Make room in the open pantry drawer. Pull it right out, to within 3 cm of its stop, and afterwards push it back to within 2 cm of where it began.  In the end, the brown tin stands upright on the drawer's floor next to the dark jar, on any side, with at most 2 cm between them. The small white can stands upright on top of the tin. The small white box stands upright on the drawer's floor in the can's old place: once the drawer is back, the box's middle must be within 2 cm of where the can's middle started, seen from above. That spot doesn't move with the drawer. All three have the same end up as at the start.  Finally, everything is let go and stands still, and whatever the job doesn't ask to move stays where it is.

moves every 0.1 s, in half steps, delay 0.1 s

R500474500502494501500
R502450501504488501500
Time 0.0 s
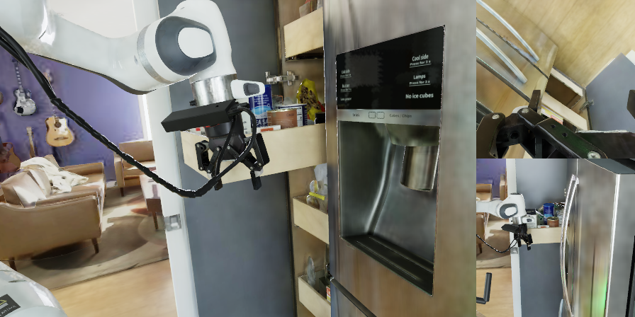C511 R497543394513599502414510551088e411474301

R502404501507478504500
R498366499508468507500
R496340501512462508500
R496328501514458509500
R494330511513456511500
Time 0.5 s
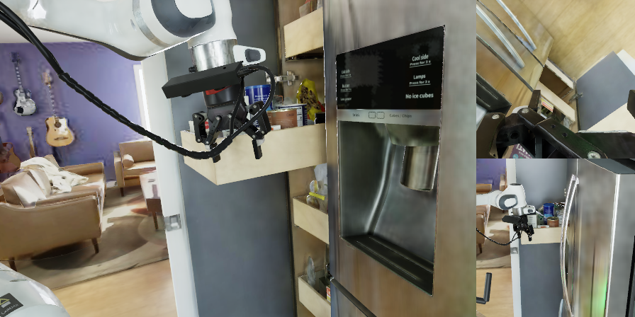C511 R498526394512599507408508539088e412474301

R495334521513454511500
R493346552509452510500
R494358580508452509500
R496392600504458508500
R497422607500466506500
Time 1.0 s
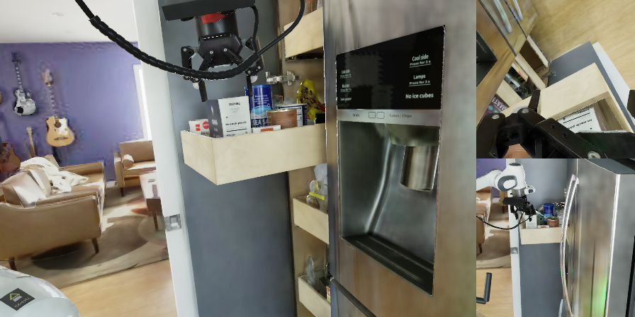C511 R495495402504598520401502512088e419472305

R498442605499470504500
R501460578497478503500
R498464573499480504500
R496466568499480504500
R494468568501480503500
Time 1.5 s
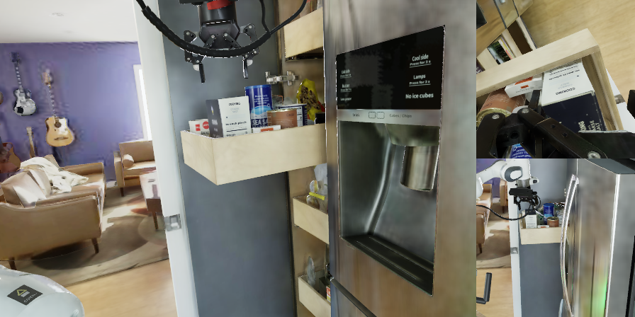C511 R494489416501598520400501500088e426470318

R494472561501482503500
R495476551501486503500
R497478541499488502500
R497480533499488502500
R497482527499490502500
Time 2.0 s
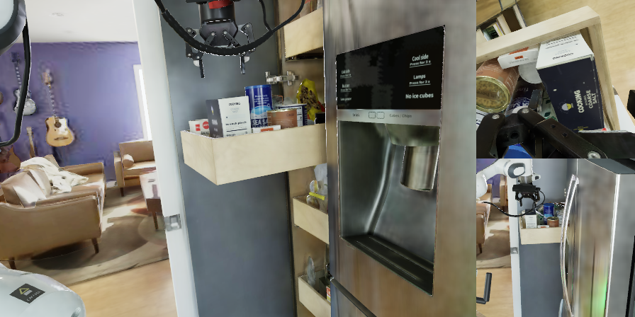C511 R493485427500598520400501493088e430470327

R496484524501490503500
R497486520501490503500
R495486520501490503500
R496488518499492502500
R497488514499492502500
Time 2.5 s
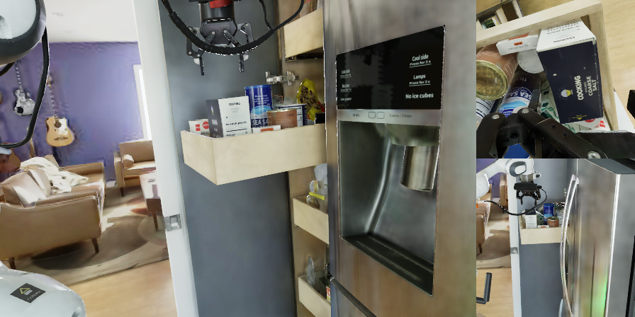C511 R493484431499598521401501489088e432470332

R497490508499494502500
R499492504499494502500
R497494501
R496494499
R496494499
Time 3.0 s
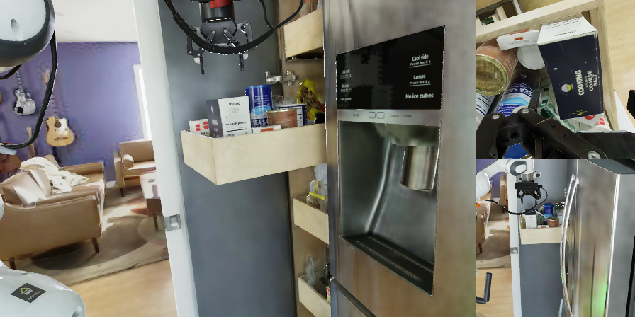C511 R493483432499598520401501488088e432471334

R498494499
hold
hold
hold
hold
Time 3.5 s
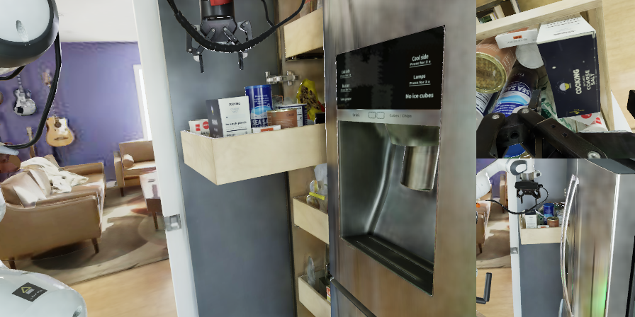C511 R493483432498598520401500486088e433471334

hold
hold
hold
R480508514496494499460
R462516531492488499460
R443524548488482498460
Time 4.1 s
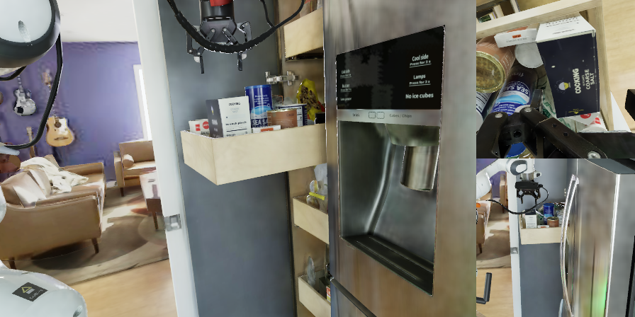C511 R491483433497598519401500484074e433471336

R435530560485478495460
R434532564484478492463
R454524548486482491473
R461528541484482490483
R461534540482480490493
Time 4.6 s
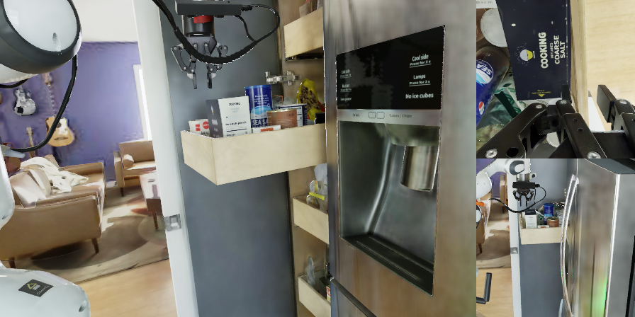C511 R478488443495599512404498472030e433472342

R458540543480476489500
R464560536479482487500
R476576526477490486500
R489576513478496484500
R498580499479500487500
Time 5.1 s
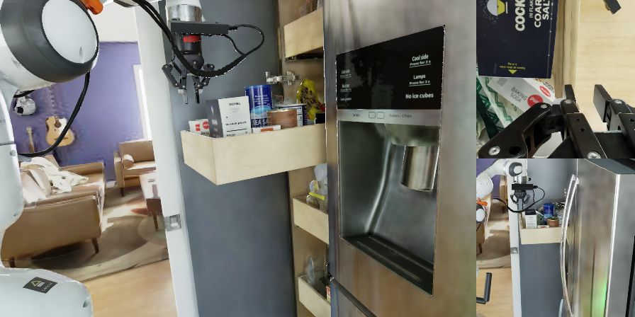C511 R470498451498600500408498461027e432474350

R503576491481502487500
R504568489486504487500
R505550491491506489500
R504542493496506488500
R504536493499506489500
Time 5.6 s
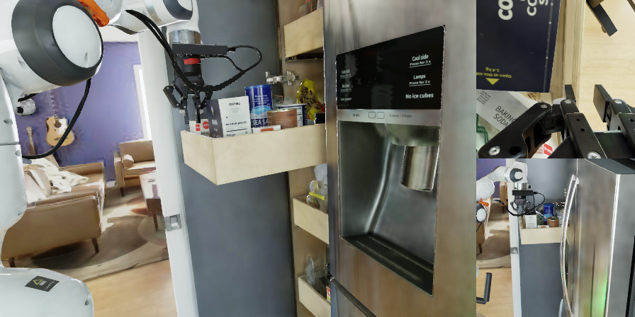C511 R469511450501599488409496459027e432475352

R504534493501506490500
R503526491501506492500
R502522488501504492500
R502520488503504491500
R504520489503504491500
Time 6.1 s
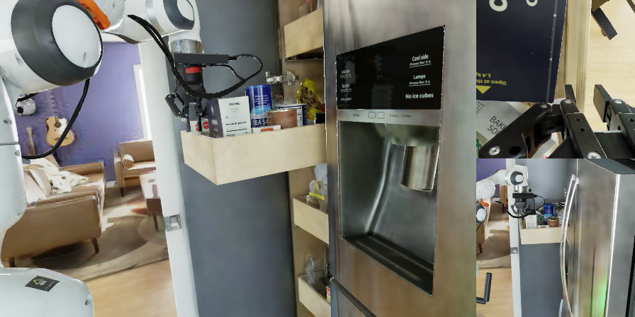C511 R470515450502599486409496459027e432475352

R502522488503504491500
R502522488501504490500
R502516488503504491500
R501512490503506491500
R501506492503506491473
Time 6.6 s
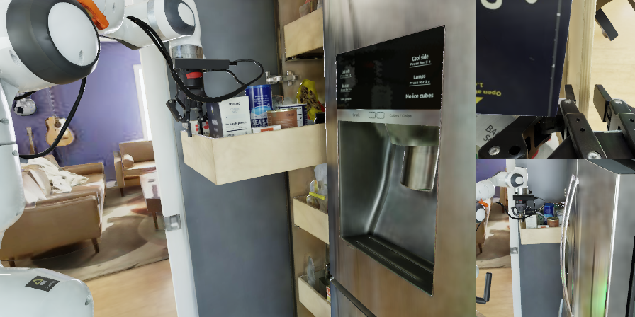C511 R470518450502599486409496459027e431474351

R501504492503506491473
R501502492503504491476
R501502492503504491486
R503502492503504492488
R501502492503504492488
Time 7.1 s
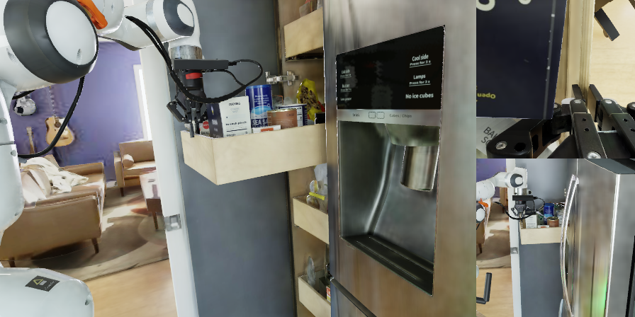C511 R470519450504599486408498460012e431474349

R501502492502502494488
R501502492
R501502492
R501502492
R501502492
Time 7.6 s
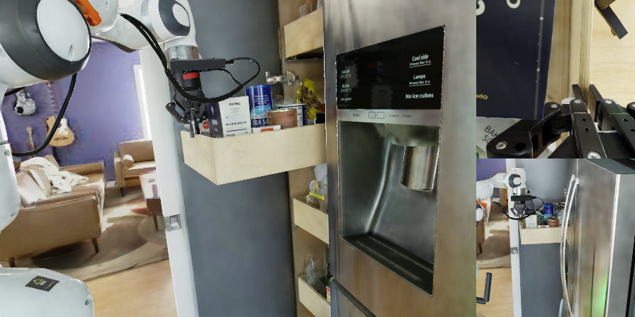C511 R470519450506599488408501461012e430473347

R501502492
R501502492
R501502492
R501502492
R501502492
R501502492
R501502492
R501502492
R486502487
R471502480
R443504468
R419504458
R425504460
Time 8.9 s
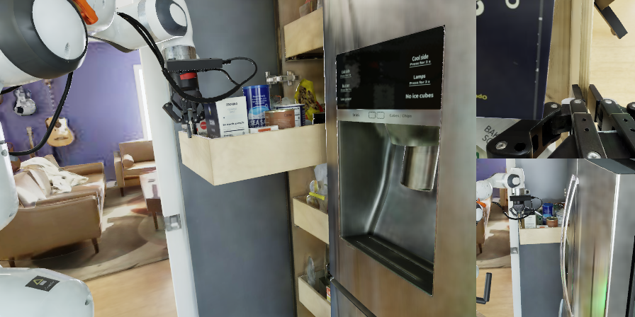C511 R467519449507599488408502461012e429473345

R414504454
R409504452
R423502459
R419502458
R419502458
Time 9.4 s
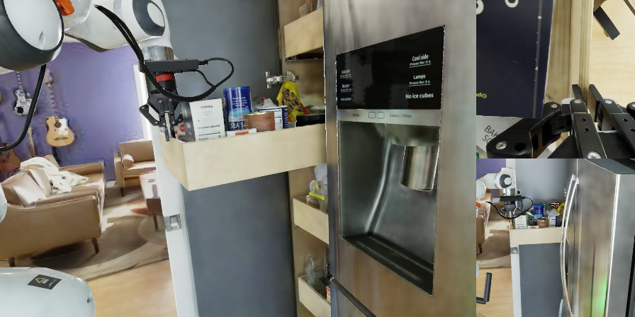C511 R452519442507599488408502461012e426471336

R431502462
R436502465
R441502467498500506490
R451502471500500506490
R458502475500500506490
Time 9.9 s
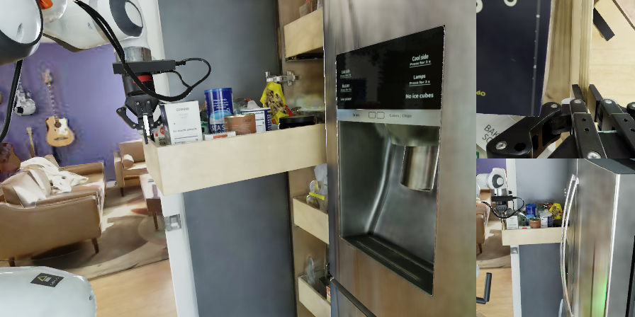C511 R441519437509599488408503461012e424470330

R465502478497500508490
R471502480497502508490
R473502480497502508490
R475502481497502508490
R473502480497502508490
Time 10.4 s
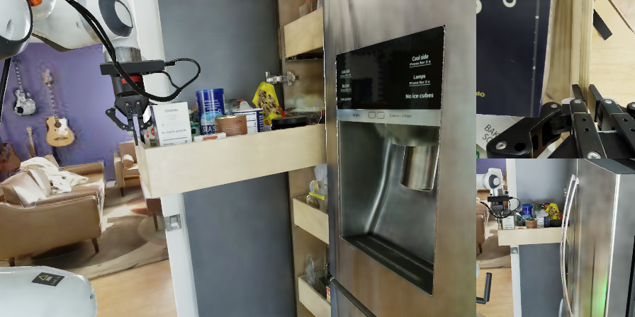C511 R437519436509599488408504461012e423470327

R471502480497500508490
R475502481497500508490
R479502482496500507490
R484502486496500507490
R487502487496500507490
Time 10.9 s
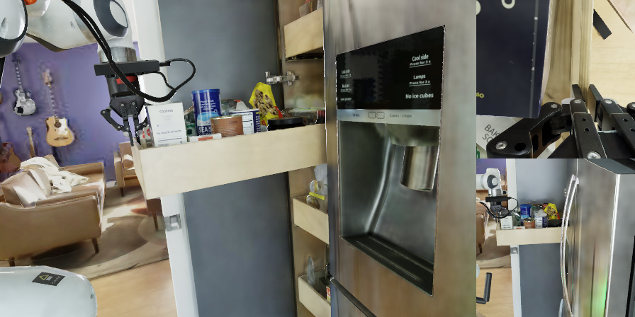C511 R435519435509599489408504461012e423470325

R489500488496500507490
R491500489496500507490
R491500489496500507490
R491502489496500507490
R486502487496500507490
R481502483496500507490
R477502482496500507490
R471502480496500507490
R467502478495500509490
R467502478495500509490
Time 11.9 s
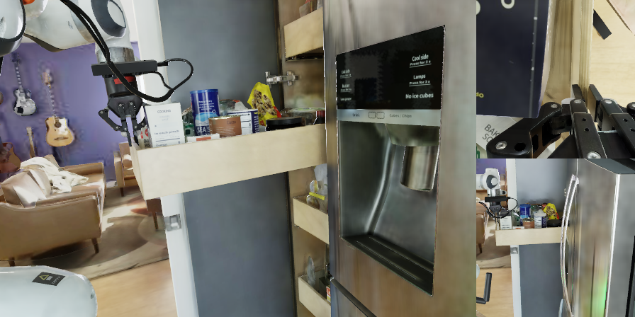C511 R433519434509599489408504461012e422470325

R465502478495500509490
R465502478495500509490
R467502478495500509490
R467502478495500509490
R467500478495500509490
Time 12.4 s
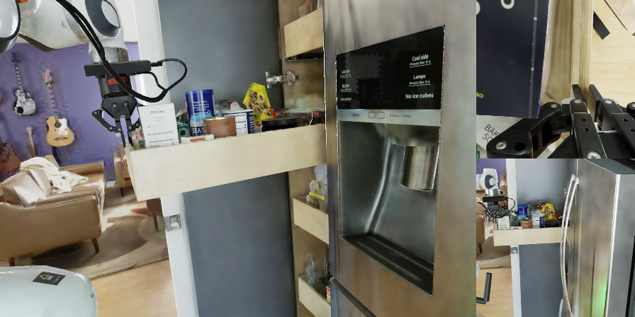C511 R430519433509599489408504461012e422470323

R467500478495500509490
R465500478495500509490
R460500476495500509490
R457502473495500509490
R500500500500500500490
hold
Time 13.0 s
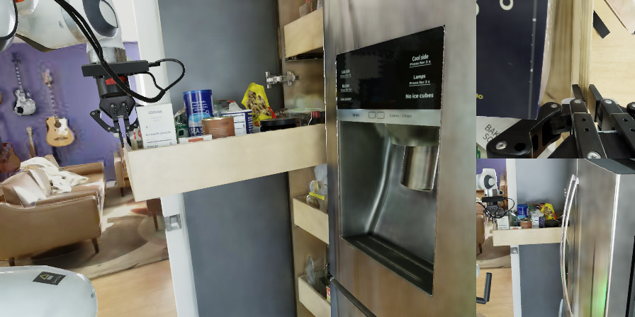C511 R430519433509599490408505461012e422470322

hold
hold
hold
R500500500500500500516
R500500500500500500516
R500500500500500500516
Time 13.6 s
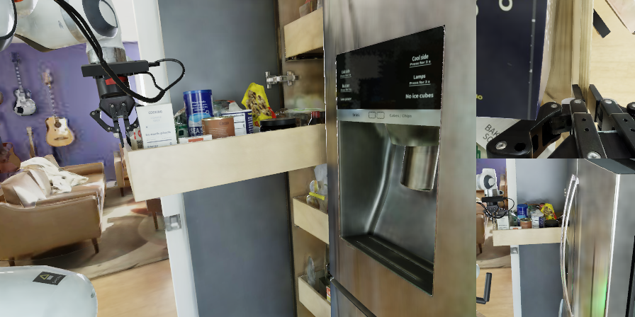C511 R430519432510599490408505461020e422470322

R499496504499500502507
R497494509
R496494511
R496494511
R496494511
R497496509
R497498509
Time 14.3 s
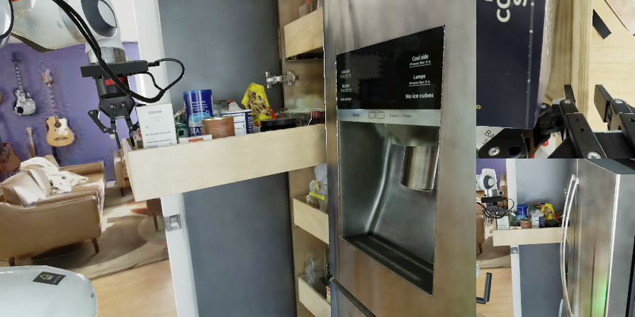C511 R430519432510599490408506461028e422470321

R497500508
R496478507
R496454505
R497414503502500505500
R497382503508500507500
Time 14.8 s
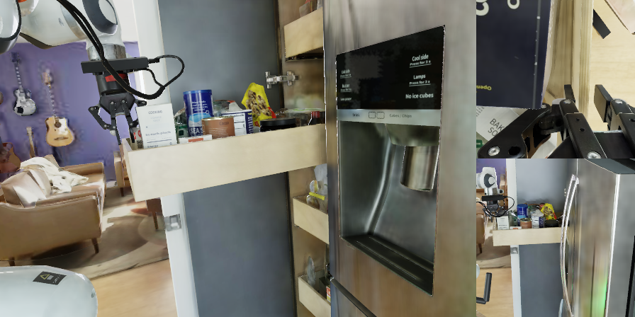C511 R430514433510599490408505462028e422470324

R508364496518498515500
R518358489526498524500
R546390482526498522540
R572424476523502518540
R584454471519502513540
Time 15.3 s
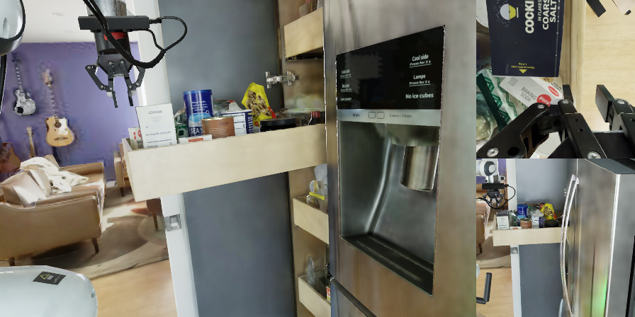C511 R433493433501600502407502464036e423470324

R589480473516504510540
R590494478516504508538
R591504482517504506528
R591510480517504506519
R592512478518504504509
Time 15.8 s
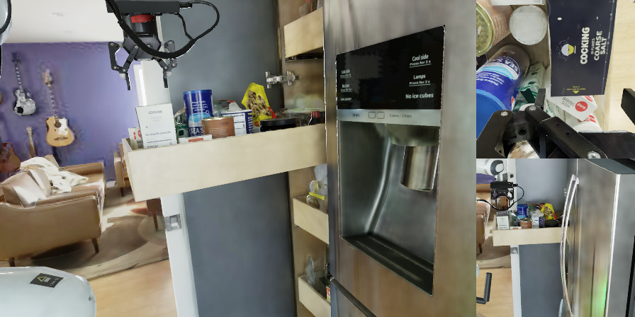C511 R451488430497599510404500471083e425470319

R592512477518504504500
R592514477518504504500
R592514477518504504500
R590514478518504504500
R583524486516502503500
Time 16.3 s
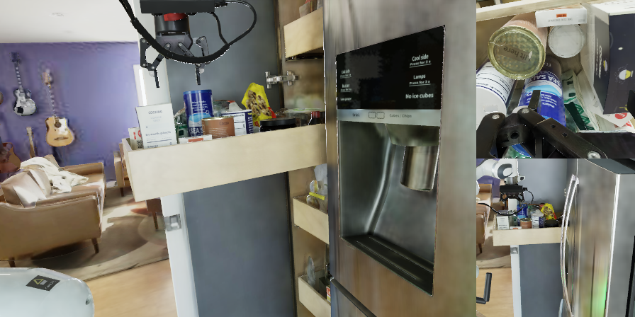C511 R469489427496598518403500477088e426470316

R572532493514498503500
R558536497510496501500
R548534502508496501500
R539528503508496501500
R532524505508496501500
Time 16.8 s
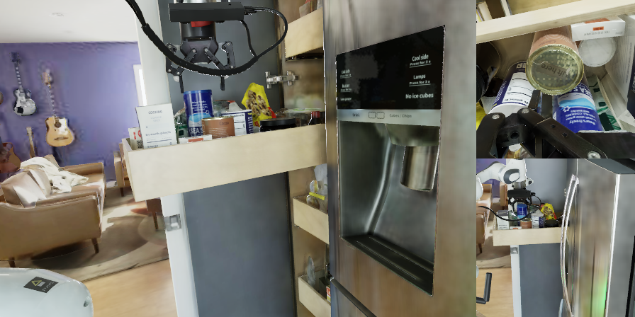C511 R482494426495597522402499480088e428470316

R526522505506494500500
R522520503506494500500
R521520505506494500500
R521520505506494500500
R522520503506496500500
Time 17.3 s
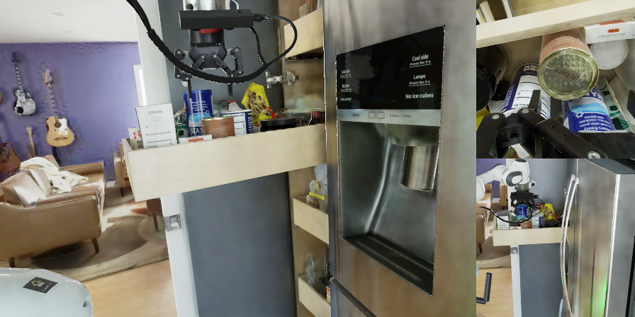C511 R485497427494597522402499480088e428470317

R518518502506496500500
R515514501507496498500
R511510499507494498500
R507506498507494498500
R507506498506494500500
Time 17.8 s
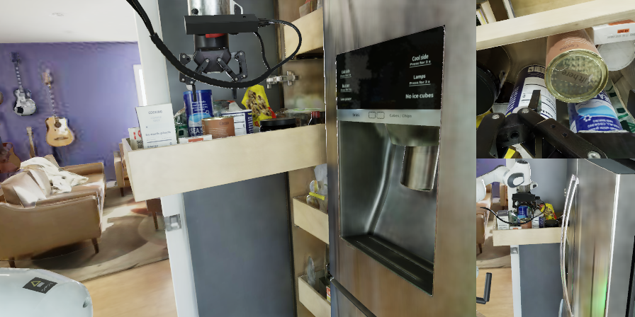C511 R487498427495597522402499480088e429470318

R505506498506494500500
R505506498506494500500
R506504496504496499500
R501502496
R495500496
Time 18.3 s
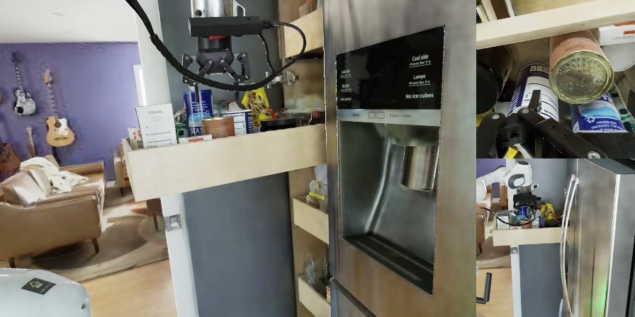C511 R489499427494597524402499478088e428470317

R492498497
R492498497
hold
hold
hold
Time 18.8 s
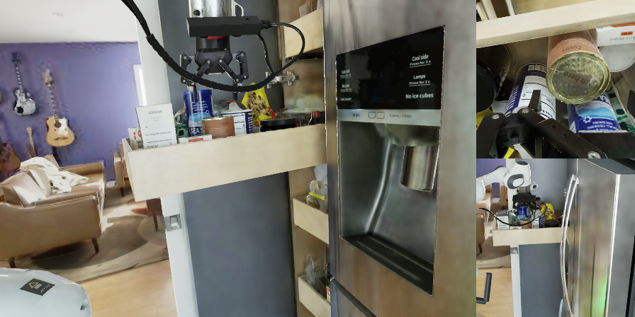C511 R487499427494597525403500477088e428470316

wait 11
R502516505
R501532509
R499542508
R498546506
R497534501
R497528497
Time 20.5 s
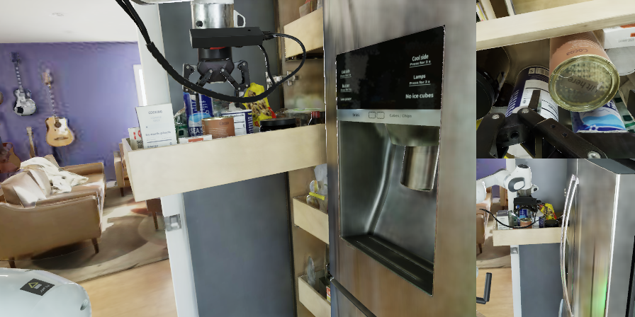C511 R488504429494597525402500478088e428470316

R496524494
R496522494
R494516492
R492514491
R493514489
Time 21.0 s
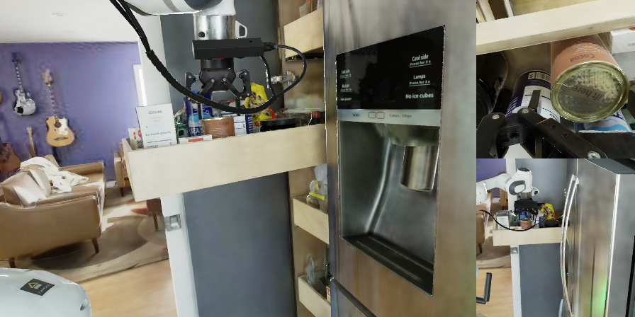C511 R488509429494597524402499478088e428470316

R493516489
R493516489
R493512489
R493506489
R493502489501498498460
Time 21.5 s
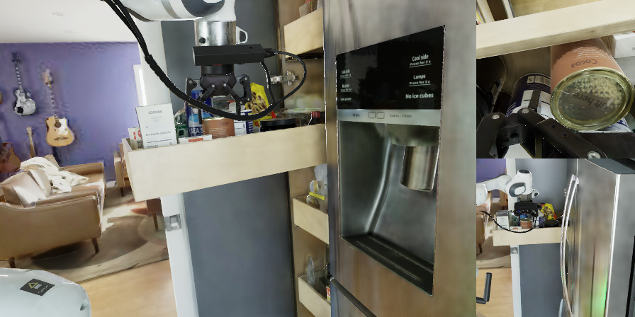C511 R488512429494597524402499478088e428470315

R495498490501498498460
R495498490501498498460
R497500490501498498460
R497500490501498498460
R499500491501500498460
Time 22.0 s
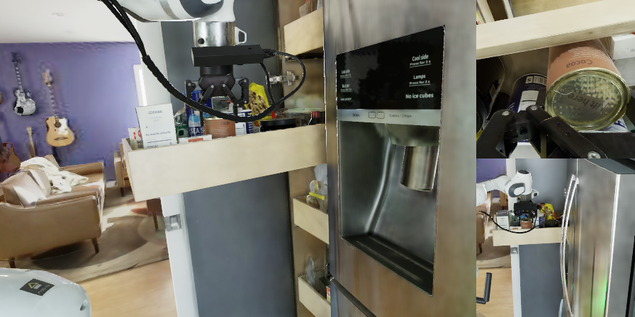C511 R488512429494597525402499478077e427470314

R500500494
R501500496
hold
hold
hold
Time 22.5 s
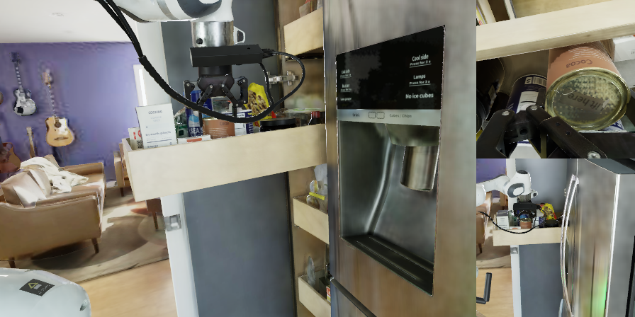C511 R487512428494597525402500478077e427471313

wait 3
R509486503
R518472510
R533468515498508499490
R544466526499518502490
R563474532497518501490
R571482535497516503490
R561488531497510503490
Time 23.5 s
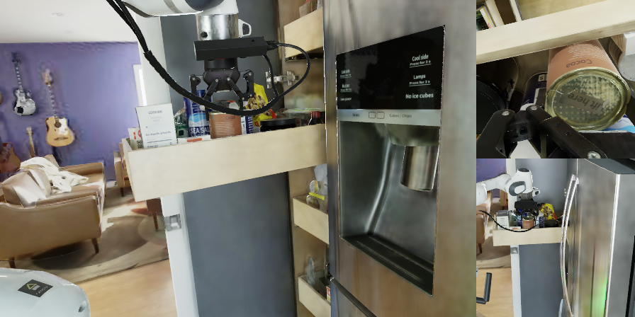C511 R493508429497596526401501484077e428470316

R557494530497512503490
R552494526499514504490
R547494524499514504490
R535492520499512504490
R530496519501510503490
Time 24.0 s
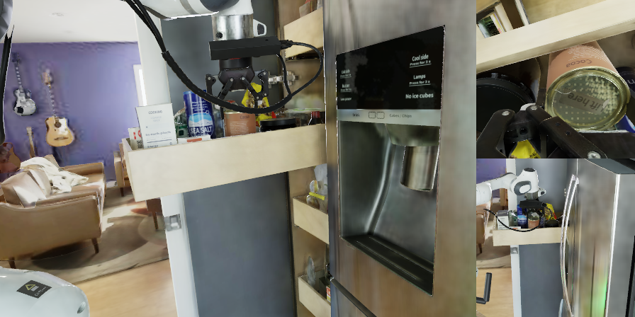C511 R501509432499597525400501491077e430470323

R528498516501510503490
R523498514501508503490
R521500513501506503490
R521504513
R521508513
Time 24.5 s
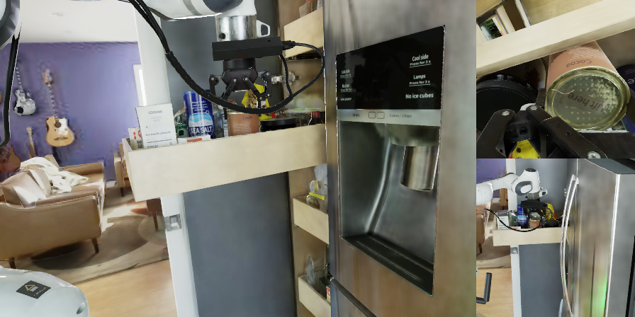C511 R502509433499597525400501493077e431470324

R519512513
R519516513
R519518513
R519516513
R517514512
R518510510
R516508510
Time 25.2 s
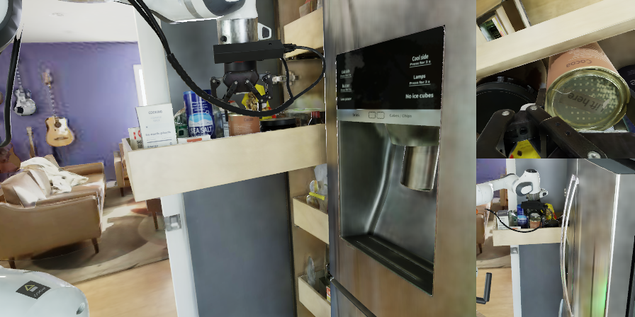C511 R503511433499597525400500494077e431470325

R516508510
R516508510
R516508510
R514506509
R511504506
R509504505
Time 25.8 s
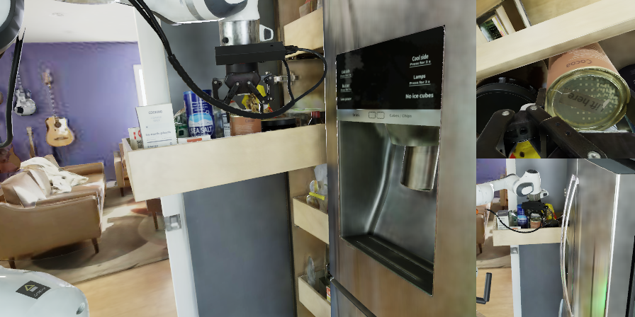C511 R504511434499597525400500495077e431470325

R509504505
R509504505500502500514
R509504505500502500511
R509504505500502500511
R506502506500500500505
R497498509
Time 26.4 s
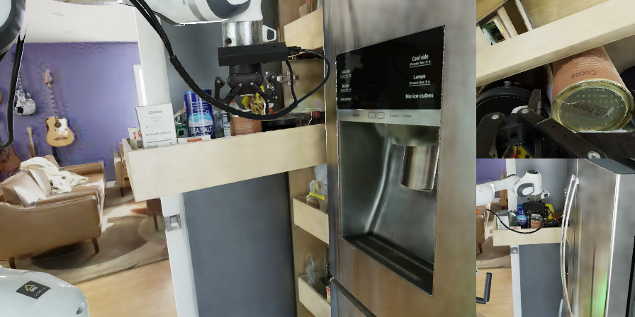C511 R506512433499597525400500496088e431470325

R492496512
R492494510
R492494510
R493494508
R494496504
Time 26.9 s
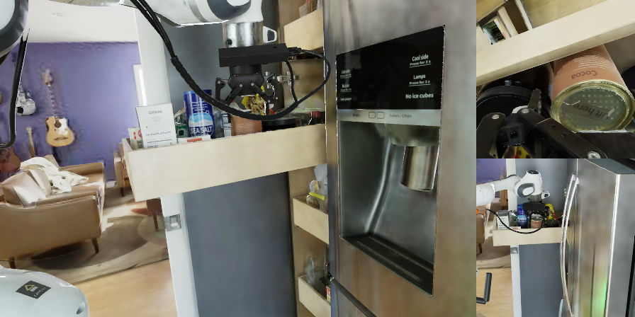C511 R505512434499597525400500496088e432470326

R495496502
R494476500
R491456501
R483444494499506502482
R474442489497512503482
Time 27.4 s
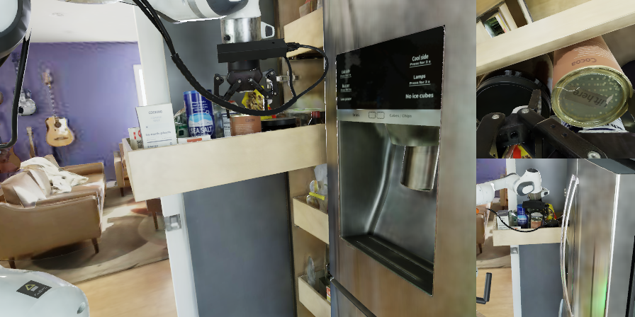C511 R505509435500597526400501495086e432470326

R465460480494528506486
R459478471490540509500
R455496459487548508500
R452504450487552508500
R450510443485554506500
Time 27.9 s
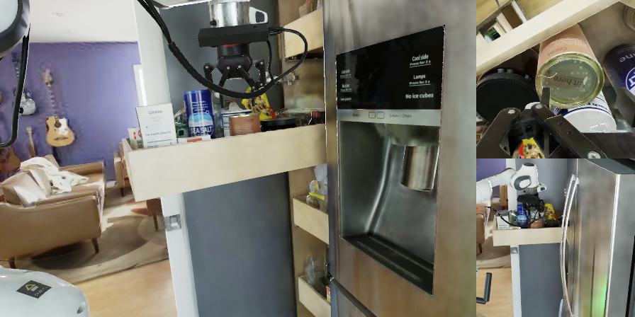C511 R499502434501597523401497515070e430470325

R447514438487556506500
R448518436487556506500
R449518434487558506500
R449520432487558506500
R449520432485558506500
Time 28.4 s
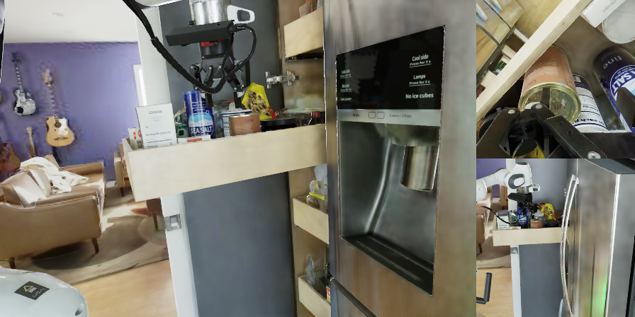C511 R490503429503598517411495546070e427470321

R450520435485556506500
R454520438485556506500
R459520442485556506474
R462518443485558506474
R468518445486554504478
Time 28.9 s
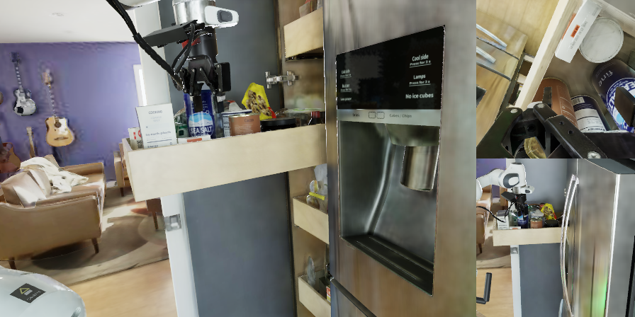C511 R483504423502599511429494570062e424470317

R471518448487546502488
R476516452489538502500
R479516455489532501500
R481514457489536501500
R481516457489540502500
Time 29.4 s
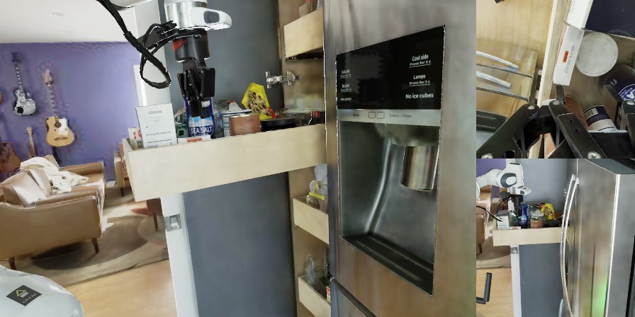C511 R478505419501600506449496586045e421470316

R484514461489536502500
R485514463489534502500
R486512466490532503500
R488512468491524501500
R491510471494516500500
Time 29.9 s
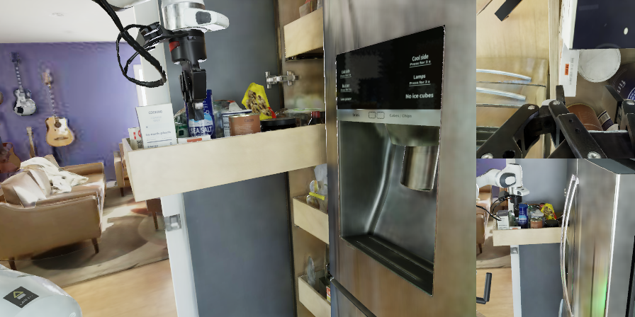C511 R477506417500600502464498593045e421470316

R492510474494512500500
R492510474496508501500
R492510474496508501500
R492510474496508501500
R493508477496506501500
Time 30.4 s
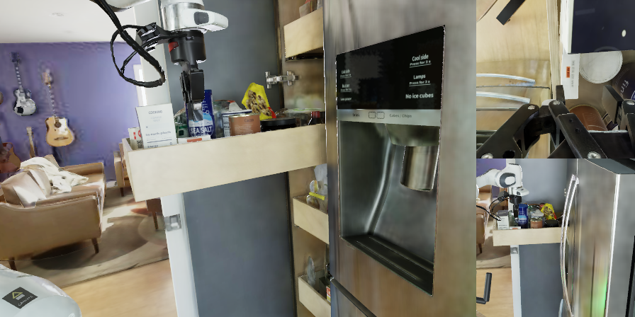C511 R476507416500600501468499595045e420470316

R493504483
R497502490
hold
hold
hold
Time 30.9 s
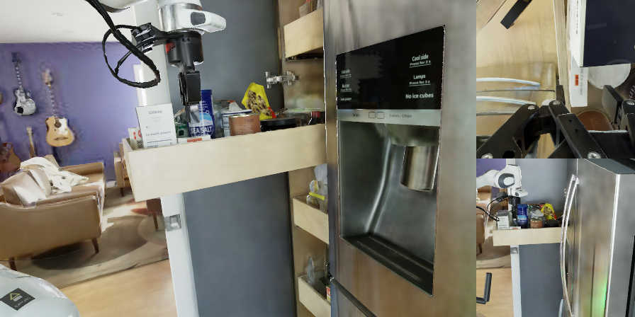C511 R475507413500600500469500595045e419470314

R503500503
R503500503
R503498503
R503498503
R503498503
R503498503
R503498503
R503498503
R503498503
R503498503
R503498503
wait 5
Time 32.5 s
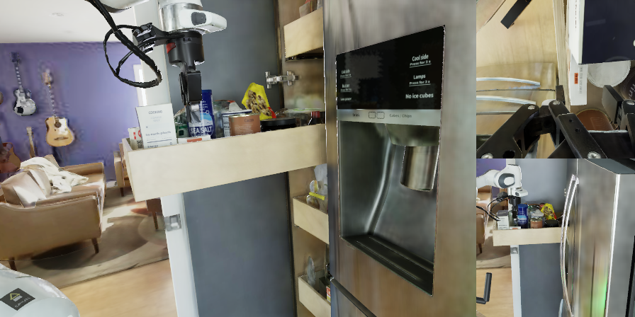C511 R476507414500600499469501595045e419470315

hold
R496514499500496500500
R494526498500492500500
R492532499500490500500
R492536499500490500500
R491536501503492499500
R492532499503492499500
R492526499503492499500
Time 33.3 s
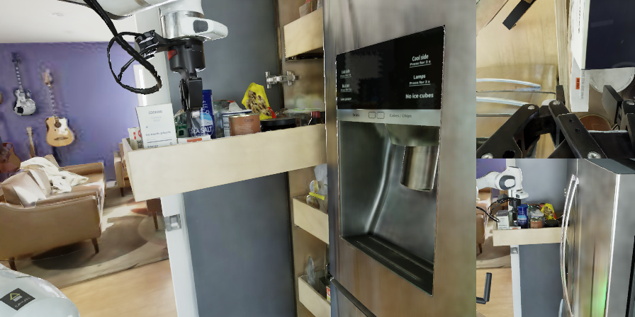C511 R475511414499600498467502594045e419470315

R492524497505494498500
R492524497505494498500
R492524497505494498500
R493520496505494498500
R493514496505496498500
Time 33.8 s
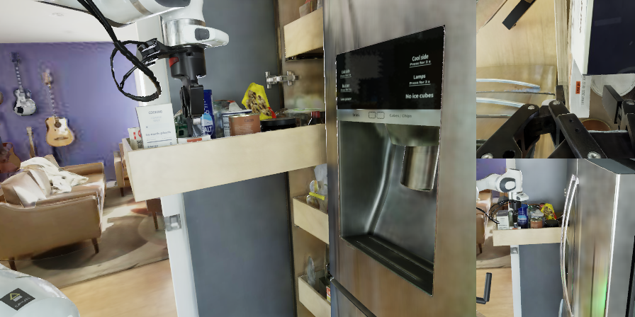C511 R475514414499600497466502594045e419470314

R493510496505496498460
R493508496505496498460
R493508496505496498460
R492508497505496498468
R493508496503496499477
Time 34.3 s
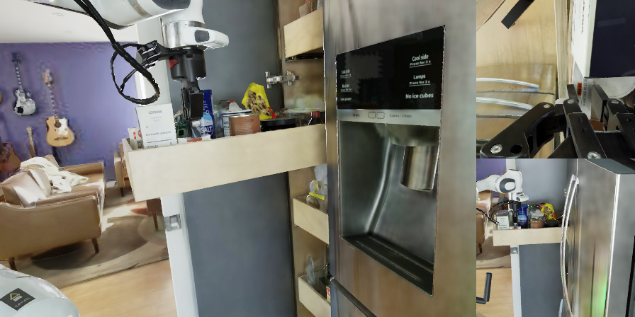C511 R475515414499600498466501594022e418471314

R492508497503496499478
R492508497500498500478
R492508497
R494510498
R494510498
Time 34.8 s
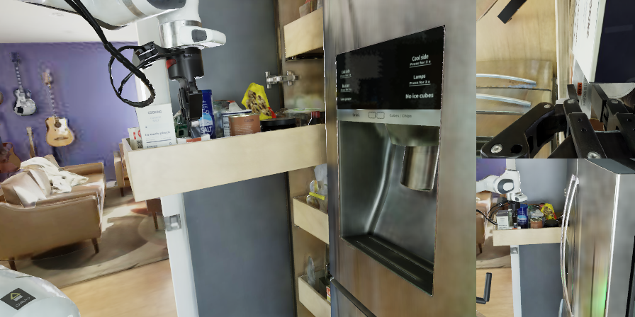C511 R475515414501600501465500594022e418471312

R494510498
R494510498
R494510498
R494510498
R494510498
R496510499
R494510498
R494510498
R494510498
R502496501
R508484503
R520476509
R532468513
R552466522497498503490
R563468526497496503490
R557474524494498504490
R555480525494498504490
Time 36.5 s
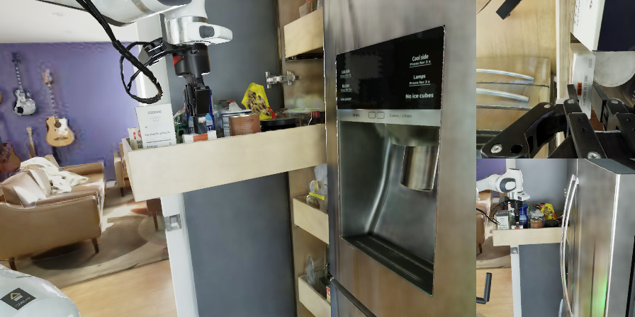C511 R480513416501600502462499593022e419470314

R549482525495498502490
R545482524
R538482519
R533484515
R530488512
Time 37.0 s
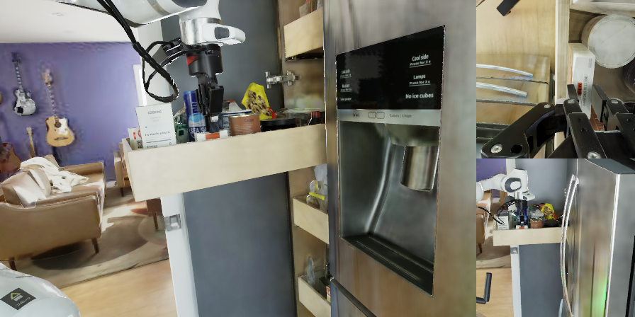C511 R485513419501600501461499592022e422470319

R525490508
R523492506
R521494505
R521496505
R520498505
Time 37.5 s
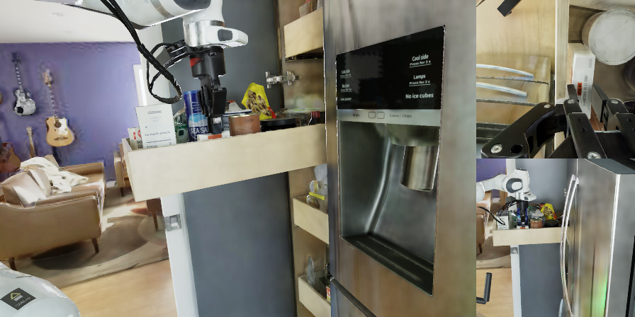C511 R486514419500600500461500592022e423470321

R520500505
R520498505
R520496505
R520496505
R520496505
R520496505
R517496506
R513496506
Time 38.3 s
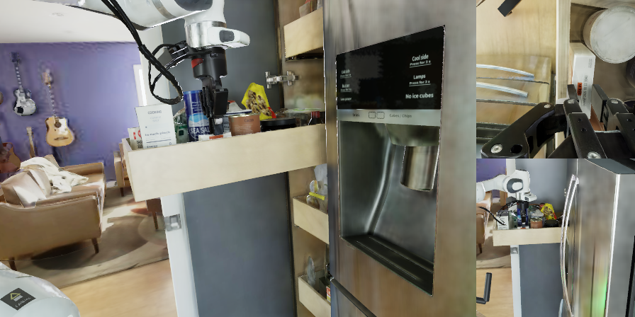C511 R487515419500600500461500592022e424470321

R506496506
R501498504
R497498501
R496498499
R494498498
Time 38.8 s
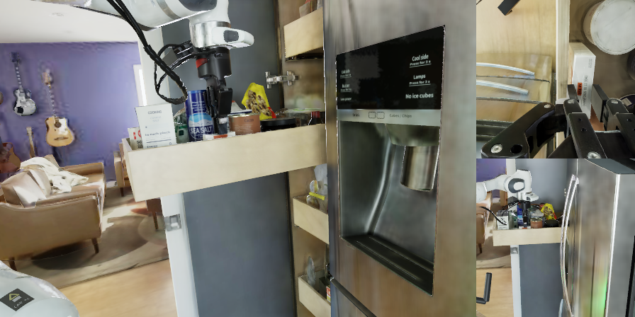C511 R489515420500600500462500592022e424470323

R494498498
R494498498
R494498498
R495498496
R495498496
R495498496
R495498496
R495498496
R497498497
R497498497
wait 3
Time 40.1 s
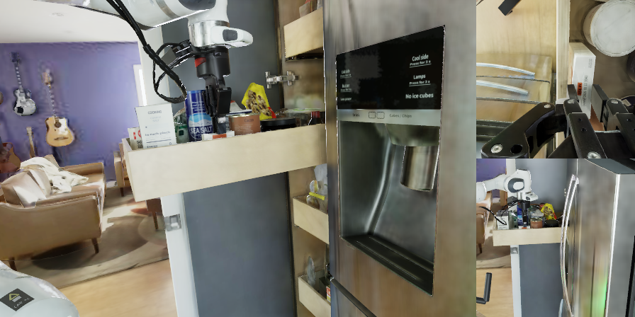C511 R489514420500600500461501592022e424470323

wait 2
R500502500500500500514
R500502500500500500512
R500502500500500500512
R500502500500500500505
hold
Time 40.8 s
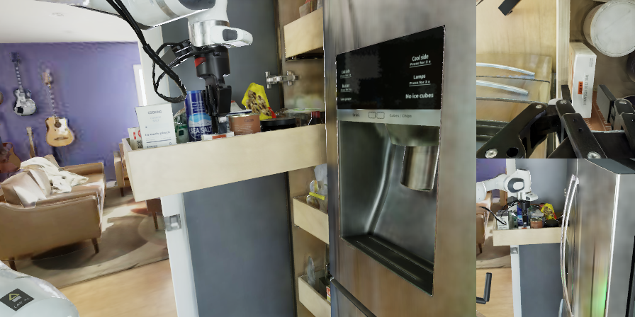C511 R489514420500600500461501592034e424470322

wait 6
R496478501
R491456501
R462452500496492505540
R439458500492486510540
R421472503489482513540
R418484506489480513535
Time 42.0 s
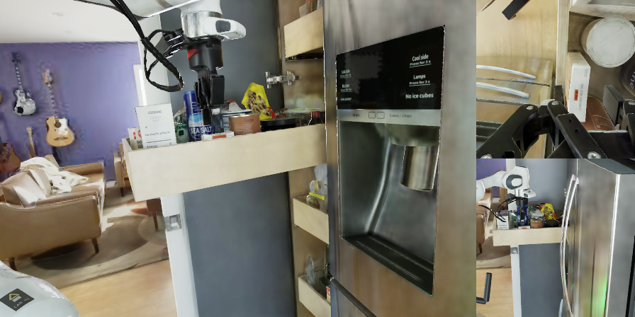C511 R483510419498600497458502591051e424470323

R432490508492484512526
R447504512494486511516
R462512512495490509506
R470518513497492508500
R477518511498494506500
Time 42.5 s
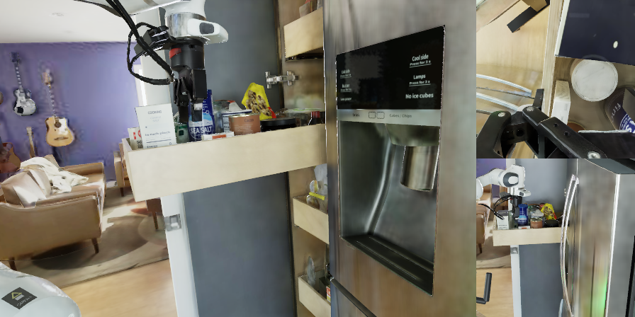C511 R472510419494599491450505587081e423470323

R483520511498496506500
R489520513
R491522514
R492522516
R494522519
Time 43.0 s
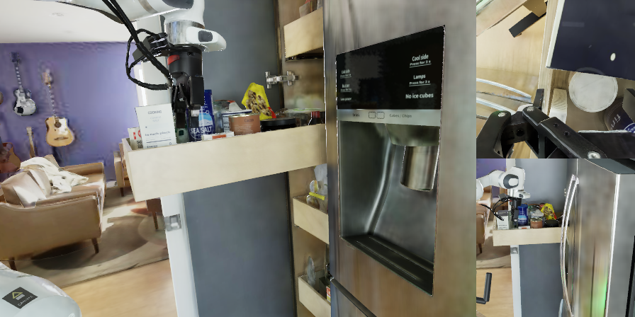C511 R470513419492599489449506586081e423470324

R495520520
R495514520
R496510518
R496504518
R496502518
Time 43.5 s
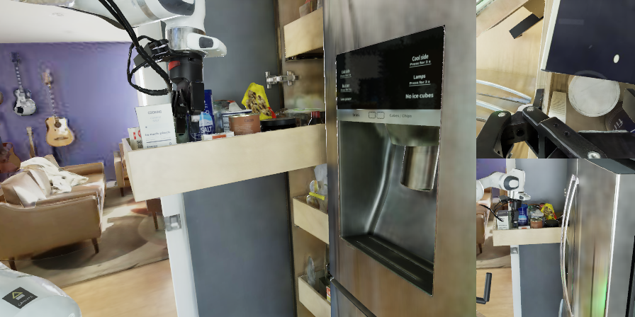C511 R470515419492599488449506586081e423470324

R496502518506498500500
R496502518506498500500
R495502513
R497502508
hold
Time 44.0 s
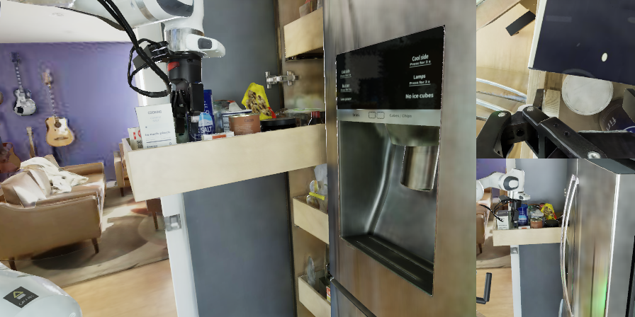C511 R469516421492599490448505585081e423470324

hold
hold
hold
hold
hold
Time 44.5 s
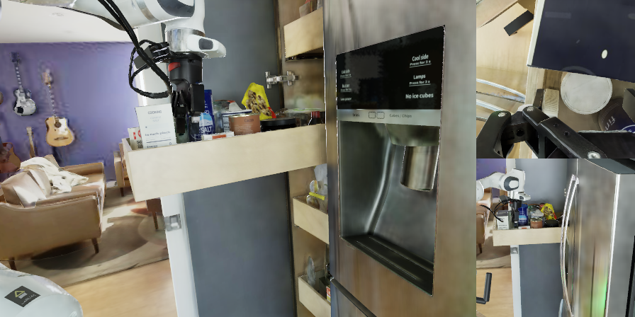C511 R469516421492599490448504586081e423470323

hold
R498506499500502500500
R497510501
R497514501497504501500
R497516503
R496516505
R496516505498506499500
R496516507498506499500
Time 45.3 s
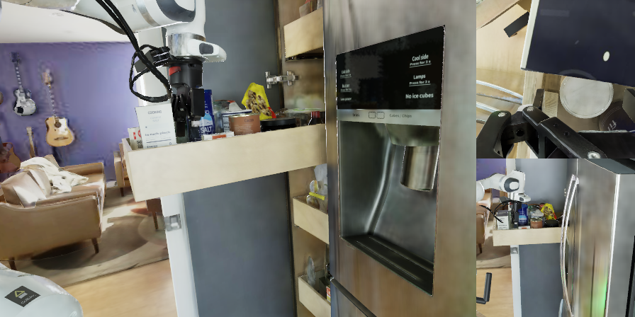C511 R469518421491599490448504585081e423470323

R496518507498508499500
R496516507498508499500
R496518507498508499500
R496518507496506499500
R496516507498506499500
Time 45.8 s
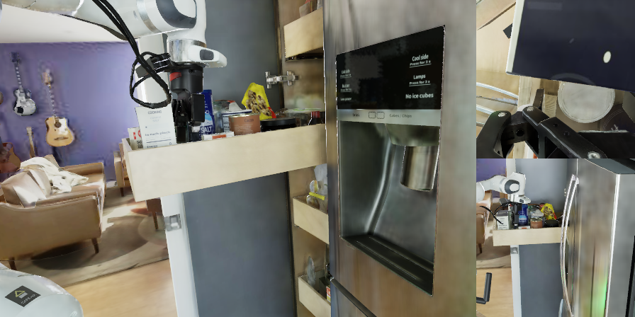C511 R469521422490599490449504586081e423470323

R496518507498506499500
R496518507498506499500
R496518505498506499500
R496518505498506499500
R496518505498506499500
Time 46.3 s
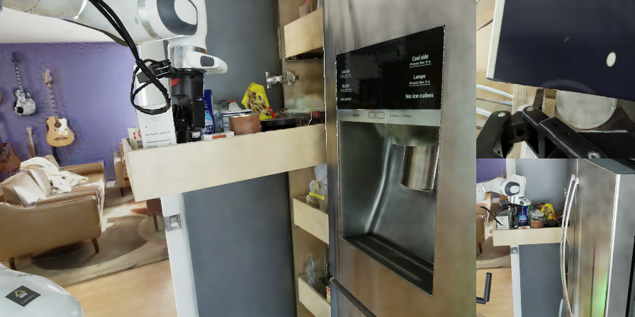C511 R469524422490599489450504586081e423470323

R496516505
R497510503
R497506503
R497502503
R497500503
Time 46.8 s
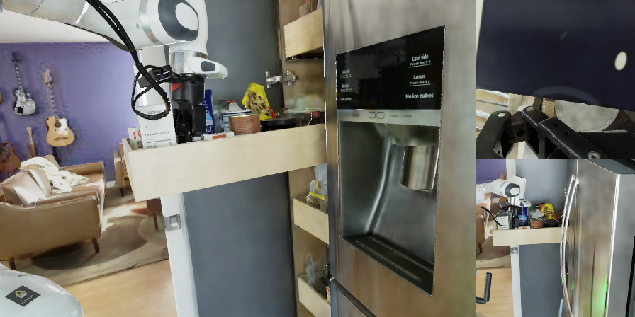C511 R469527422490599489450504586081e423470323

R497500503
R497500503
R497500503
hold
hold
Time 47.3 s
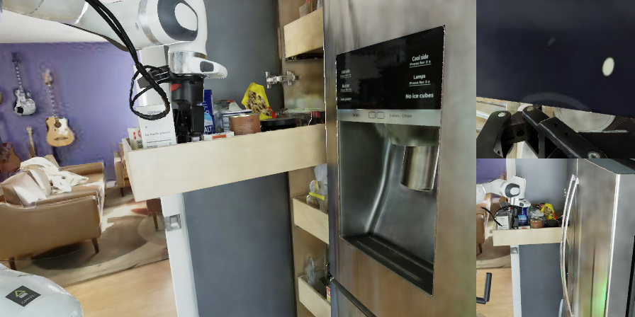C511 R468527423490599489451505587081e423470323

hold
hold
R504500499
R504500499
R504500499
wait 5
R499500502500498500460
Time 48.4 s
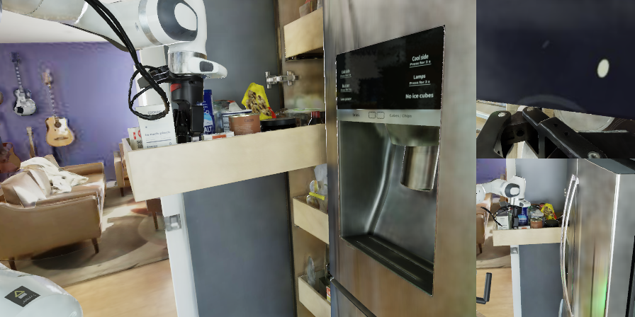C511 R468527423490599489452505588081e423470324

R501500503500498500460
R502500501500498500460
R502500501500498500460
R502500501500498500460
R502500501500498500460
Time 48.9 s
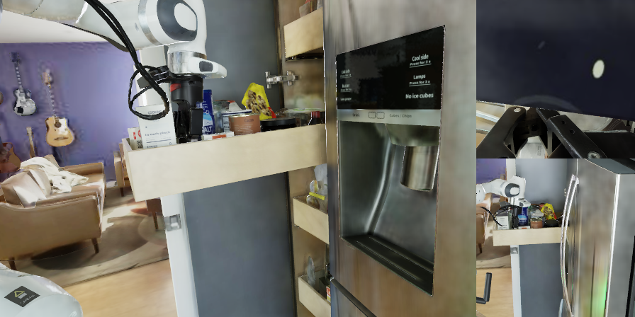C511 R468527423490599489452505588063e423470324

R502500501500498500460
hold
hold
hold
hold
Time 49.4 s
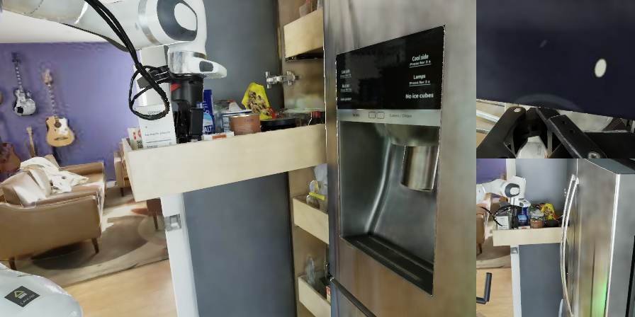C511 R468527423490599489451505587063e423470324

R503482497
R504464495
R504442493
R503426491
R502402494
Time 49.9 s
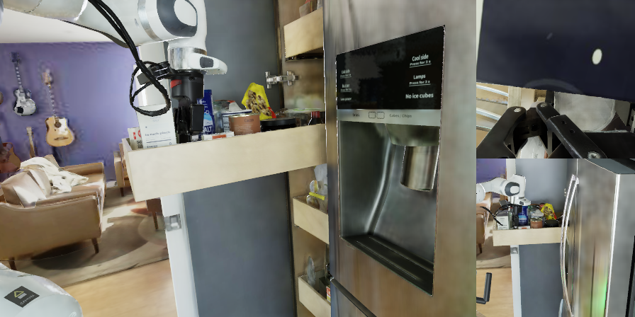C511 R469522423491599490451504587063e424470325

R500384500
R500384506
R502392511
R501426511
R499456508
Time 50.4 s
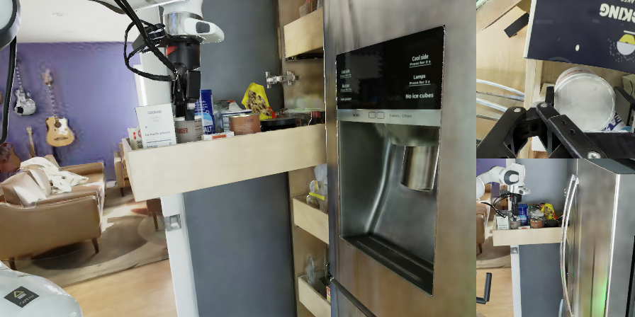C511 R469506423491599491451504587063e425470328

R499478504
R496488499
R493488496
R494488494
R493490496
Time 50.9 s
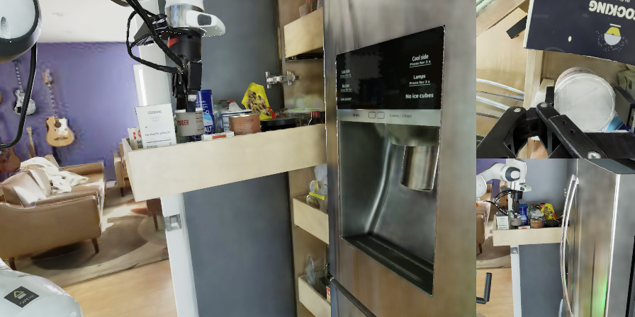C511 R470503425491599489451505587063e427470332

R495494496
R496500499
R496502501
R497504501
R497504501
R498504499
R498504499
hold
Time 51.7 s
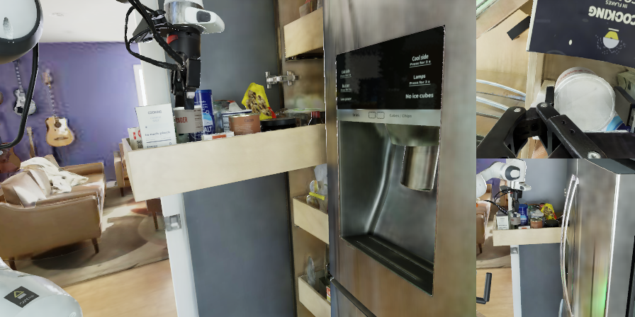C511 R469501424490599489451505587063e427470332

hold
hold
hold
hold
hold
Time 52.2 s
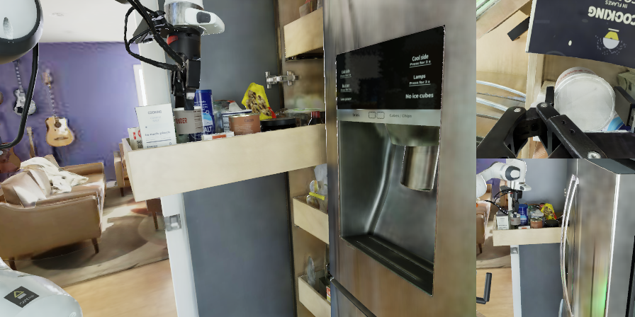C511 R469502424490599488451505587063e427470332

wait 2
R501494498501508498490
R504488495501518498490
R506478489501530498490
R510470484500540500490
R513462481502548501490
R516458478501552503490
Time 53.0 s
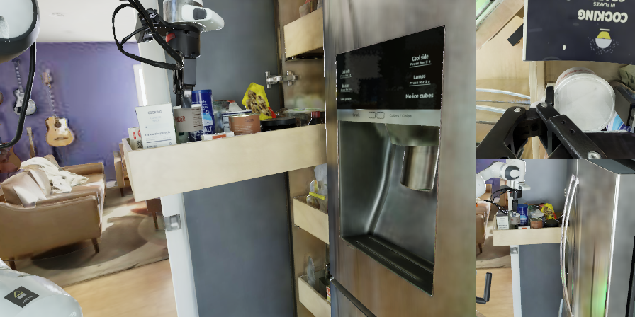C511 R469500423489599490468506595063e427470331

R518458477499554502490
R520460479499554502490
R522464484499554502490
R525468489499554502490
R529474495497554501490
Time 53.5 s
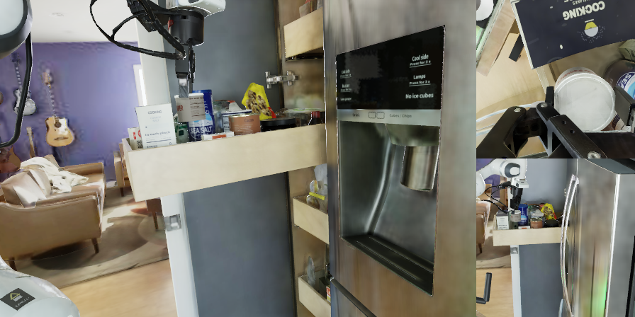C511 R472494421487599495498504600063e427470330

R532476498497554501490
R538482507497554503490
R544486513499554504490
R549492519499554504490
R553494524499554502490
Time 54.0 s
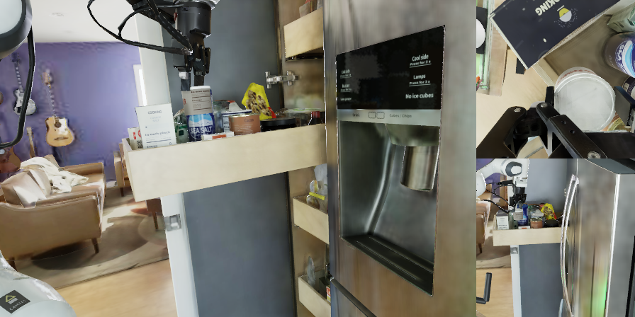C511 R476491420486599500532505595063e428470331

R555496529499554502490
R557494532500554500490
R557494532500554500490
R557494532502554501490
R557494532502556501490
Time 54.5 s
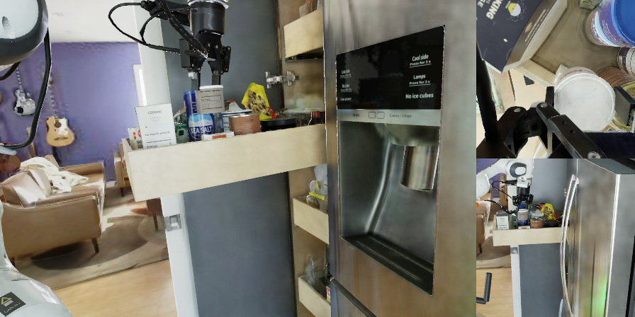C511 R484492424486599503562506578063e431471334

R557494532502556501490
R557494530502554501490
R557494532502554501490
R557494530502554501490
R557494530502554501490
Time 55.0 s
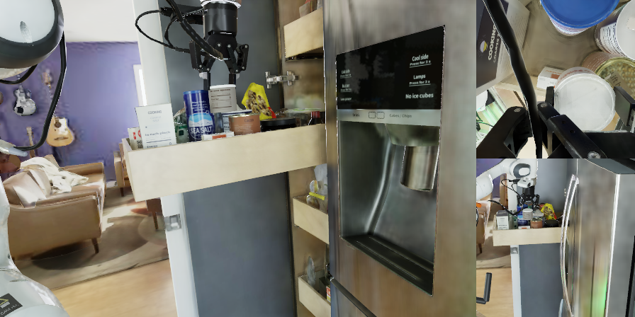C511 R492492428489599508587506550063e434472338

R559494531502554501490
R559494531502554501490
R547494524502538501490
R543496523502536501490
R541496522501536498490
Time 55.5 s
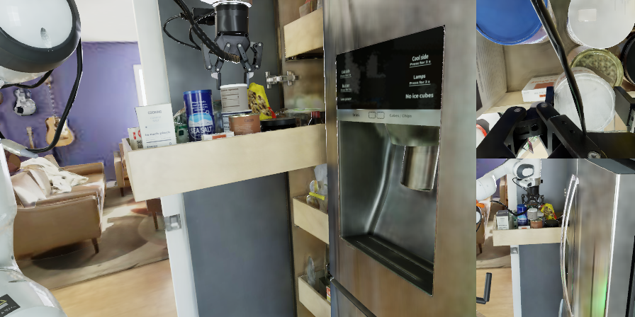C511 R499492432492599511597506522063e436472341

R536496519503530499490
R533500515501522498490
R532506511501514498490
R529506508501510498490
R527510507501506498490
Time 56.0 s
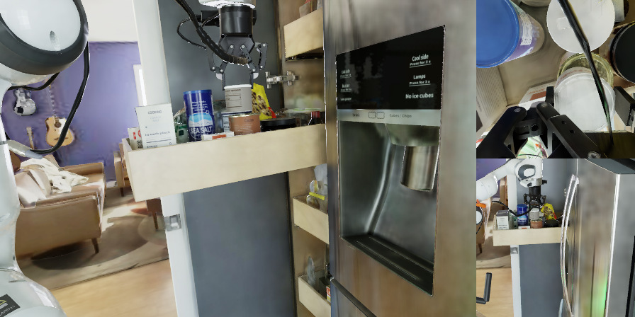C511 R501492434493599513599506509063e437473342

R524514504
R520518503
R519516500
R515512499
R514508496
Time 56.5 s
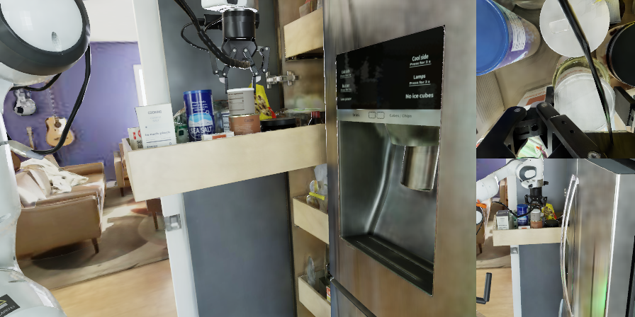C511 R502494435493599513600506507063e438473343

R514504496
R514504496
R514504496
R512504496
R510504495
R506504496
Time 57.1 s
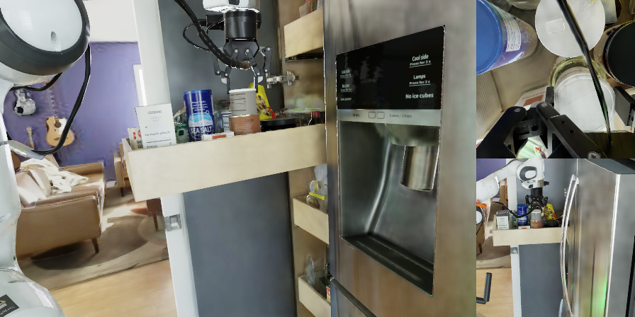C511 R504494435494599513600505506063e438473343

R503504497
R501504498
R501504498
R501504498
R501504498
R501504498
R501504498
R501504498
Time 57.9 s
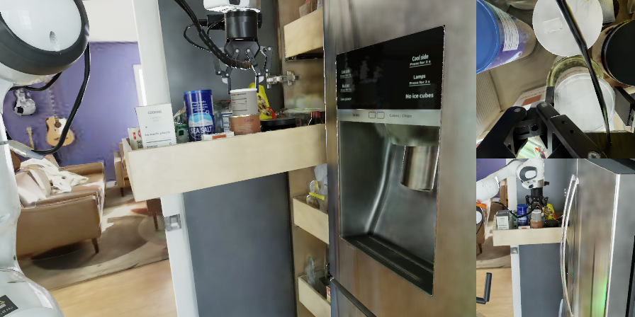C511 R504494435494599514600505507063e438473342

R501504498
R501504498
R501504498497500501525
R501504498497500501525
R501504498499500502525
R500500500500500500518
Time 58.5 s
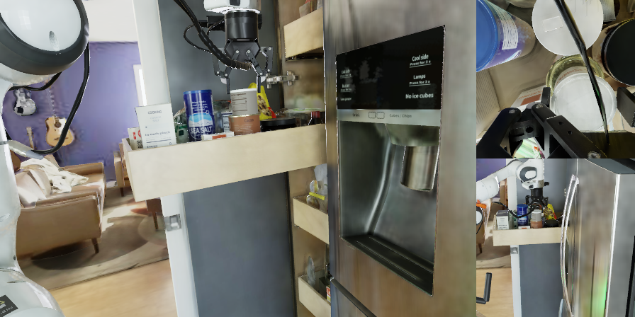C511 R504496434494599512600505507079e438473342

R499492502502500501509
R499488504
R499488504
R499488504
R499490504
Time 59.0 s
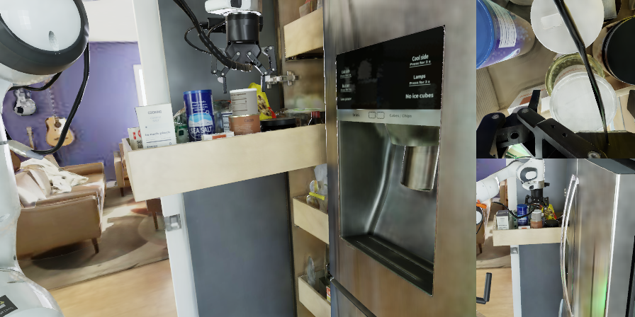C511 R504496434494599512600505507088e438473342

R497494503
R497498503
R497502503
R494480498
R493456496
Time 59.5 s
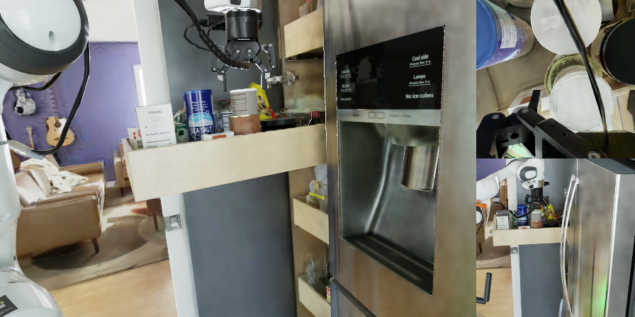C511 R504494434495599513600505507088e438473342

R490456492500486500482
R491466495498472499482
R493484496499458497485
R494496498497452497500
R494502498497448497500
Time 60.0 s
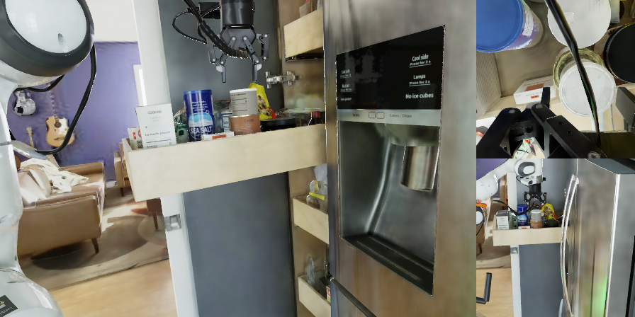C511 R502488432494599513598503521070e439473344

R491504497497446497500
R489504494497444497500
R488504492497444497500
R486504491495444496500
R487504489496444494500
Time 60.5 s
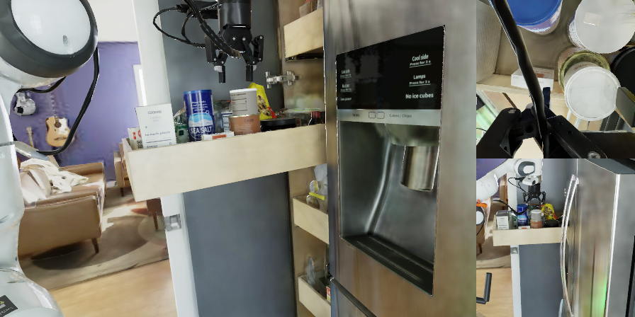C511 R500488432492599510583501556070e439474344

R487504489496444494500
R488506485496444492500
R489506482494444492500
R488508479494446492500
R484508478494446492500
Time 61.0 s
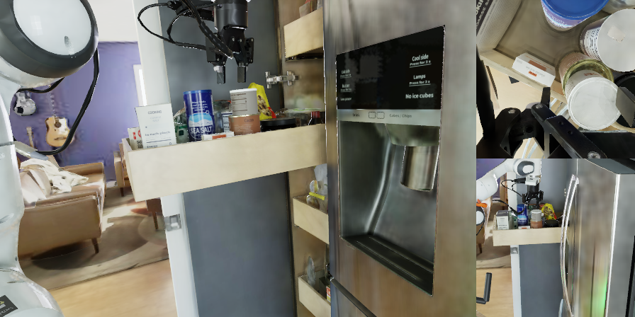C511 R497489431492599508558498581070e438474344

R483510475494444492500
R483514475492444491500
R482516473492444491500
R482518473492444491500
R482520473494444492500
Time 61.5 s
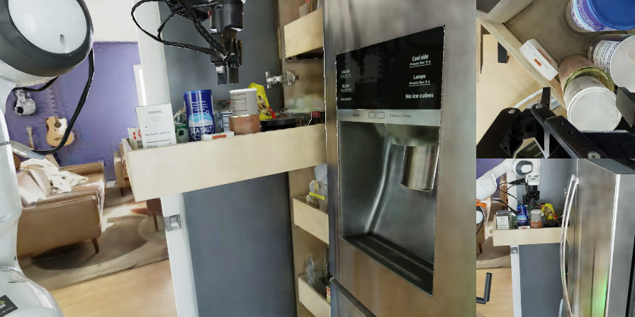C511 R495489430493600505527497596070e437473343

R479530468494444492475
R476540464495444490475
R475554462498444489478
R476562460498446489489
R479554463497460490500
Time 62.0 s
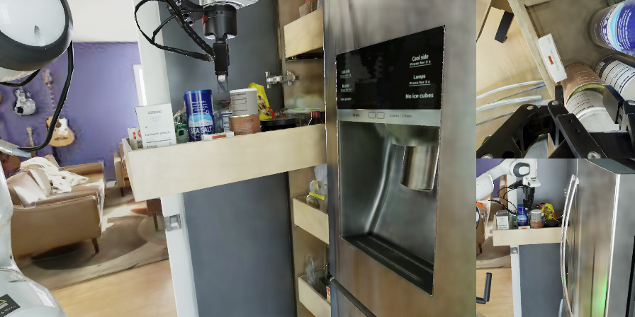C511 R492493427494600502495498600045e433472339

R483552464497466490500
R488548468499470491500
R491546471499472491500
R492542474499476491500
R493536477499480491500
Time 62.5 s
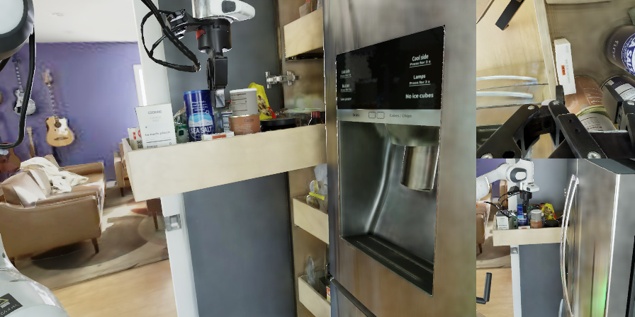C511 R489501423496600500473499596045e428470331

R494532479499482491500
R496528480499484491500
R498528480499484491500
R499526483499484491500
R501522485500488494500
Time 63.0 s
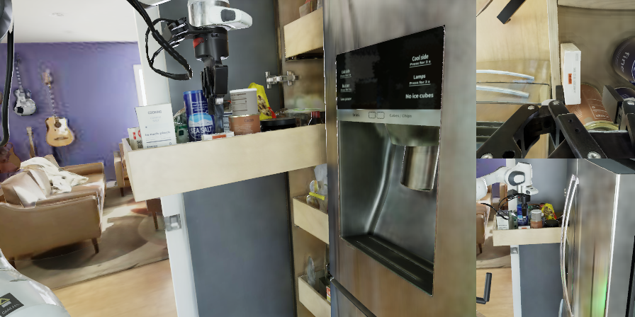C511 R487505421497600500465499594045e425470328

R502516488500492494500
R504512489500496494500
R505508491500498494500
R505508491500498494500
R505508491500498494500
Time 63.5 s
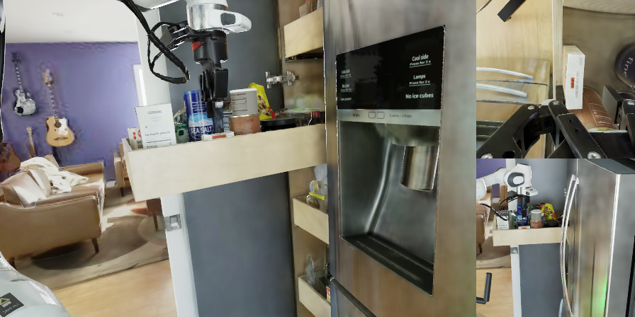C511 R487506420497600500462499592045e424470326

R504506493
R502504494
R501502496
hold
hold
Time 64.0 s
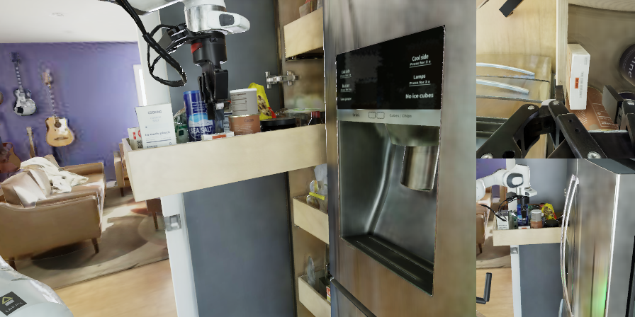C511 R487507419500600500461500592045e424470324

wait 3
R499512504
R499524504
R497530503
R497530501
R496526499500502500500
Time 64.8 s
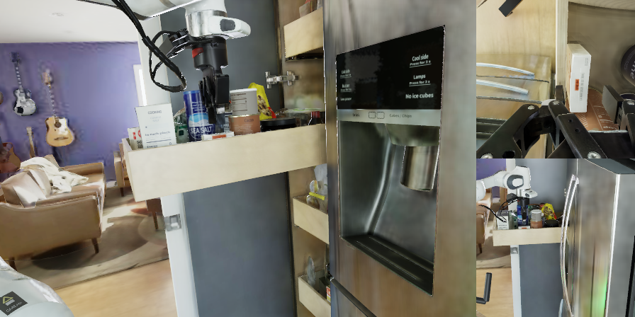C511 R488510420500600500461500592045e424470324

R494522498
R495514496
R495512496
R495514496
R494516498
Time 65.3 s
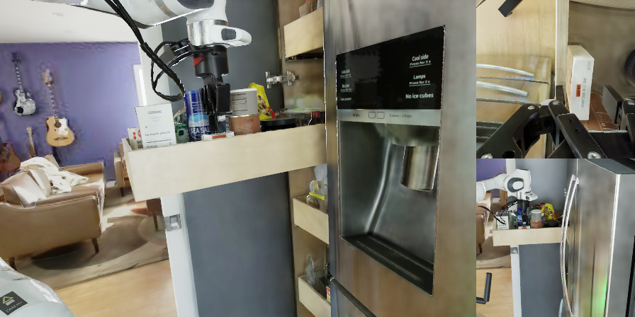C511 R487514420500600499461500592045e423470323

R496512499
R496508499
R496502499500502500460
R496500499500502500460
R496498499501502498460
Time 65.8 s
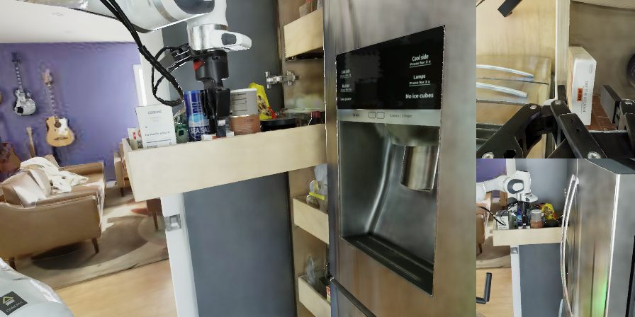C511 R487516420499600499461500592037e423470322

R496498499501502498468
R496498499500502500476
R496498499500504500476
R498498499500504500477
hold
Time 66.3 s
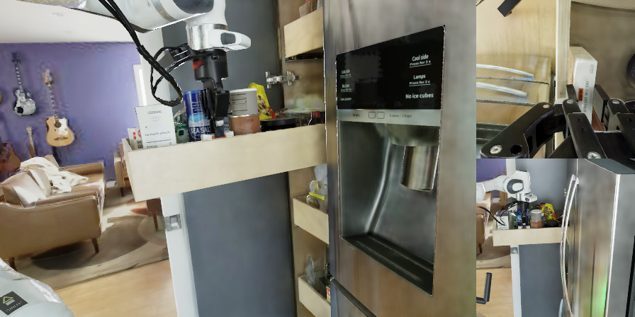C511 R487516420500600500461500592023e422470322

hold
hold
hold
hold
hold
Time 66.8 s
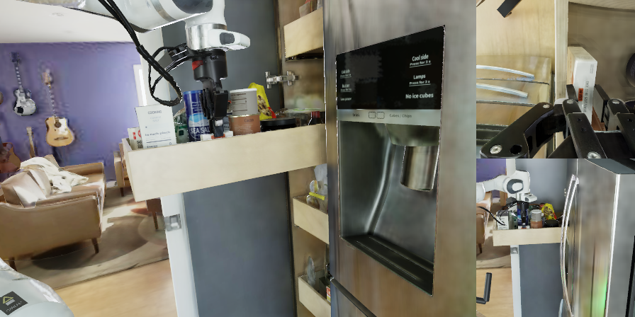C511 R487516420500600500462500593023e422470322

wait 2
R493490502
R484478503
R469472504500496500490
R455468502498494499490
R442474503497490501490
R439480507497490501490
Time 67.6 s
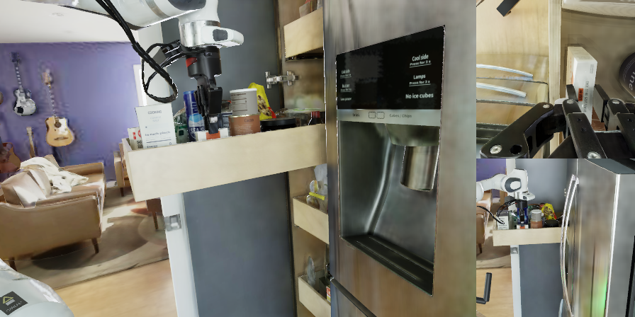C511 R482513421501600500460501592023e421470321

R451488507499492504490
R456494510499492504490
R462500512499494504490
R463502515498494506490
R468502512498494506490
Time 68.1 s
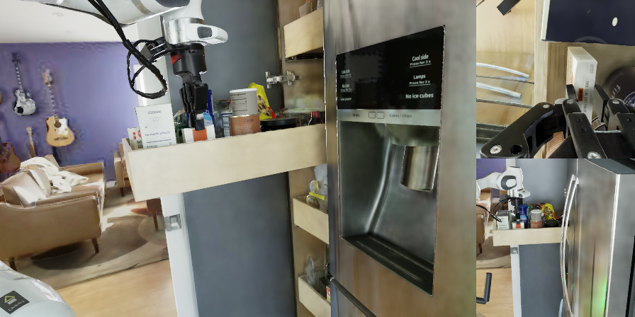C511 R475512423502600500456501590023e420470320

R473506510500496506490
R478508507500496506490
R482512504500498506490
R484512505
R485514506
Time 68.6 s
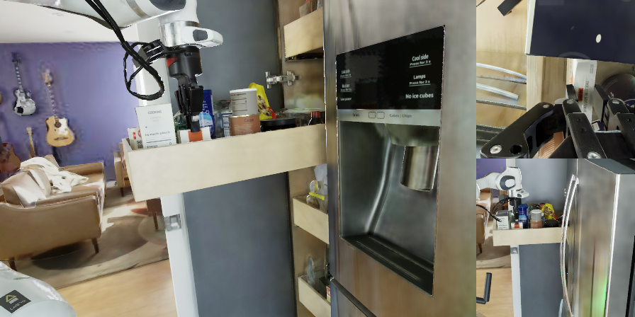C511 R473513423502600499455502589023e419470320

R487514506
R487512508
R489512509
R489508509
R489506509
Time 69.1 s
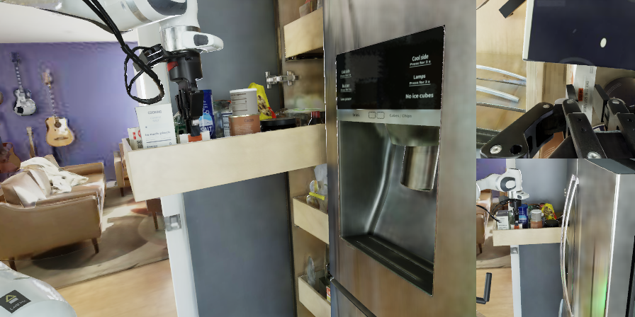C511 R473515423502600498455503589023e419470320

R487502508
R487500508
R489500509
R489500509
R489500507
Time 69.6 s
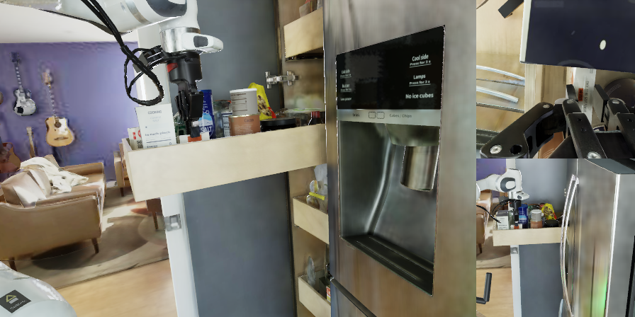C511 R473515423501600498454502589023e419470320

R494500504
hold
hold
hold
hold
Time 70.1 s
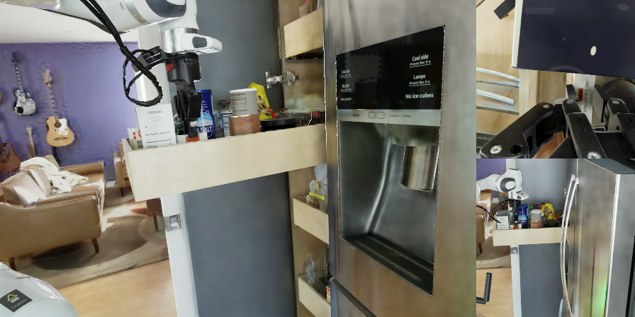C511 R472515424500600500454500589023e419470319

hold
hold
hold
R500500500500500500515
R500500500500500500515
R500500500500500500515
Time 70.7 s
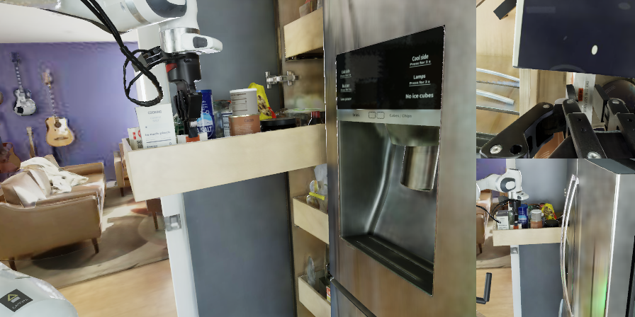C511 R472515424500600500454500589027e419470319

R500500500500500500508
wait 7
R500478500
R500454500
R498418495
R493390485
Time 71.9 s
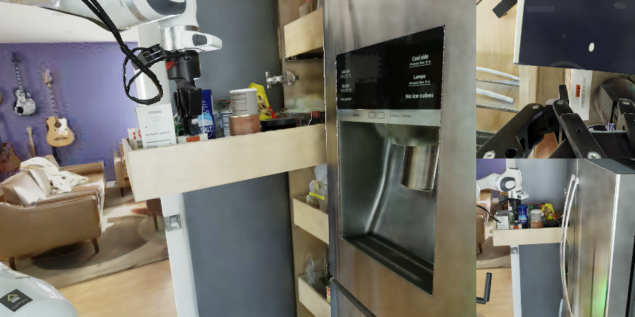C511 R472512424500600501454499589038e419470319

R479370474498500499461
R469362466496500499461
R449398464501496492465
R430434463503494484475
R416466461508494477485
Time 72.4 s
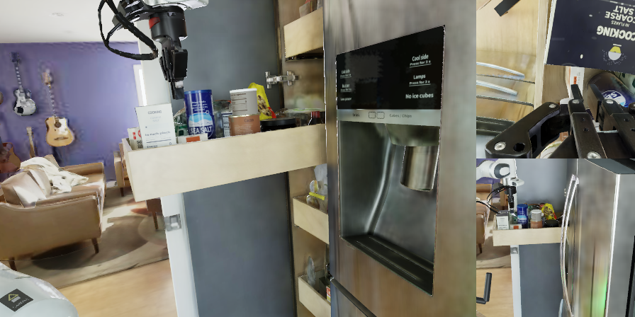C511 R465491419503600505452497588004e418470317

R436488464503496480495
R440502458506496477500
R442512459507496473500
R434518458510496472500
R448516466506498475500
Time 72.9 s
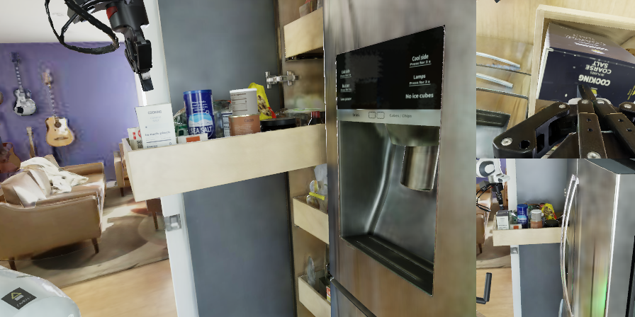C511 R452488414512599510449497586000e411473306

R449528464508498475500
R450542466509498473500
R448554467509496473500
R453572471506498477500
R462586474504500482500
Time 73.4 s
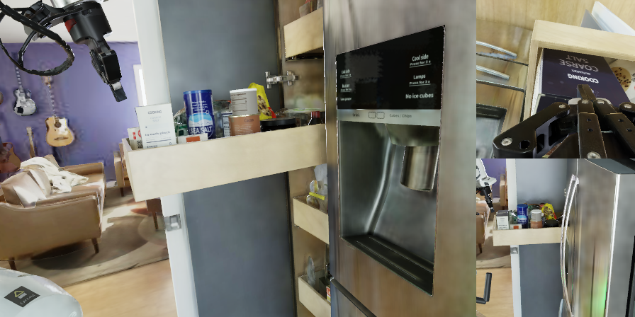C511 R439493409522596517446498584000e404479292

R473594480502502488500
R487574487501502492500
R488576492500502494500
R487574495
R484576497
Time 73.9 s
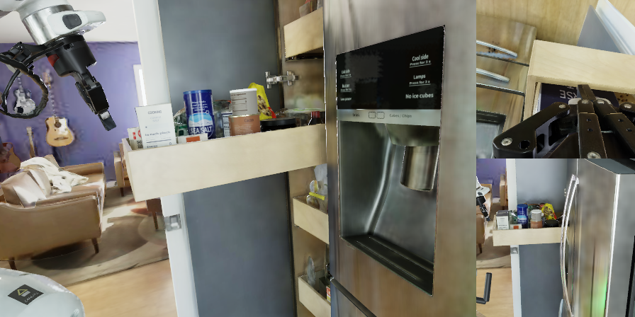C511 R434507406527594518446499584000e400485283

R484570497
R490560499
R494548500
R497538501
R497530503
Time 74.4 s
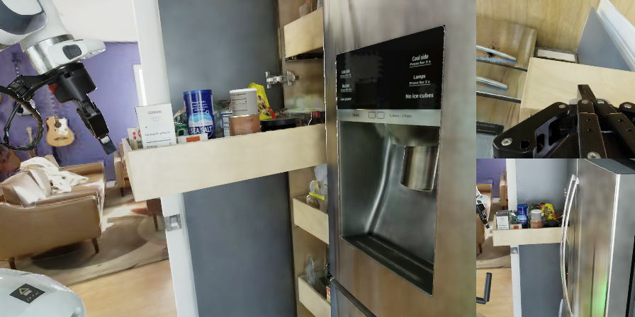C511 R432519406528594518446500584000e399488279

R497520503
R501512504
R506508506
R510506508
R516504510
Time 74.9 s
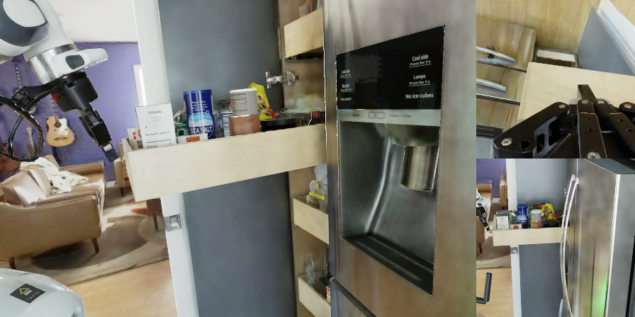C511 R432522406528594519446499584000e399489278

R516502510
R515500507
R513498506
R511498506
R509498505
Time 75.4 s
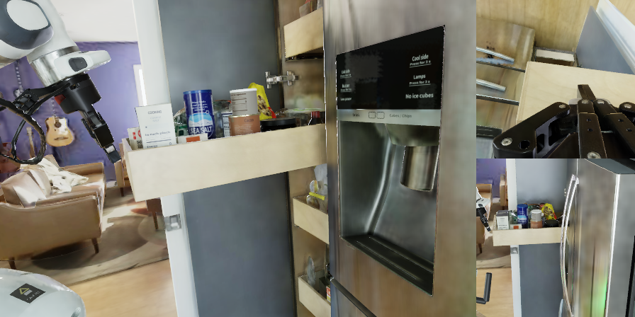C511 R433523407528594519446499584000e399489278

R509498505
R509498505
R509498505
R509496503
R508494503
R504494501
R502494501
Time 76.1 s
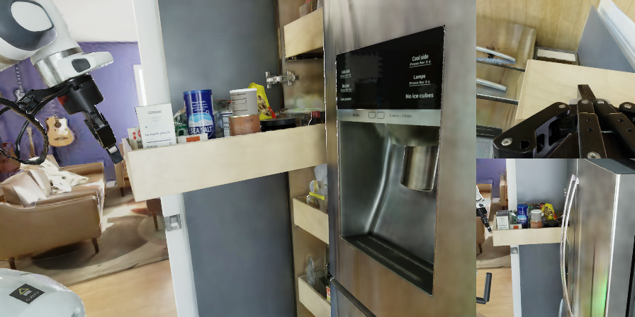C511 R434523408528594519447499585000e399488279

R500496500
hold
hold
hold
hold
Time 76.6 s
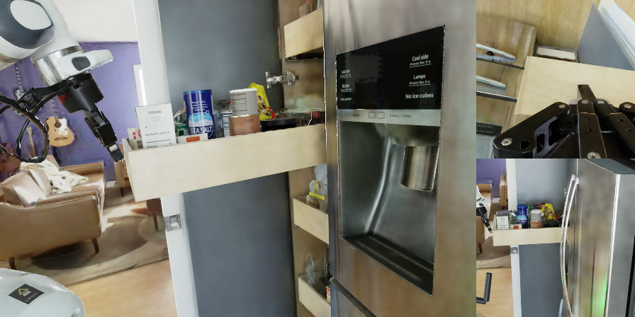C511 R434523408529594519446500584000e399488280

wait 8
R508500501
R519500506
R535500514
R550500521
R567498533
R587498542
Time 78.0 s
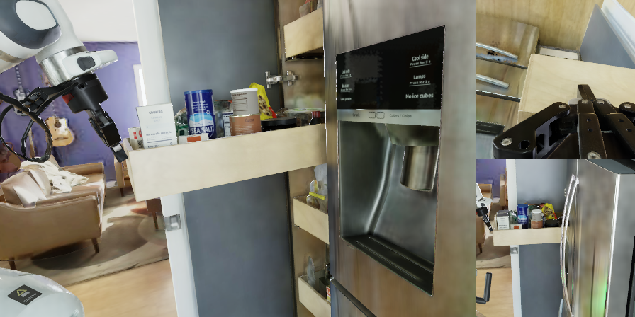C511 R437523408528594517446501584000e399486282

R607498551
R619498555
R624498559
R624498559
R615498554
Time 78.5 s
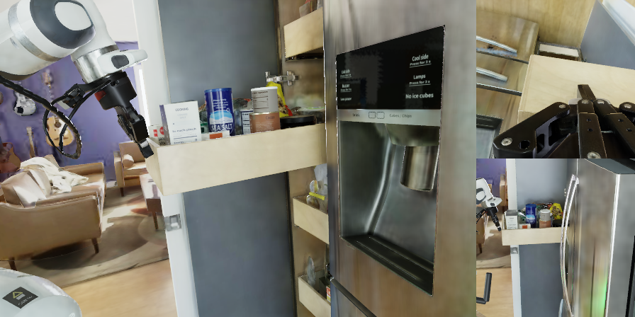C511 R451523414528595517446501584000e401482288

R602498549
R581498542
R566498537
R552496533
R543496529
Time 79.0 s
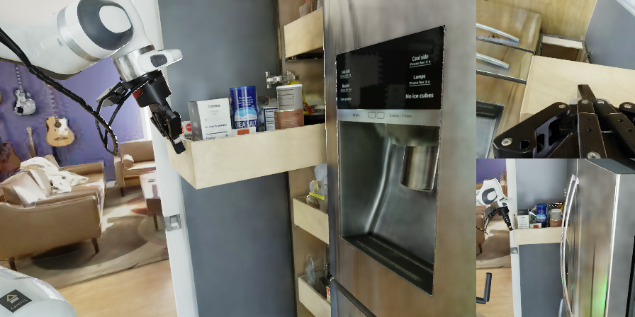C511 R466523420528595516447501584000e404477297

R535496527
R532496524
R532496524
R532496524505498498500
R533496526505498498500
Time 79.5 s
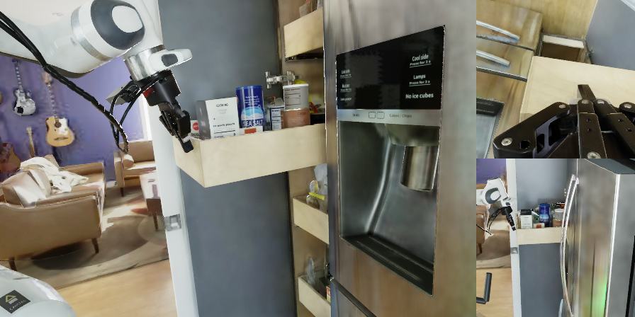C511 R470523422528595516446502584000e406475301

R535496527505498498500
R534496524506498496500
R528496522506498496500
R525496521506498496500
R519496519505498498500
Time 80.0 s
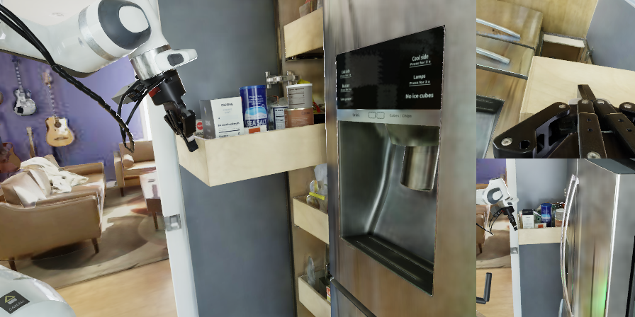C511 R473523423528595515446502584000e407474302

R515496518505500498500
R515496518507500498500
R513496517505500498500
R512496515
R507498511
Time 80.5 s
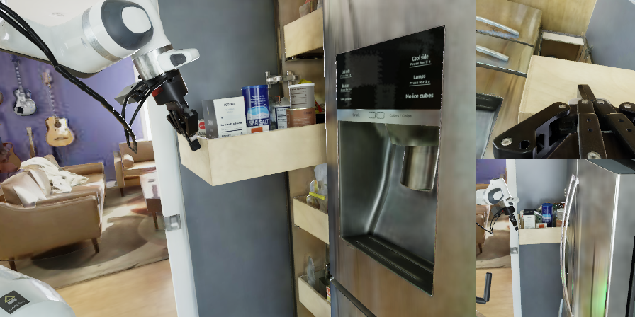C511 R474523424528595516446501584000e408474303

R504498508
R501498504
hold
hold
R496500499
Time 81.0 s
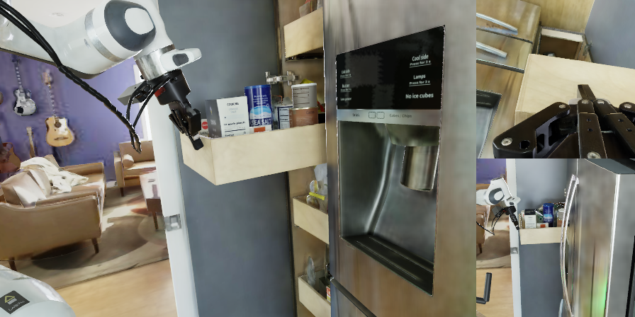C511 R475523425529594518446501584000e408474303

R496500499
R482496492
R467494487
R452486479500500500540
R441482474500500500540
R437482468499502502540
R440486465499502504540
R446492465499504504540
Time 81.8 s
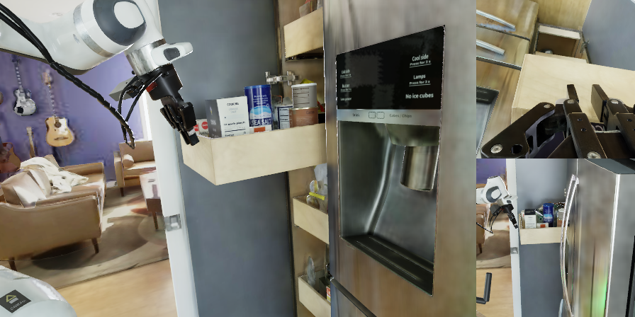C511 R471519425530593520444501583027e407475301

R444492466496504505540
R438492464496504505540
R445496471496504507537
R454500474497504508528
R463506479497504508518
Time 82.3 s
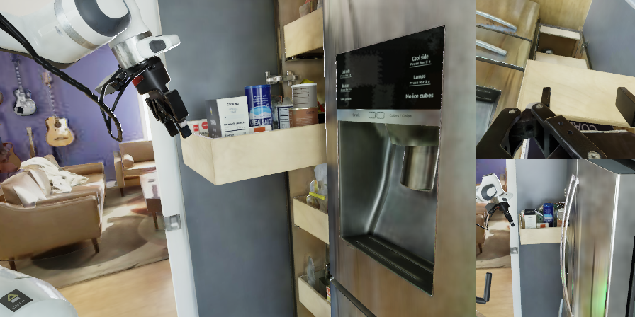C511 R467515422531593520444501583074e405476298

R469510481497504508509
R468512483497504508500
R468512483497504508500
R474510485498504506500
R480506489
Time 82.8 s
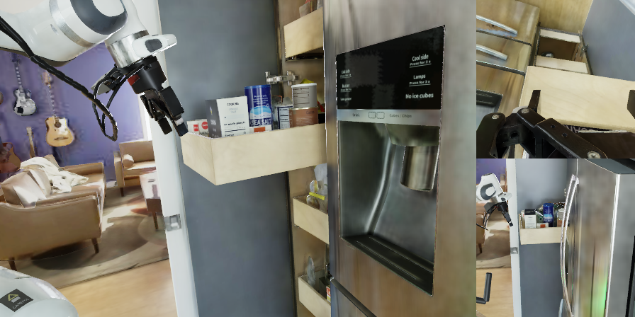C511 R464516421530594518445501584088e405477297

R490506492
R498506495
R501506498
hold
hold
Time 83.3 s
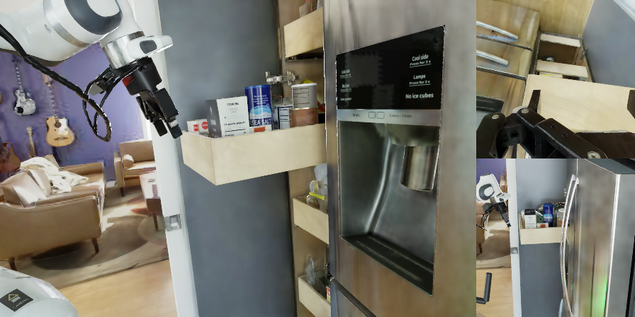C511 R462517419529594518446501584088e404477296

R503498503
R503498503
R503498503
R503498503
R503498503
R503498503
R503498503
R503498503
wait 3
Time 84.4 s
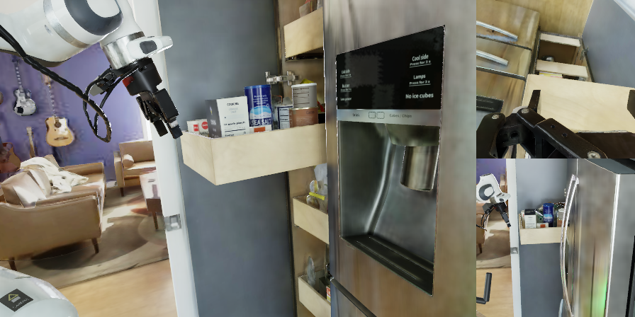C511 R462516420529594518446501584088e404477296

hold
hold
hold
hold
hold
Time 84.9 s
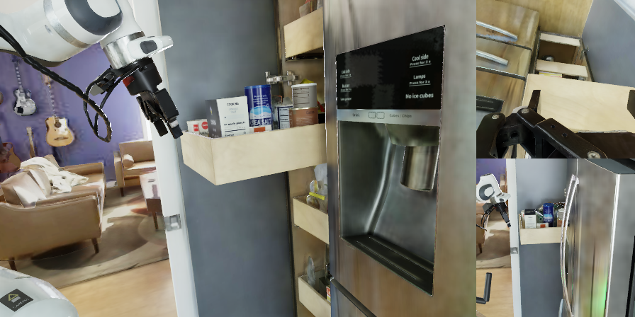C511 R462516420529594518446500584088e404477296

hold
hold
hold
hold
hold
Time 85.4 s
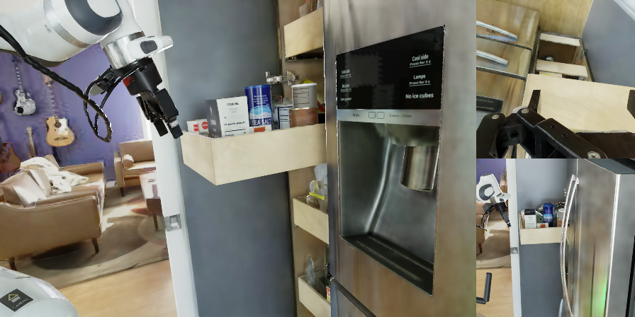C511 R462516420529594518446500584088e404477296

done
